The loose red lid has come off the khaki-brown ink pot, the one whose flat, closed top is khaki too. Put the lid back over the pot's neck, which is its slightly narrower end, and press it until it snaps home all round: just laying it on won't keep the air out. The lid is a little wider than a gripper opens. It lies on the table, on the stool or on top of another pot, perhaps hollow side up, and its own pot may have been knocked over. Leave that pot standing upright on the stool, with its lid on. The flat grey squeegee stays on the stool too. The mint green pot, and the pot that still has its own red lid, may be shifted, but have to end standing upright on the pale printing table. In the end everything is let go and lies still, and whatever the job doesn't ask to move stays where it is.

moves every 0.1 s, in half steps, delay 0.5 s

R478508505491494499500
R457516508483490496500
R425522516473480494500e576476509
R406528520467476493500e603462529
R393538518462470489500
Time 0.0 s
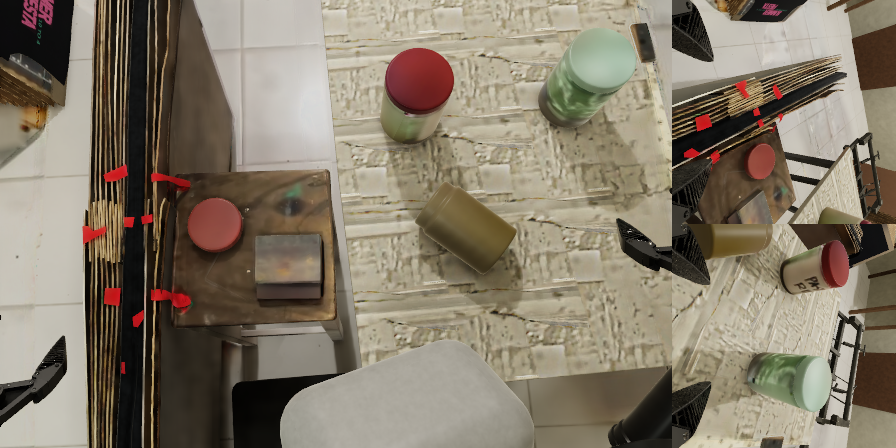C575 R607726319462560571588500547093e584718217 L389725277524559577595502469092e431707170

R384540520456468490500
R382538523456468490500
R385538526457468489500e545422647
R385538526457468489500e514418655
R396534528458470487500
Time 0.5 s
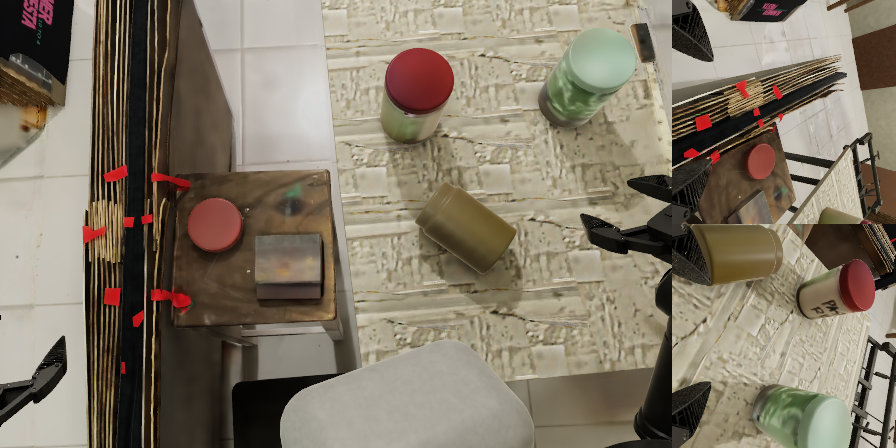C575 R588733323456577546580510559093e597711226 L389725277524559577595502469092e431707170

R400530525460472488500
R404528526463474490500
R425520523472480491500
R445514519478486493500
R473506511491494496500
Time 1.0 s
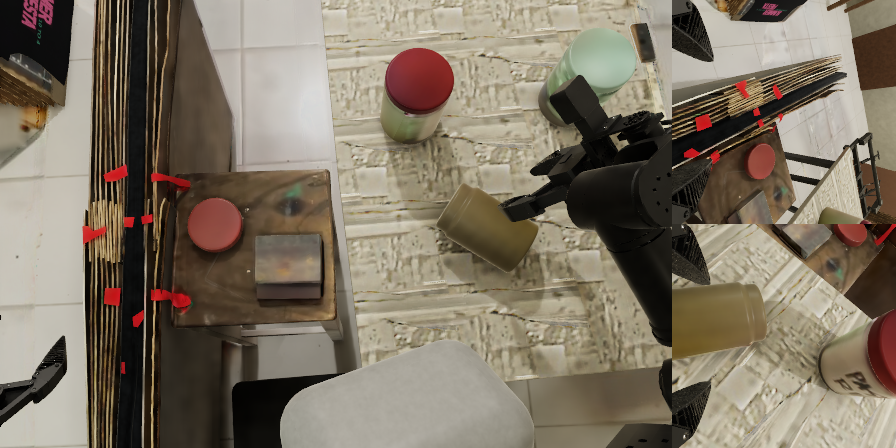C575 R558744328456590499563532570093e604695258 L389725277524559577595502469092e431707170

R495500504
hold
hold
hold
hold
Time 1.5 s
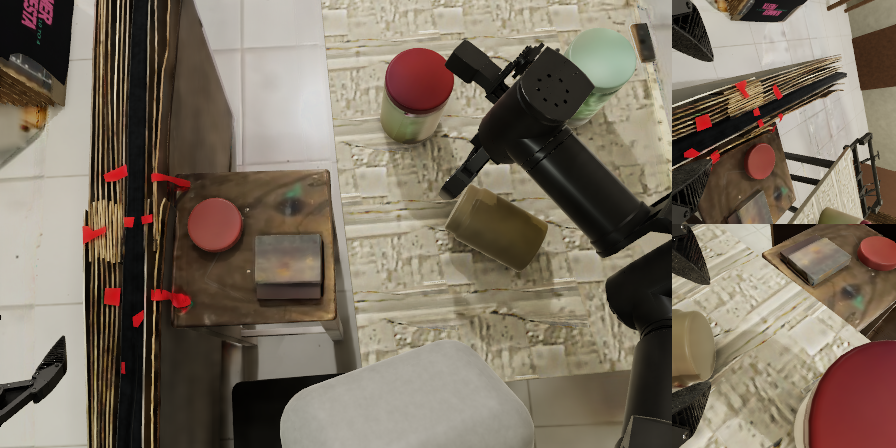C575 R541749332463588471554545571093e589685280 L389725277524559577595502469092e431707170

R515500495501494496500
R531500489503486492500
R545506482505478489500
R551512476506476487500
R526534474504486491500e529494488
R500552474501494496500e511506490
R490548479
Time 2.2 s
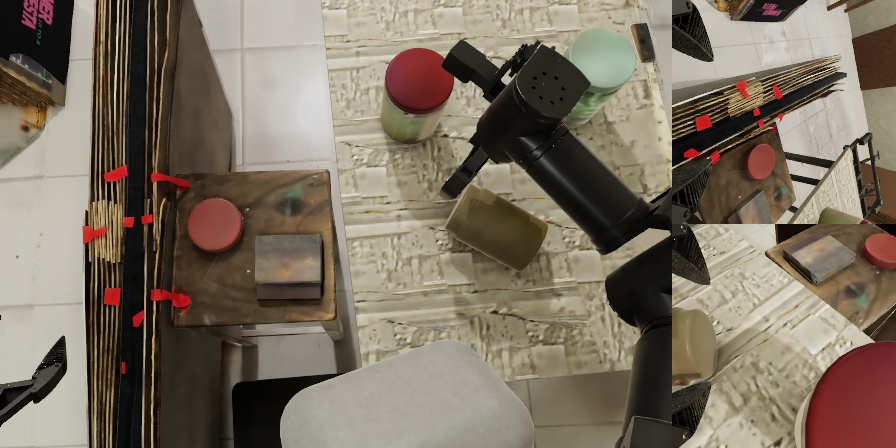C575 R545749331469590471551542575093e591684280 L389725277524559577595502469092e431707170

R489544481
R487538484
R490532486
R490526489e503500499
R492524490e504498501
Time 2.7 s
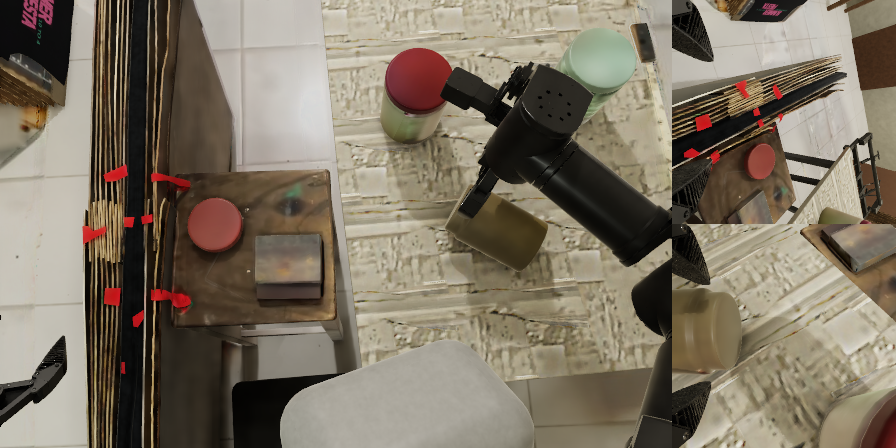C575 R550758326477593471547537580093e595684278 L389725277524559577595502469092e431707170

R503510499
R501504498
R499502497499500502460
R499502497499500502460
R499502497500500500460
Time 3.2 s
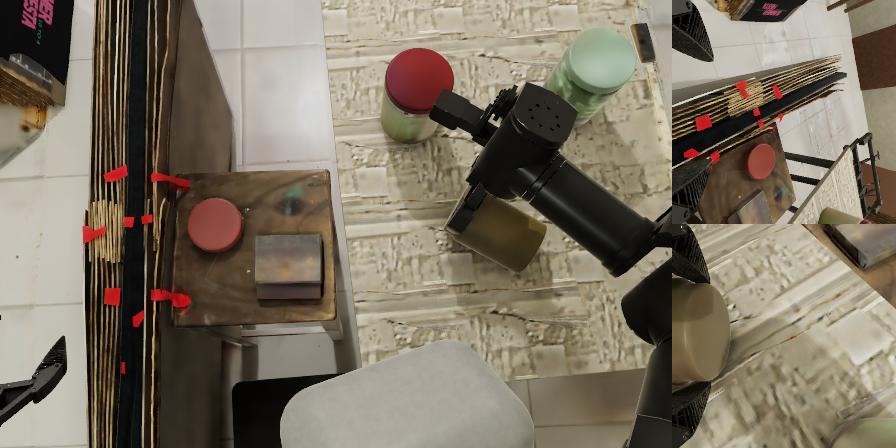C575 R547766323477593471546537580093e594687276 L389725277524559577595502469092e431707170

hold
hold
hold
hold
hold
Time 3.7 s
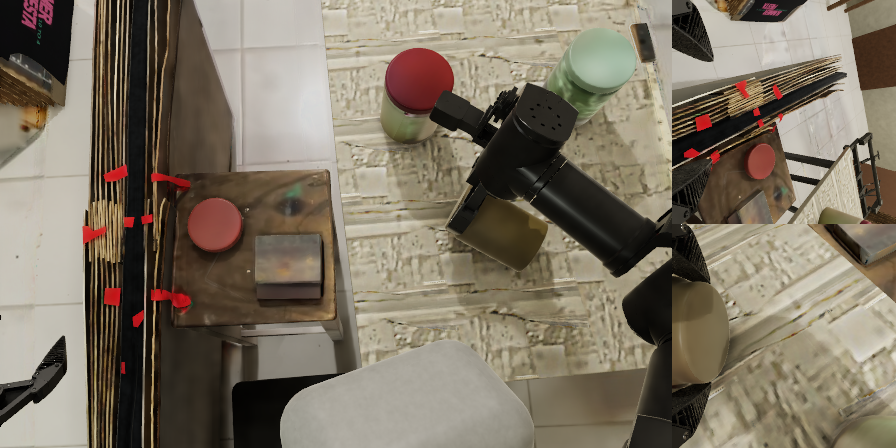C575 R547766323476593471546537580092e596687274 L389725277524559577595502469092e431707170

hold
R503492499501502506490
R506484502505504510490
R513472506510506514490
R512464510512506518490
R516458508514506519490
R519456508516508520490
R523454505519510522490
R527452503521510523490
R532454499523512527490
R533454497527514532490
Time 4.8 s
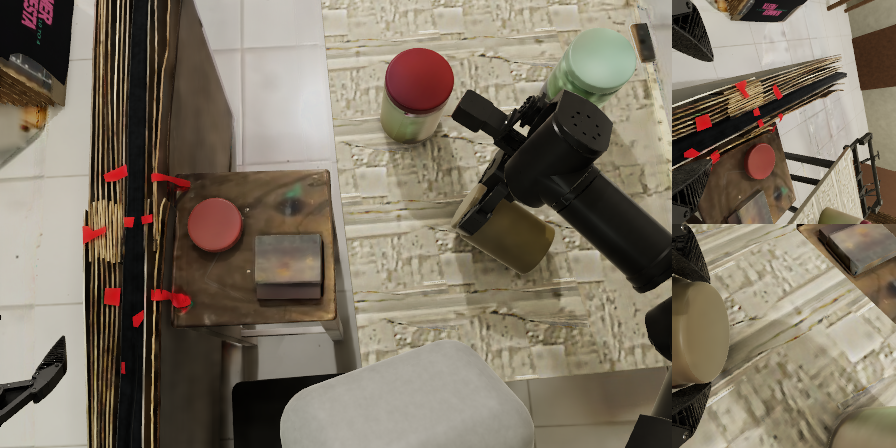C575 R551760323462590480545537581092e605689265 L389725277524559577595502469092e431707170

R537458491528516530490
R539462487528518530490
R540468483527516527490
R539472480527516527490
R537478479527514525490
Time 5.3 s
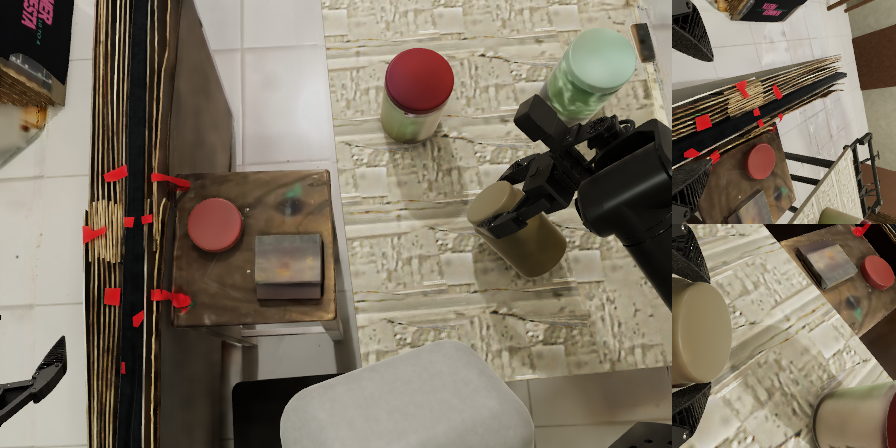C575 R557749322440580503545531584092e615694244 L389725277524559577595502469092e431707170

R537482476525514524490
R534486477521514519490
R531490477520514518490
R525494480517510514490
R521496483514508511490
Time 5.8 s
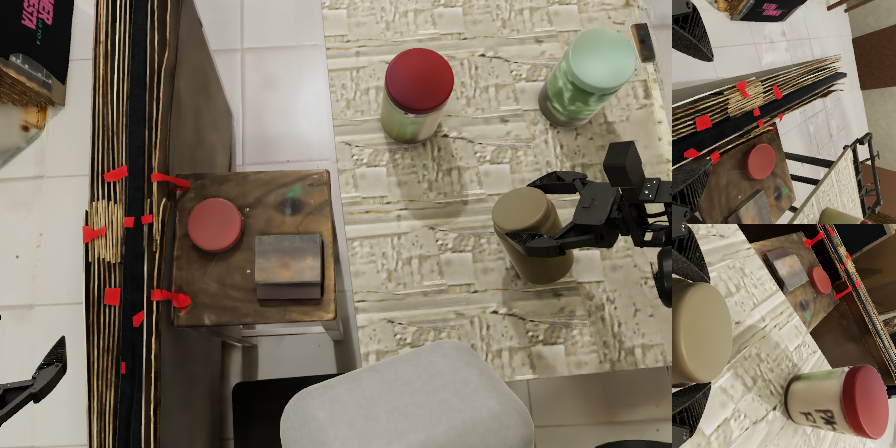C575 R564742318425561527548521585092e615700219 L389725277524559577595502469092e431707170

R513500492506504506490
R507502497
R503502499
R503502499
R503502499
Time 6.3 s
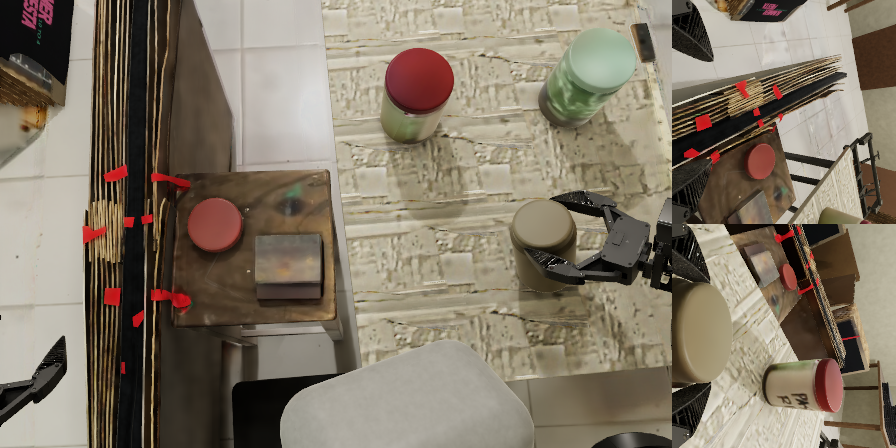C575 R570738313420542544553513584092e607704202 L389725277524559577595502469092e431707170

R503502499
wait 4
R496494502507500507490
R490486505516500513490
R480474509526502522490
R473464511533502526490
R453460517531502525490
R440458523531502522490
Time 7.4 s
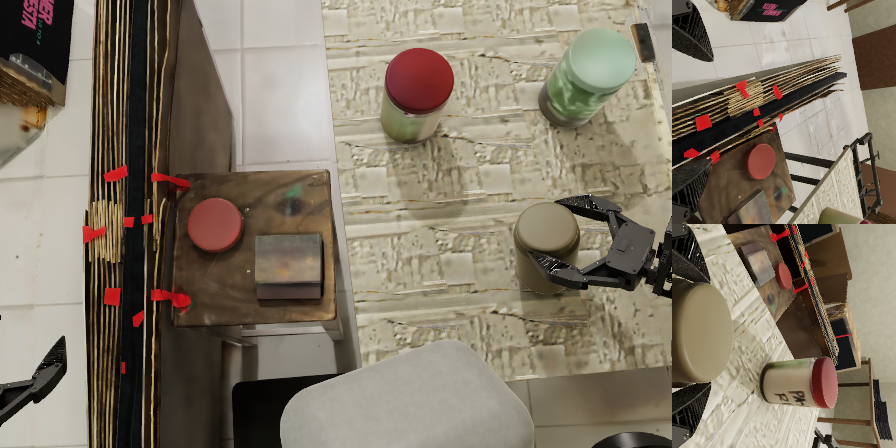C575 R570738313420540544552513584092e604706200 L389725277524559577595502469092e431707170

R420464527524504518490
R411472530517506511490e471512498
R396472528513506506490e482504495
R387474524509504504490
R379476524508504503490
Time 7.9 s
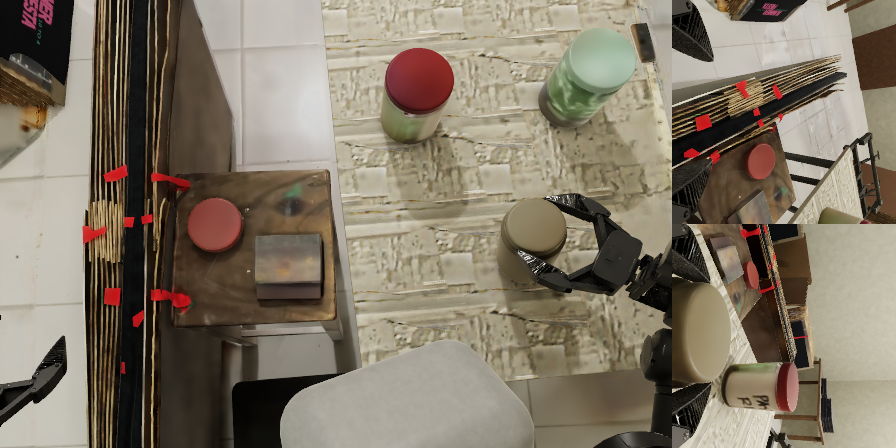C575 R560734316416512552553503585092e592712199 L389725277524559577595502469092e431707170

R378474530508506503490e478510507
R377470532507506504490e486508515
R374474525506504502490
R375470526508506503490
R378466530507506504490e471514534
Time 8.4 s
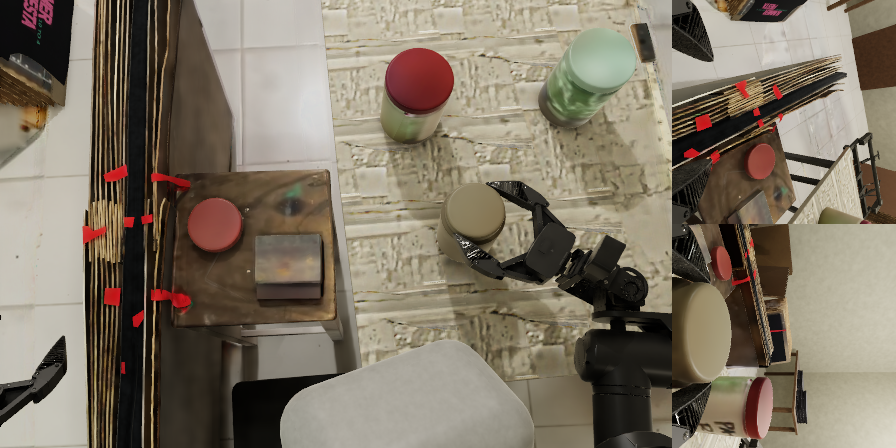C575 R533733323419507559559500581092e583716200 L389725277524559577595502469092e431707170

R382468531507504504490e482512543
R382474528508502503490
R383476529505502503490
R383472529506502506490e462510554
R394476531507502504490e474508562
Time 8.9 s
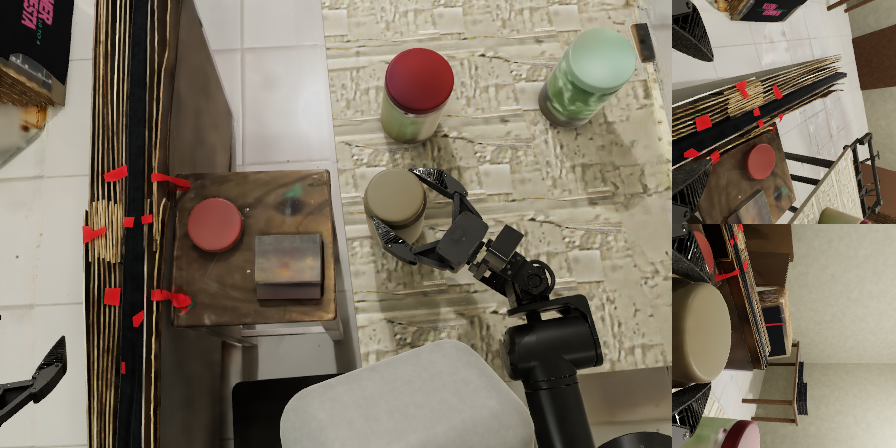C575 R506734329424508564564500577092e575718204 L389725277524559577595502469092e431707170

R397484526507498504490
R421504522506500506490
R441518517506500506490
R472534513e510498547
R491532511e524498547
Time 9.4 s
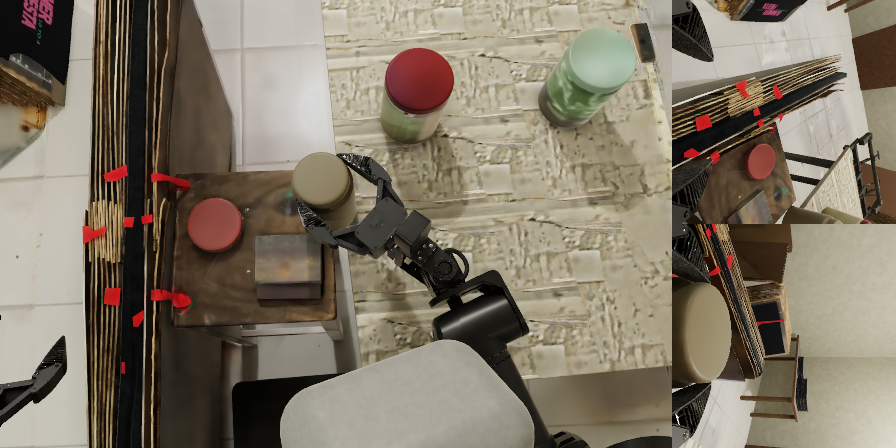C575 R476736336425509566566498575092e566721216 L389725277524559577595502469092e431707170

R499516509506500502490
R496504507
R499502504e512498518
R502502504e515498514
R502502501500498500514
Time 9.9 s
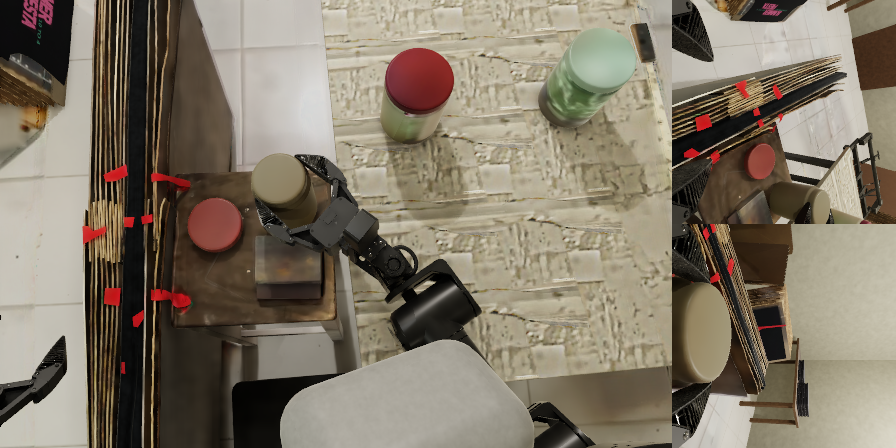C575 R467746338425507565565498576092e563721225 L389725277524559577595502469092e431707170

hold
hold
R502494504
R502492504
R501494503
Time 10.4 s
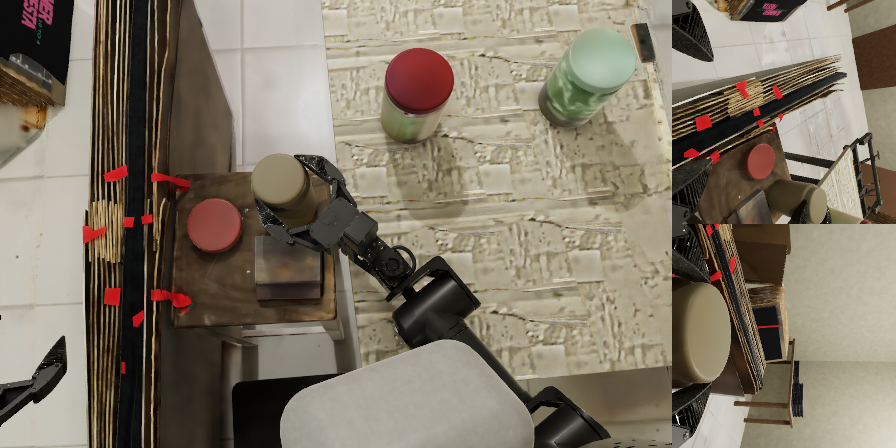C575 R466746339425505565565497576092e565721229 L389725277524559577595502469092e431707170

R501494503
R501494503
R501496503
R499496502
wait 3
R503484499 L515510510500498500500
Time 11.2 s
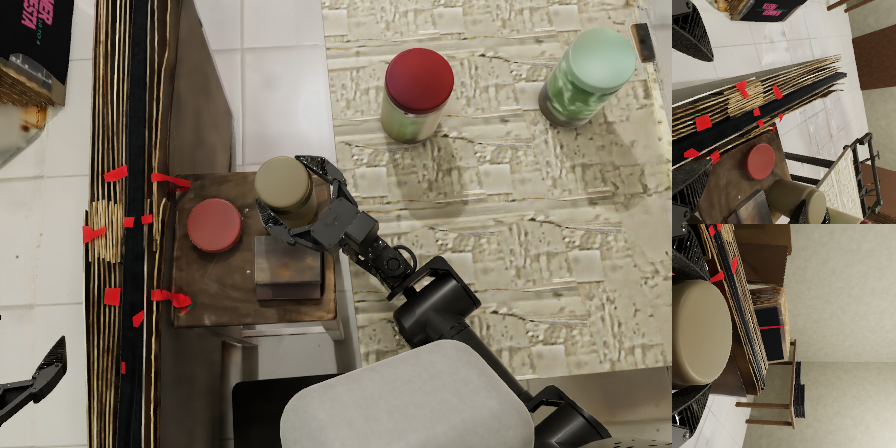C575 R466747339424505565565498576093e565721229 L389725277524559577595502469092e432707170

R505468496 L530520517498496499500
R521450483 L559536531498494499500
R534444470e573494483 L574546541498490499500e530496484
R564452453e601486473 L595556548498490496500e525492483
R581464434501492498500 L603564548494490498500
R599484436499488497500 L611564553495490497500
R608492448499486497500 L612560556497492493500
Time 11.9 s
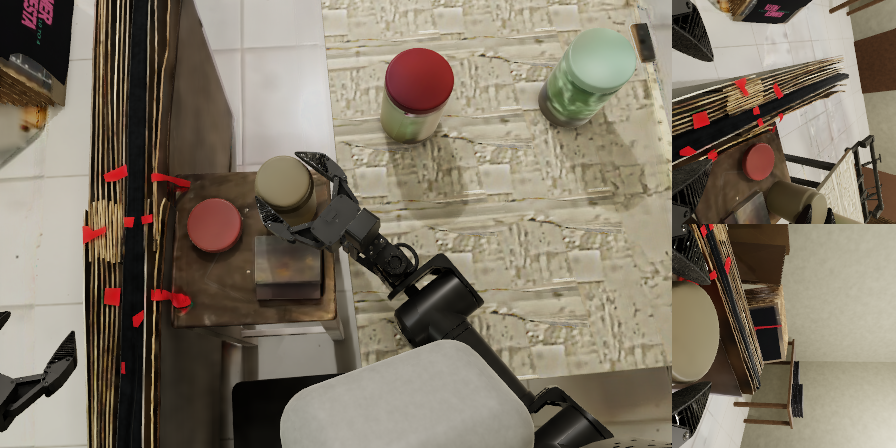C575 R468741338425505565565498576093e571720227 L394729281519560578596503474092e435707170

R613498454499486497500e581460453 L606562557497492493500e512514518
R615502455499486497500e572458452 L600566558498492496500e505514522
R617506459498488499500 L592572553497494498500
R616508461497486498500 L588574552498494496500
R605512463498488496500 L565576550e503520535
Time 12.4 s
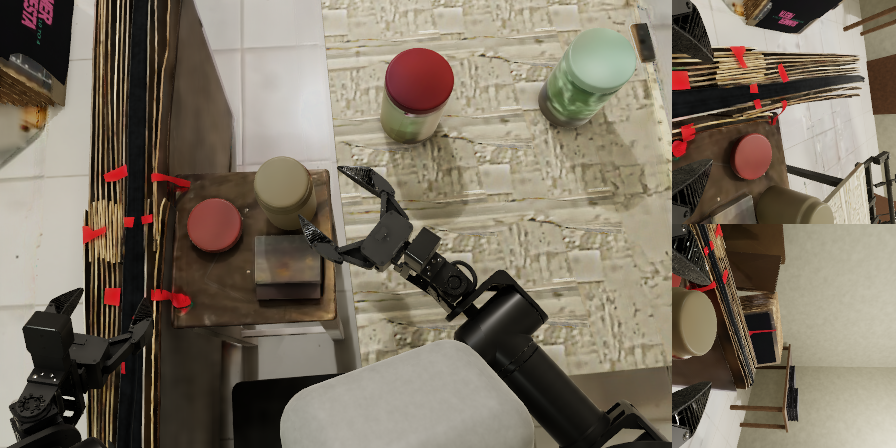C575 R493730324420504559559497580093e595713217 L418746295509563577599502488092e444710171

R596510467498490496500 L547578545e481516533
R571510472497490498500 L519564529
R553510482499492497500e513484484 L516548520
R527508489e499498487 L507522512
R509506497 L504508505e481502504
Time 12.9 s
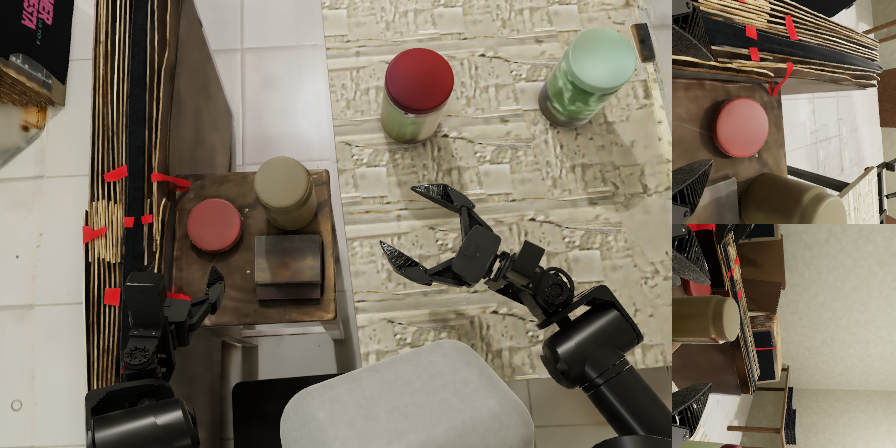C575 R521729315413504549549497587093e611703210 L436765309504564577600500494092e448714178

R501506496 Le480500501
R499506494
R499506494
R498504496
hold
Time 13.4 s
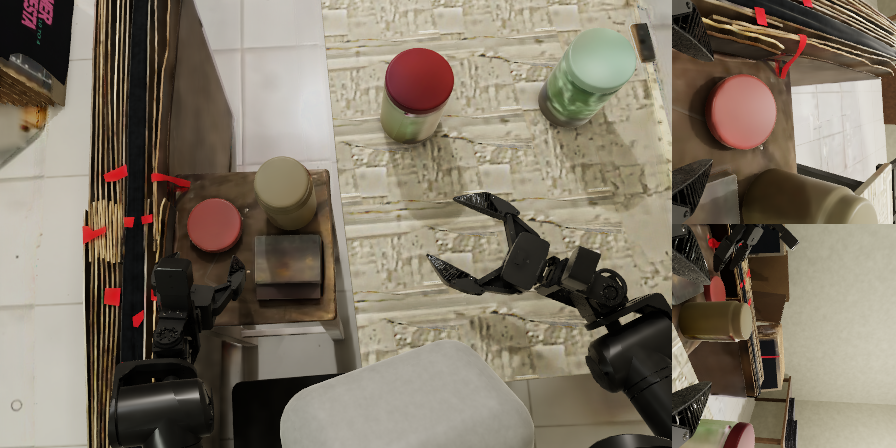C575 R530730312411505546545497589093e616698208 L439772312505564577600499494092e446715182

hold
L501512510
L501522520499498497500
L503532528
L504534534501500496500e462508533
L502534530e450506529
L500500500500500500500
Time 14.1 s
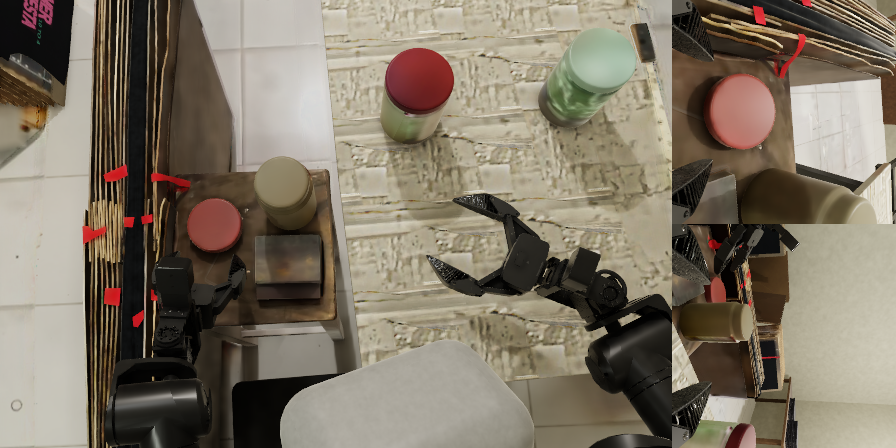C575 R530730312411505545545497589093e616698207 L439774314505564577600500494092e444716183

L500500500500500500500
L506502506
L502510504
hold
Le516502501
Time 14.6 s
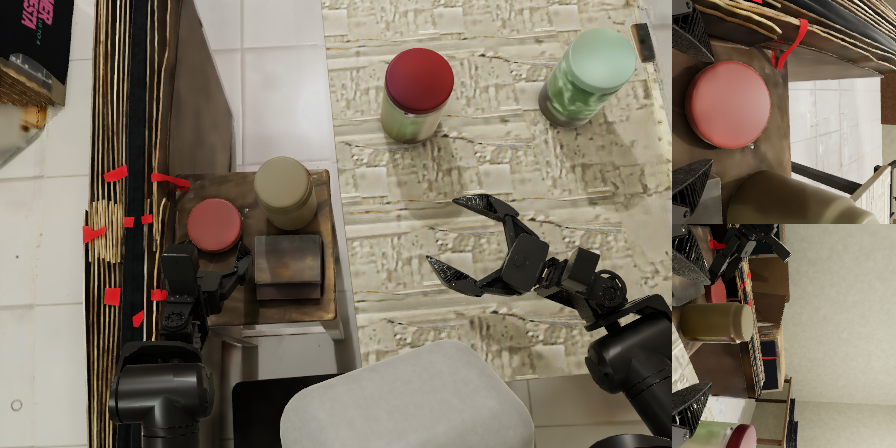C575 R530730312411505545545497589093e616698207 L440778318506564577600497494092e441717187

Le516502501
hold
hold
hold
hold
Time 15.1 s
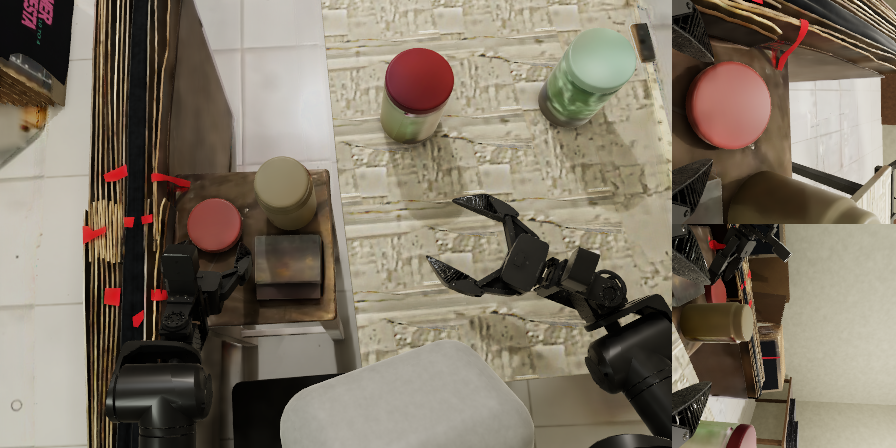C575 R530730312411505545545497589093e616698207 L441778319507563577600496494092e440717187

hold
hold
hold
hold
L500500500497492501500
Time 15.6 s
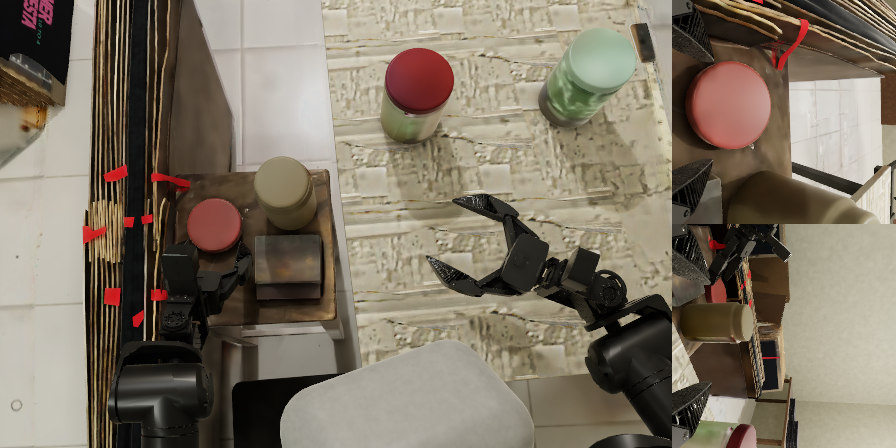C575 R530730312411505545545497589093e616698207 L441778319507563577600496495092e442717188

L499502502496482499500
L507502504494474498500
L509504504492470497500e534508522
L512504508491466496500e510508528
L505508510488466500500
L506510516494480498500
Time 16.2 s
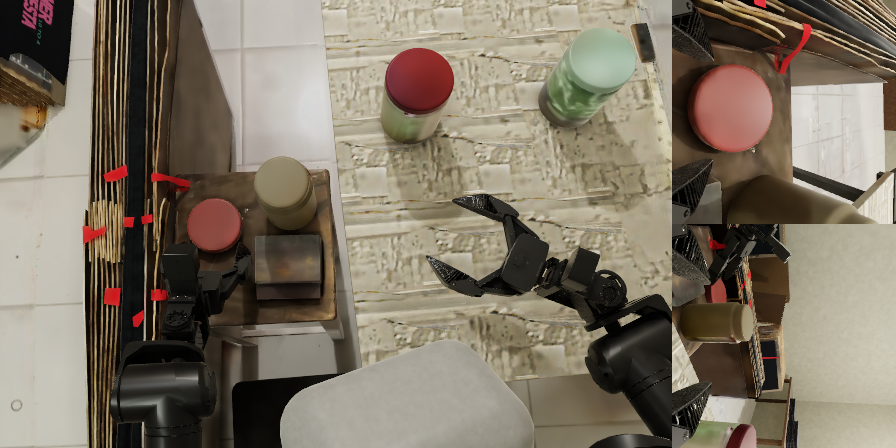C575 R530730312411505545545497589093e616698207 L440778319499565576600497504092e445718190

L507512519498492499500e486506525
L497514515e471504519
L498514518
L498508511
L502504501
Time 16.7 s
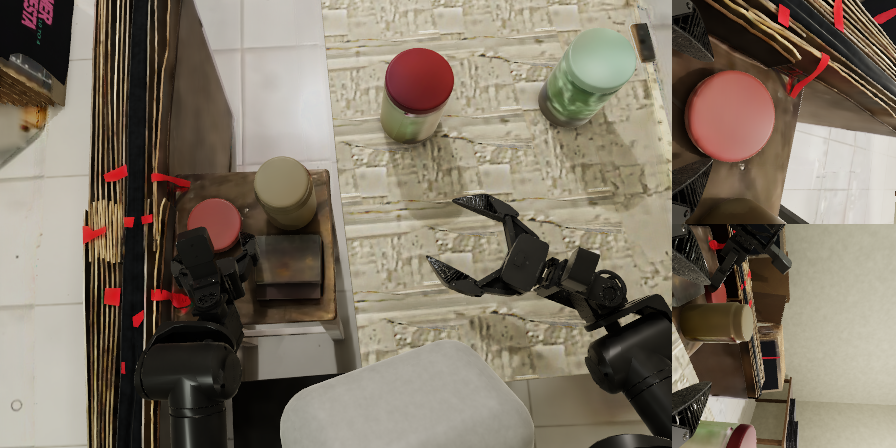C575 R530730312411505545545497589093e616698207 L441780321482570569596496529092e450720195

L503502499500500500460
L503502499500500500460
L502502497498500499460e488500500
L502504497498502499460e488500500
L501504498500502500460
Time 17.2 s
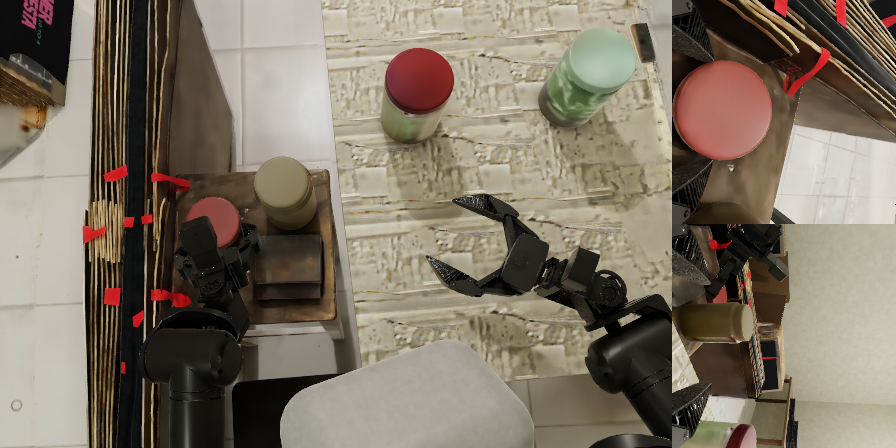C575 R530730312411505545545497589093e616698207 L440782324480571568595497531092e447721199

L501504498
L501490496
L502476494
L501454496
L499440497e468498498
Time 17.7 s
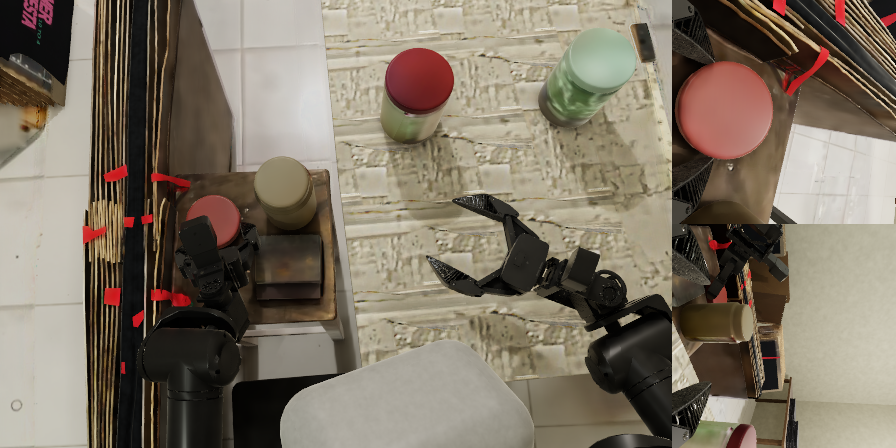C575 R530730312411505545545497589093e616698207 L440782324480570568595497531089e446721199

L499446502e458498502
L494458501
L501474503
L498486506
L498496503
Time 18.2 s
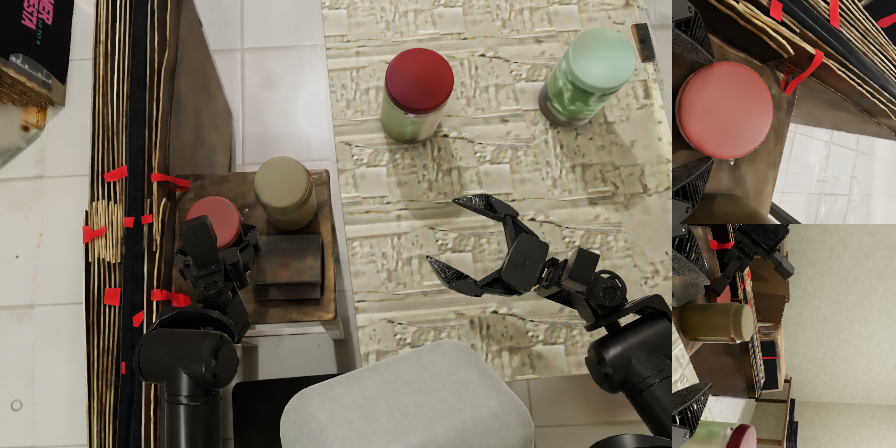C575 R530730312411505545545497589093e616698207 L441774322481572567595496532089e445721198

L498494503e489500502
L498496503
L498496503
L501496503
L501496503
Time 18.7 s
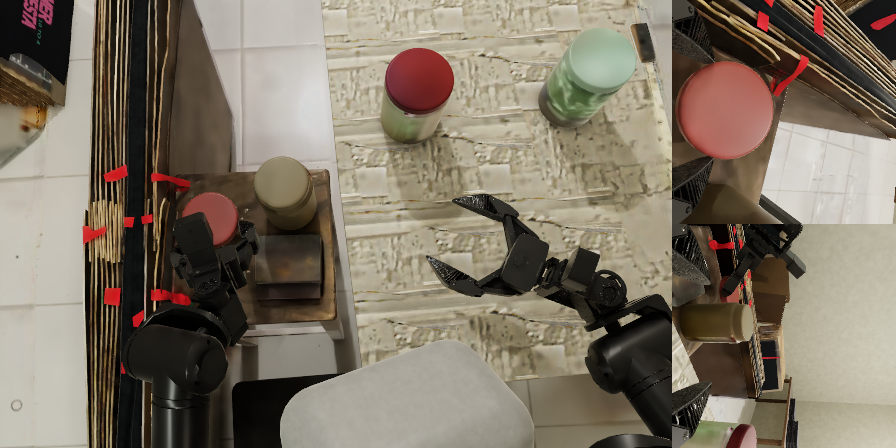C575 R530730312411505545545497589093e616698207 L441770322481571567595497531089e442720198

hold
hold
hold
hold
L502488494500510500490
L503476488500518500490
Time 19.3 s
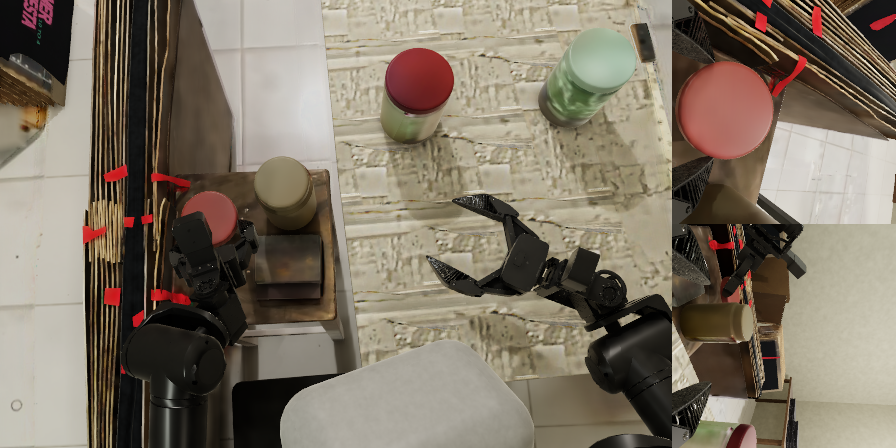C575 R530730312411505545545497589093e616698207 L441770322481571568595497531089e440720198

L498458475502532501490
L502444468502544501490e387464476
L498432463502552504490e369448481
L502428463503560507490
L507434467503560507490
L512440470504560505490
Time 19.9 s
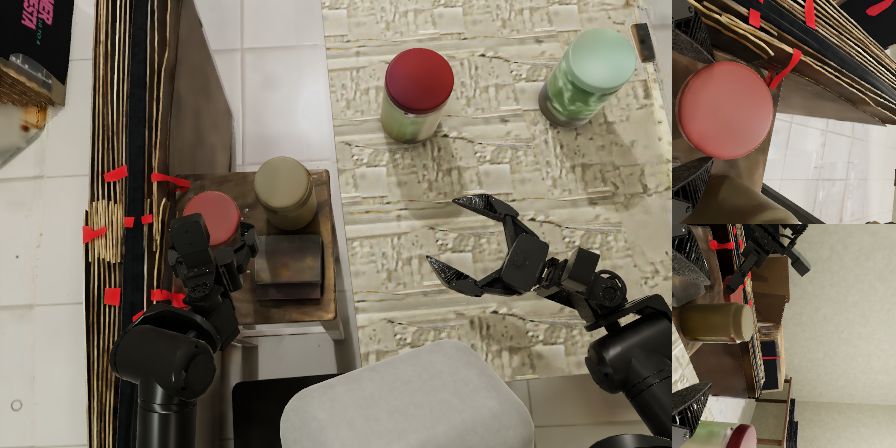C575 R530730312411505545545497589093e616698207 L444763319496571571599494512089e428716197

L515448477502554504490
L513458480501550506490
L510468488502536504490
L501480491502524504490e470464509
L502492494500512500490
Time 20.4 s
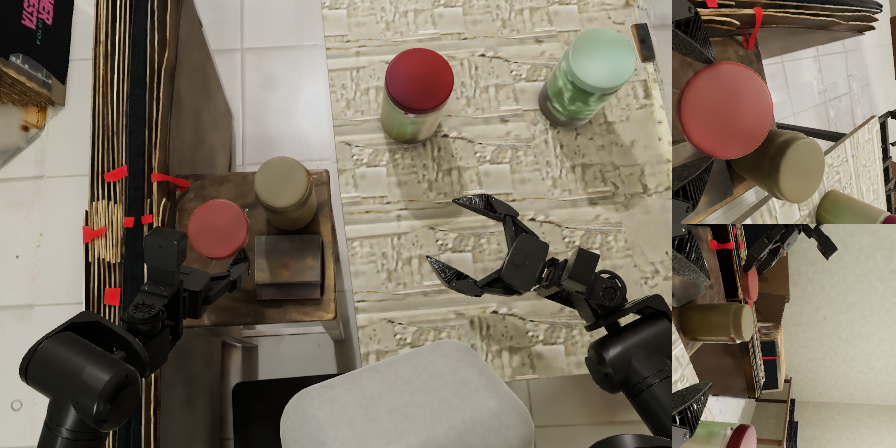C575 R530730312411505545545497589093e616698207 L449747311530569566593495463089e403703195

hold
hold
hold
hold
L506502509501500498490
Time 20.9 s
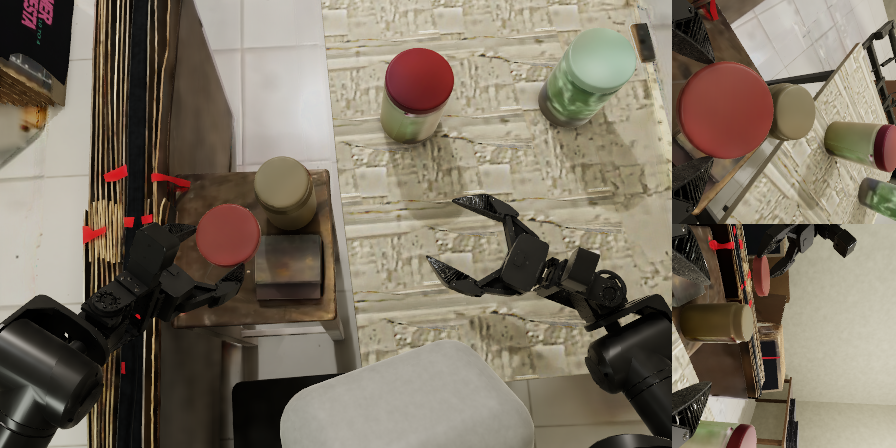C575 R530730312411505545545497589093e616698207 L452740308547568556578498437088e388689199

L516502520505500496490
L531500540510500492490
L542502549513500492490
L547504552513500492490
L550506552511500490490
L544508550507500493490
L540510545504500493490
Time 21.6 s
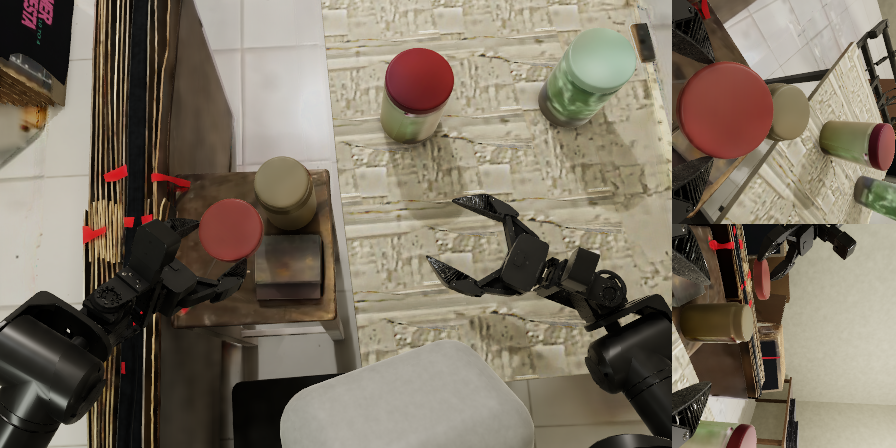C575 R530730312411505545545497589093e616698207 L455740312549565558578498437088e389691201

L537510543
L535512537
L526506529
L520500520
L512498515
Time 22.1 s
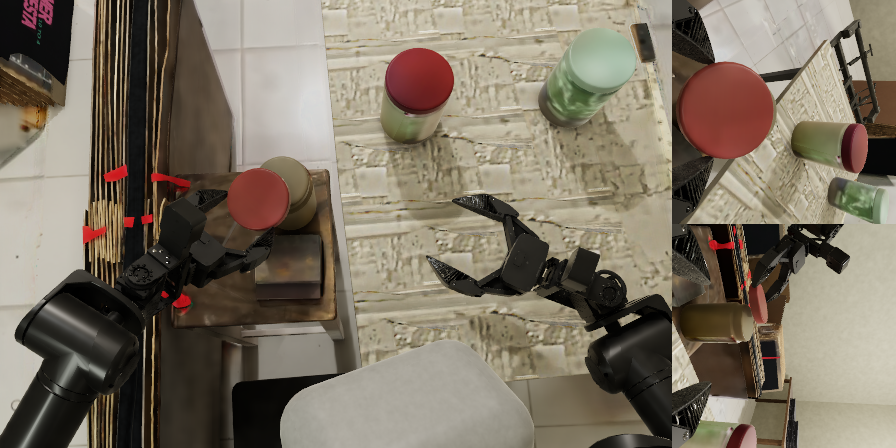C575 R530730312411505545545497589093e616698207 L465741325553556564578498437088e395699209

L511498512
L506500509498500503490
L506498506
L503494507497502505490
L502498504493502507490
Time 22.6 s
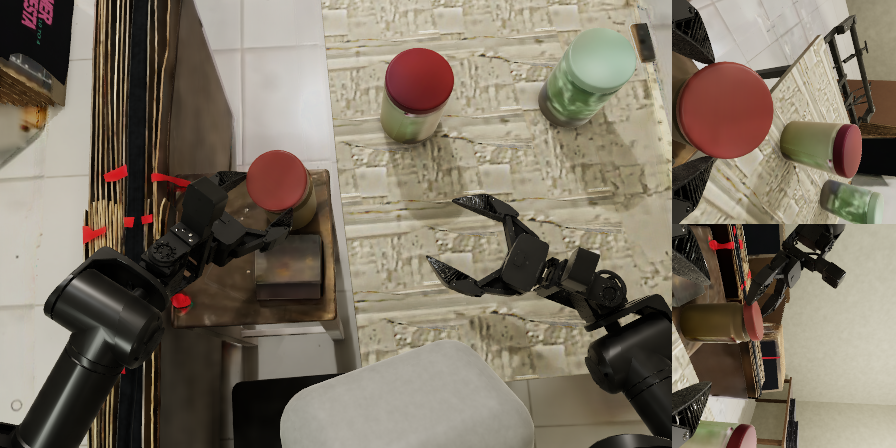C575 R530730312411505545545497589093e616698207 L471743332553556564578497437088e400704217

L505494508492500509490e518508535
L506496506489500510490e522510540
L506494509490500508490
L505494508492500509490
L504498505492502509490
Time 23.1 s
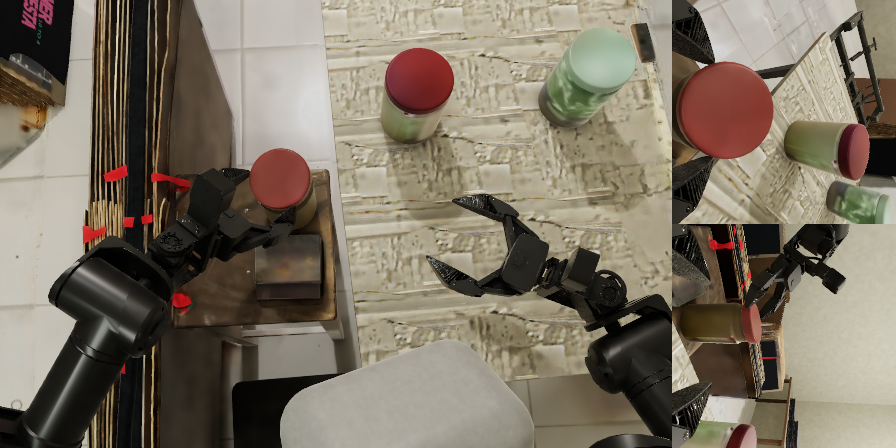C575 R530730312411505545545497589093e616698207 L472744332551562560578498437088e402704223

L506496506490502508490
L503498507491500506490
L505496508494500506490
L502500504e491484521
L502500501e481482507
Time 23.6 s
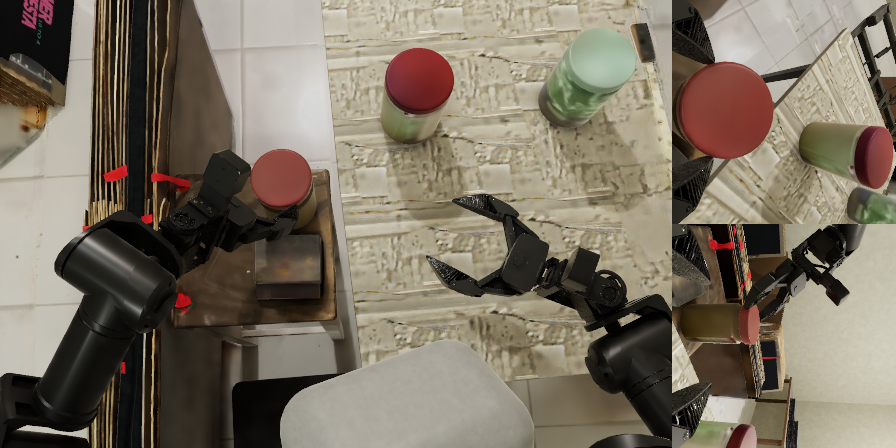C575 R530730312411505545545497589093e616698207 L472745332545571553578498437088e405705231

L494506498506500499490
L498506496509500494490
L497512491509500494490
L496508495510500492490
L498504496506500494490
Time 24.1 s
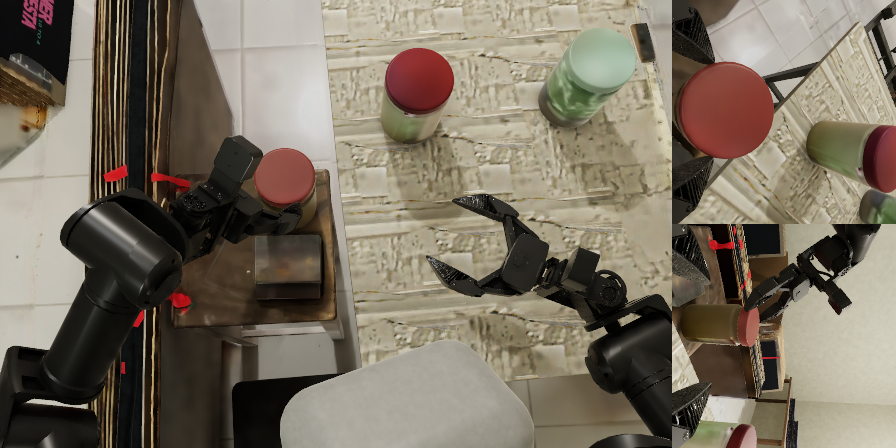C575 R530730312411505545545497589093e616698207 L472745333542576549578497437088e406704237

L497504498
hold
hold
hold
L500502500
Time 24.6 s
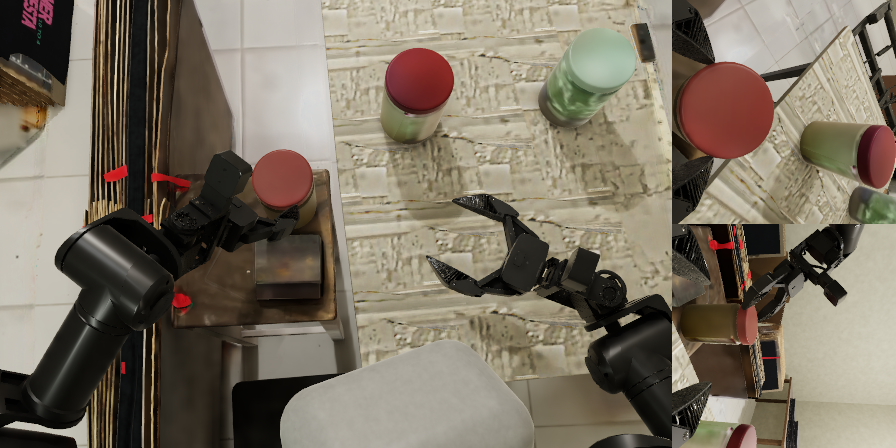C575 R530730312411505545545497589093e616698207 L472747332547569555578497437088e402703230

L500506500
L500510500
L498512499
L499516497
L498518496
L497522493
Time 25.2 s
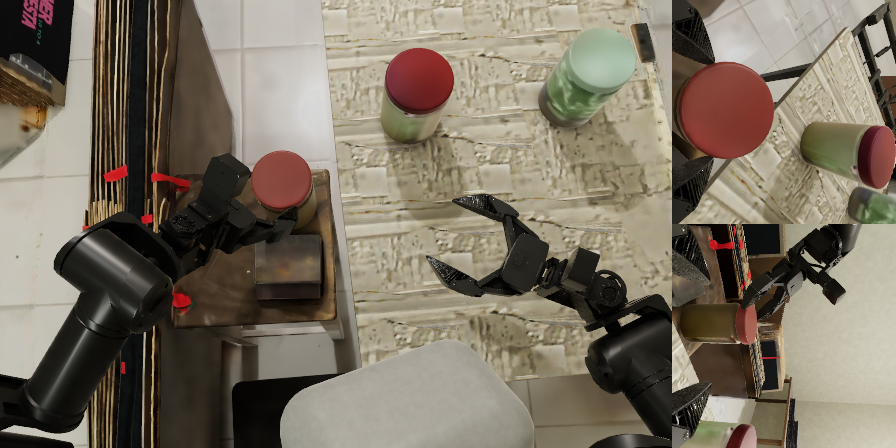C575 R530730312411505545545497589093e616698207 L472747332547569555578498437088e401703229

L498524492
L498522489
L496522488495500504490
L497516491
L497504493
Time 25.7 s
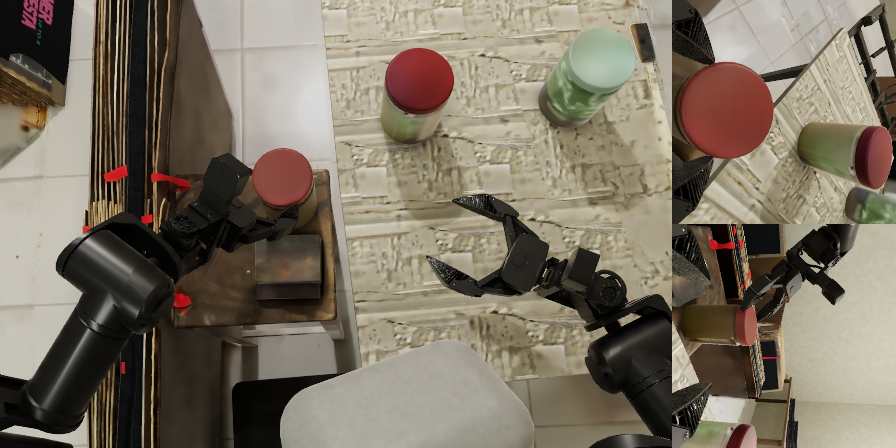C575 R530730312411505545545497589093e616698207 L472747333547567557578498437088e401703229

L498498496
L499492497
L500488500
L502484501
L502484504
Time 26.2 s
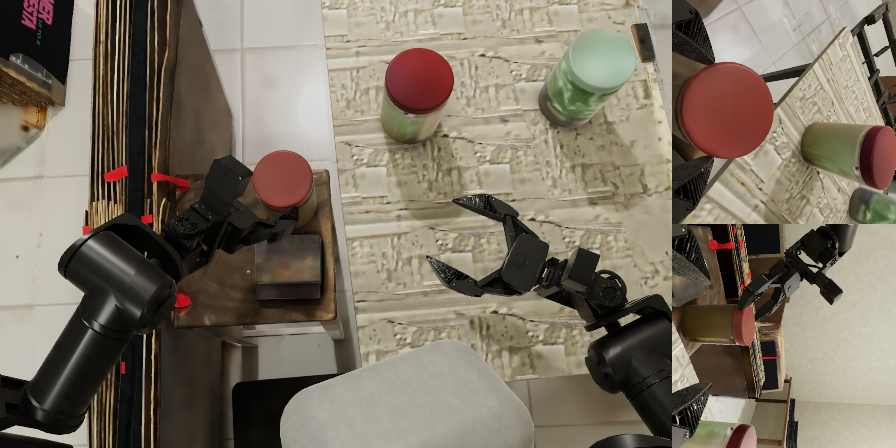C575 R530730312411505545545497589093e616698207 L472748332546569555578499437087e401703229

L503486507
L503486507
L503486507
L503488507
L503488507
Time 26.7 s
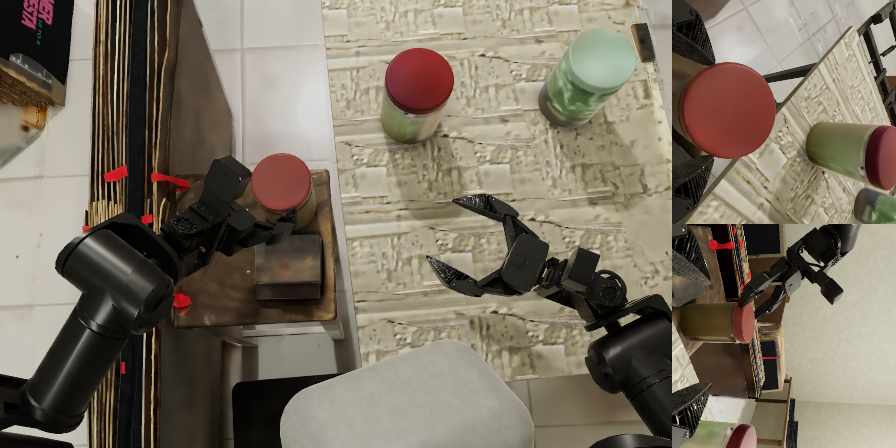C575 R530730312411505545545497589093e616698207 L471748331546571554578498437086e401702229

L503490507
L501492506
L501496503
hold
hold
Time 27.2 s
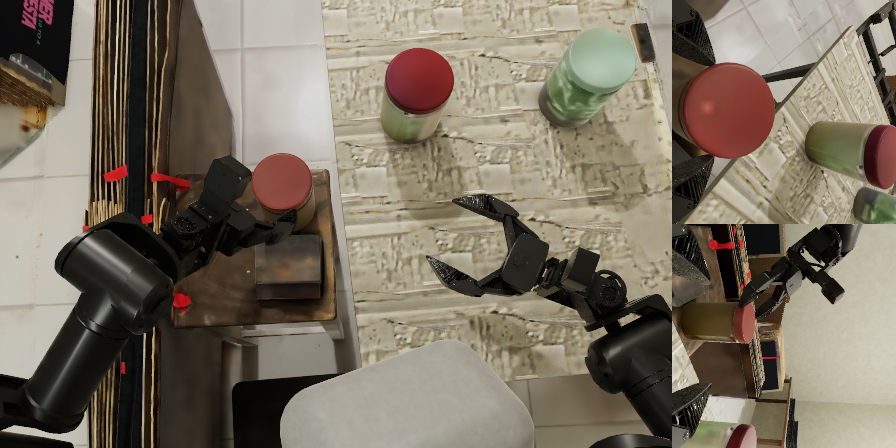C575 R530730312411505545545497589093e616698207 L471747331546570554578498437085e401702229

hold
L497502498502500497490
L494506494504500493490
L489514488503500495490
L490516486504500498490
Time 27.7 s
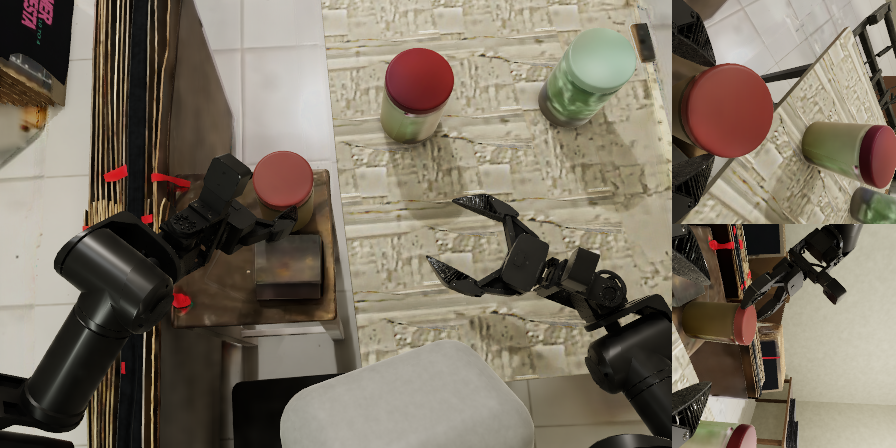C575 R530730312411505545545497589093e616698207 L471746332546570555578498437084e401702228

L490518486504500498490
L488518485503500495490
L492518487
L492516490
L495514492496498502514
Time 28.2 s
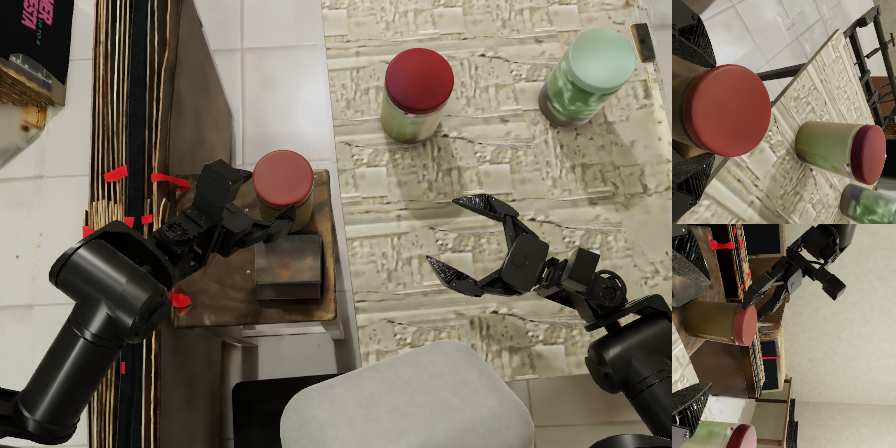C575 R530730312411505545545497589093e616698207 L471746331550564559577498437082e399702224

L495514492496498502511
L497514493497500501509
L497512493497500501505
L497512493
L497510493
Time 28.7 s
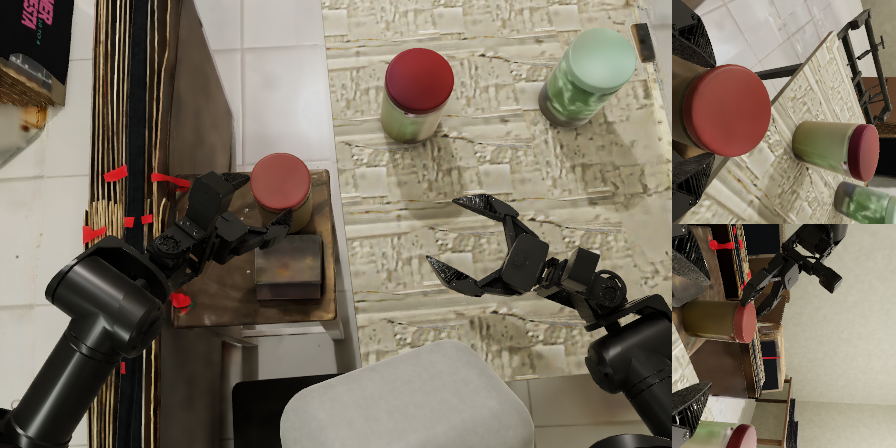C575 R530730312411505545545497589093e616698207 L470746331551561560578498437083e397701220

L501506496
L499504497
L492496490
L486488481
L474470471
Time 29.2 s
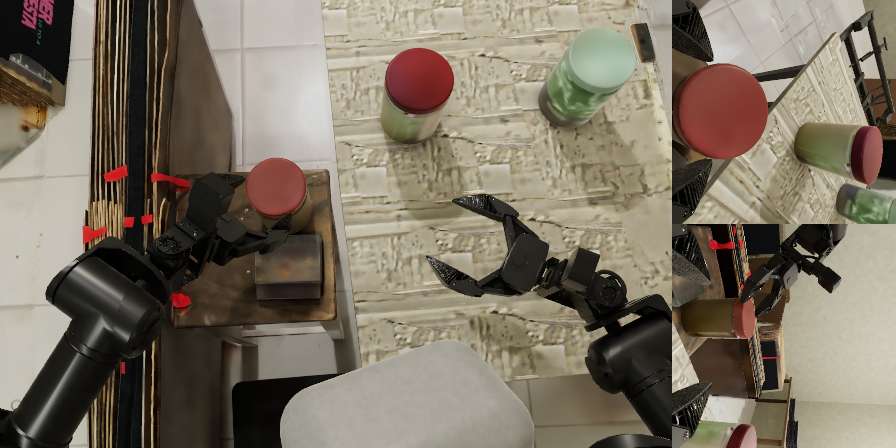C575 R530730312411505545545497589093e616698207 L470747330551562560578497437092e397701220

L464458460
L458450458
L459450457
L466460468
L474472478
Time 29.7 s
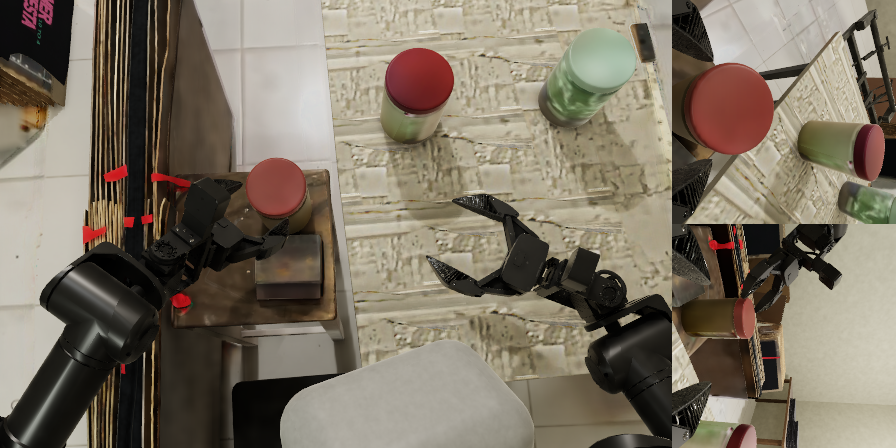C575 R530730312411505545545497589093e616698207 L466744325551562559578496437092e394698215

L488486490e500498486
L497494498e505506496
hold
hold
hold
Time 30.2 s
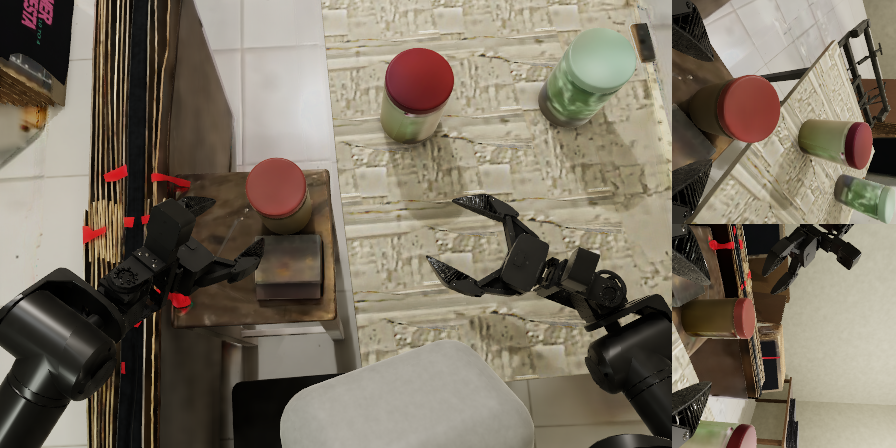C575 R530730312411505545545497589093e616698207 L459735316550562560578497437092e388691207

hold
hold
hold
hold
hold
hold
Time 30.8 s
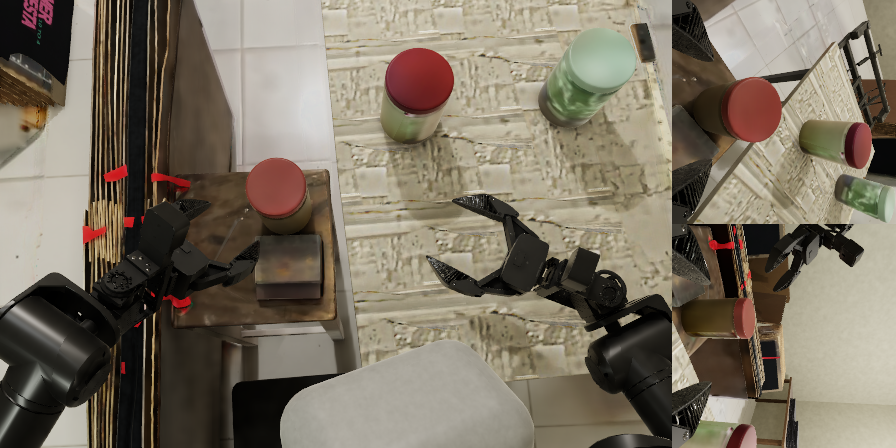C575 R530730312411505545545497589093e616698207 L459734316550562560578497437092e388691206

hold
hold
hold
hold
hold
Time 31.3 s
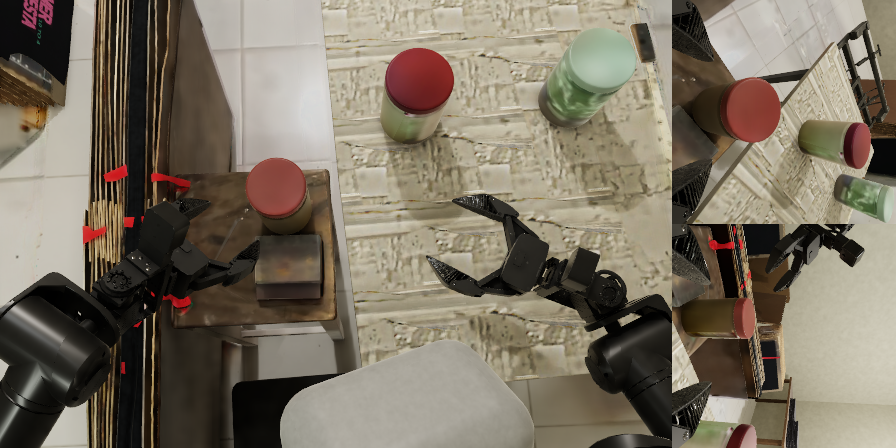C575 R530730312411505545545497589093e616698207 L459734316550562560578497437092e388691206

hold
hold
hold
hold
hold
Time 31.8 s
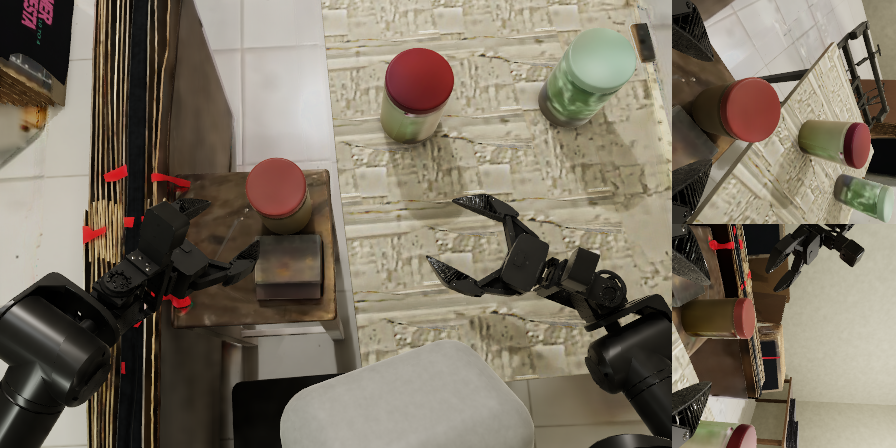C575 R530730312411505545545497589093e616698207 L459734316550562560578497437092e388691206

done
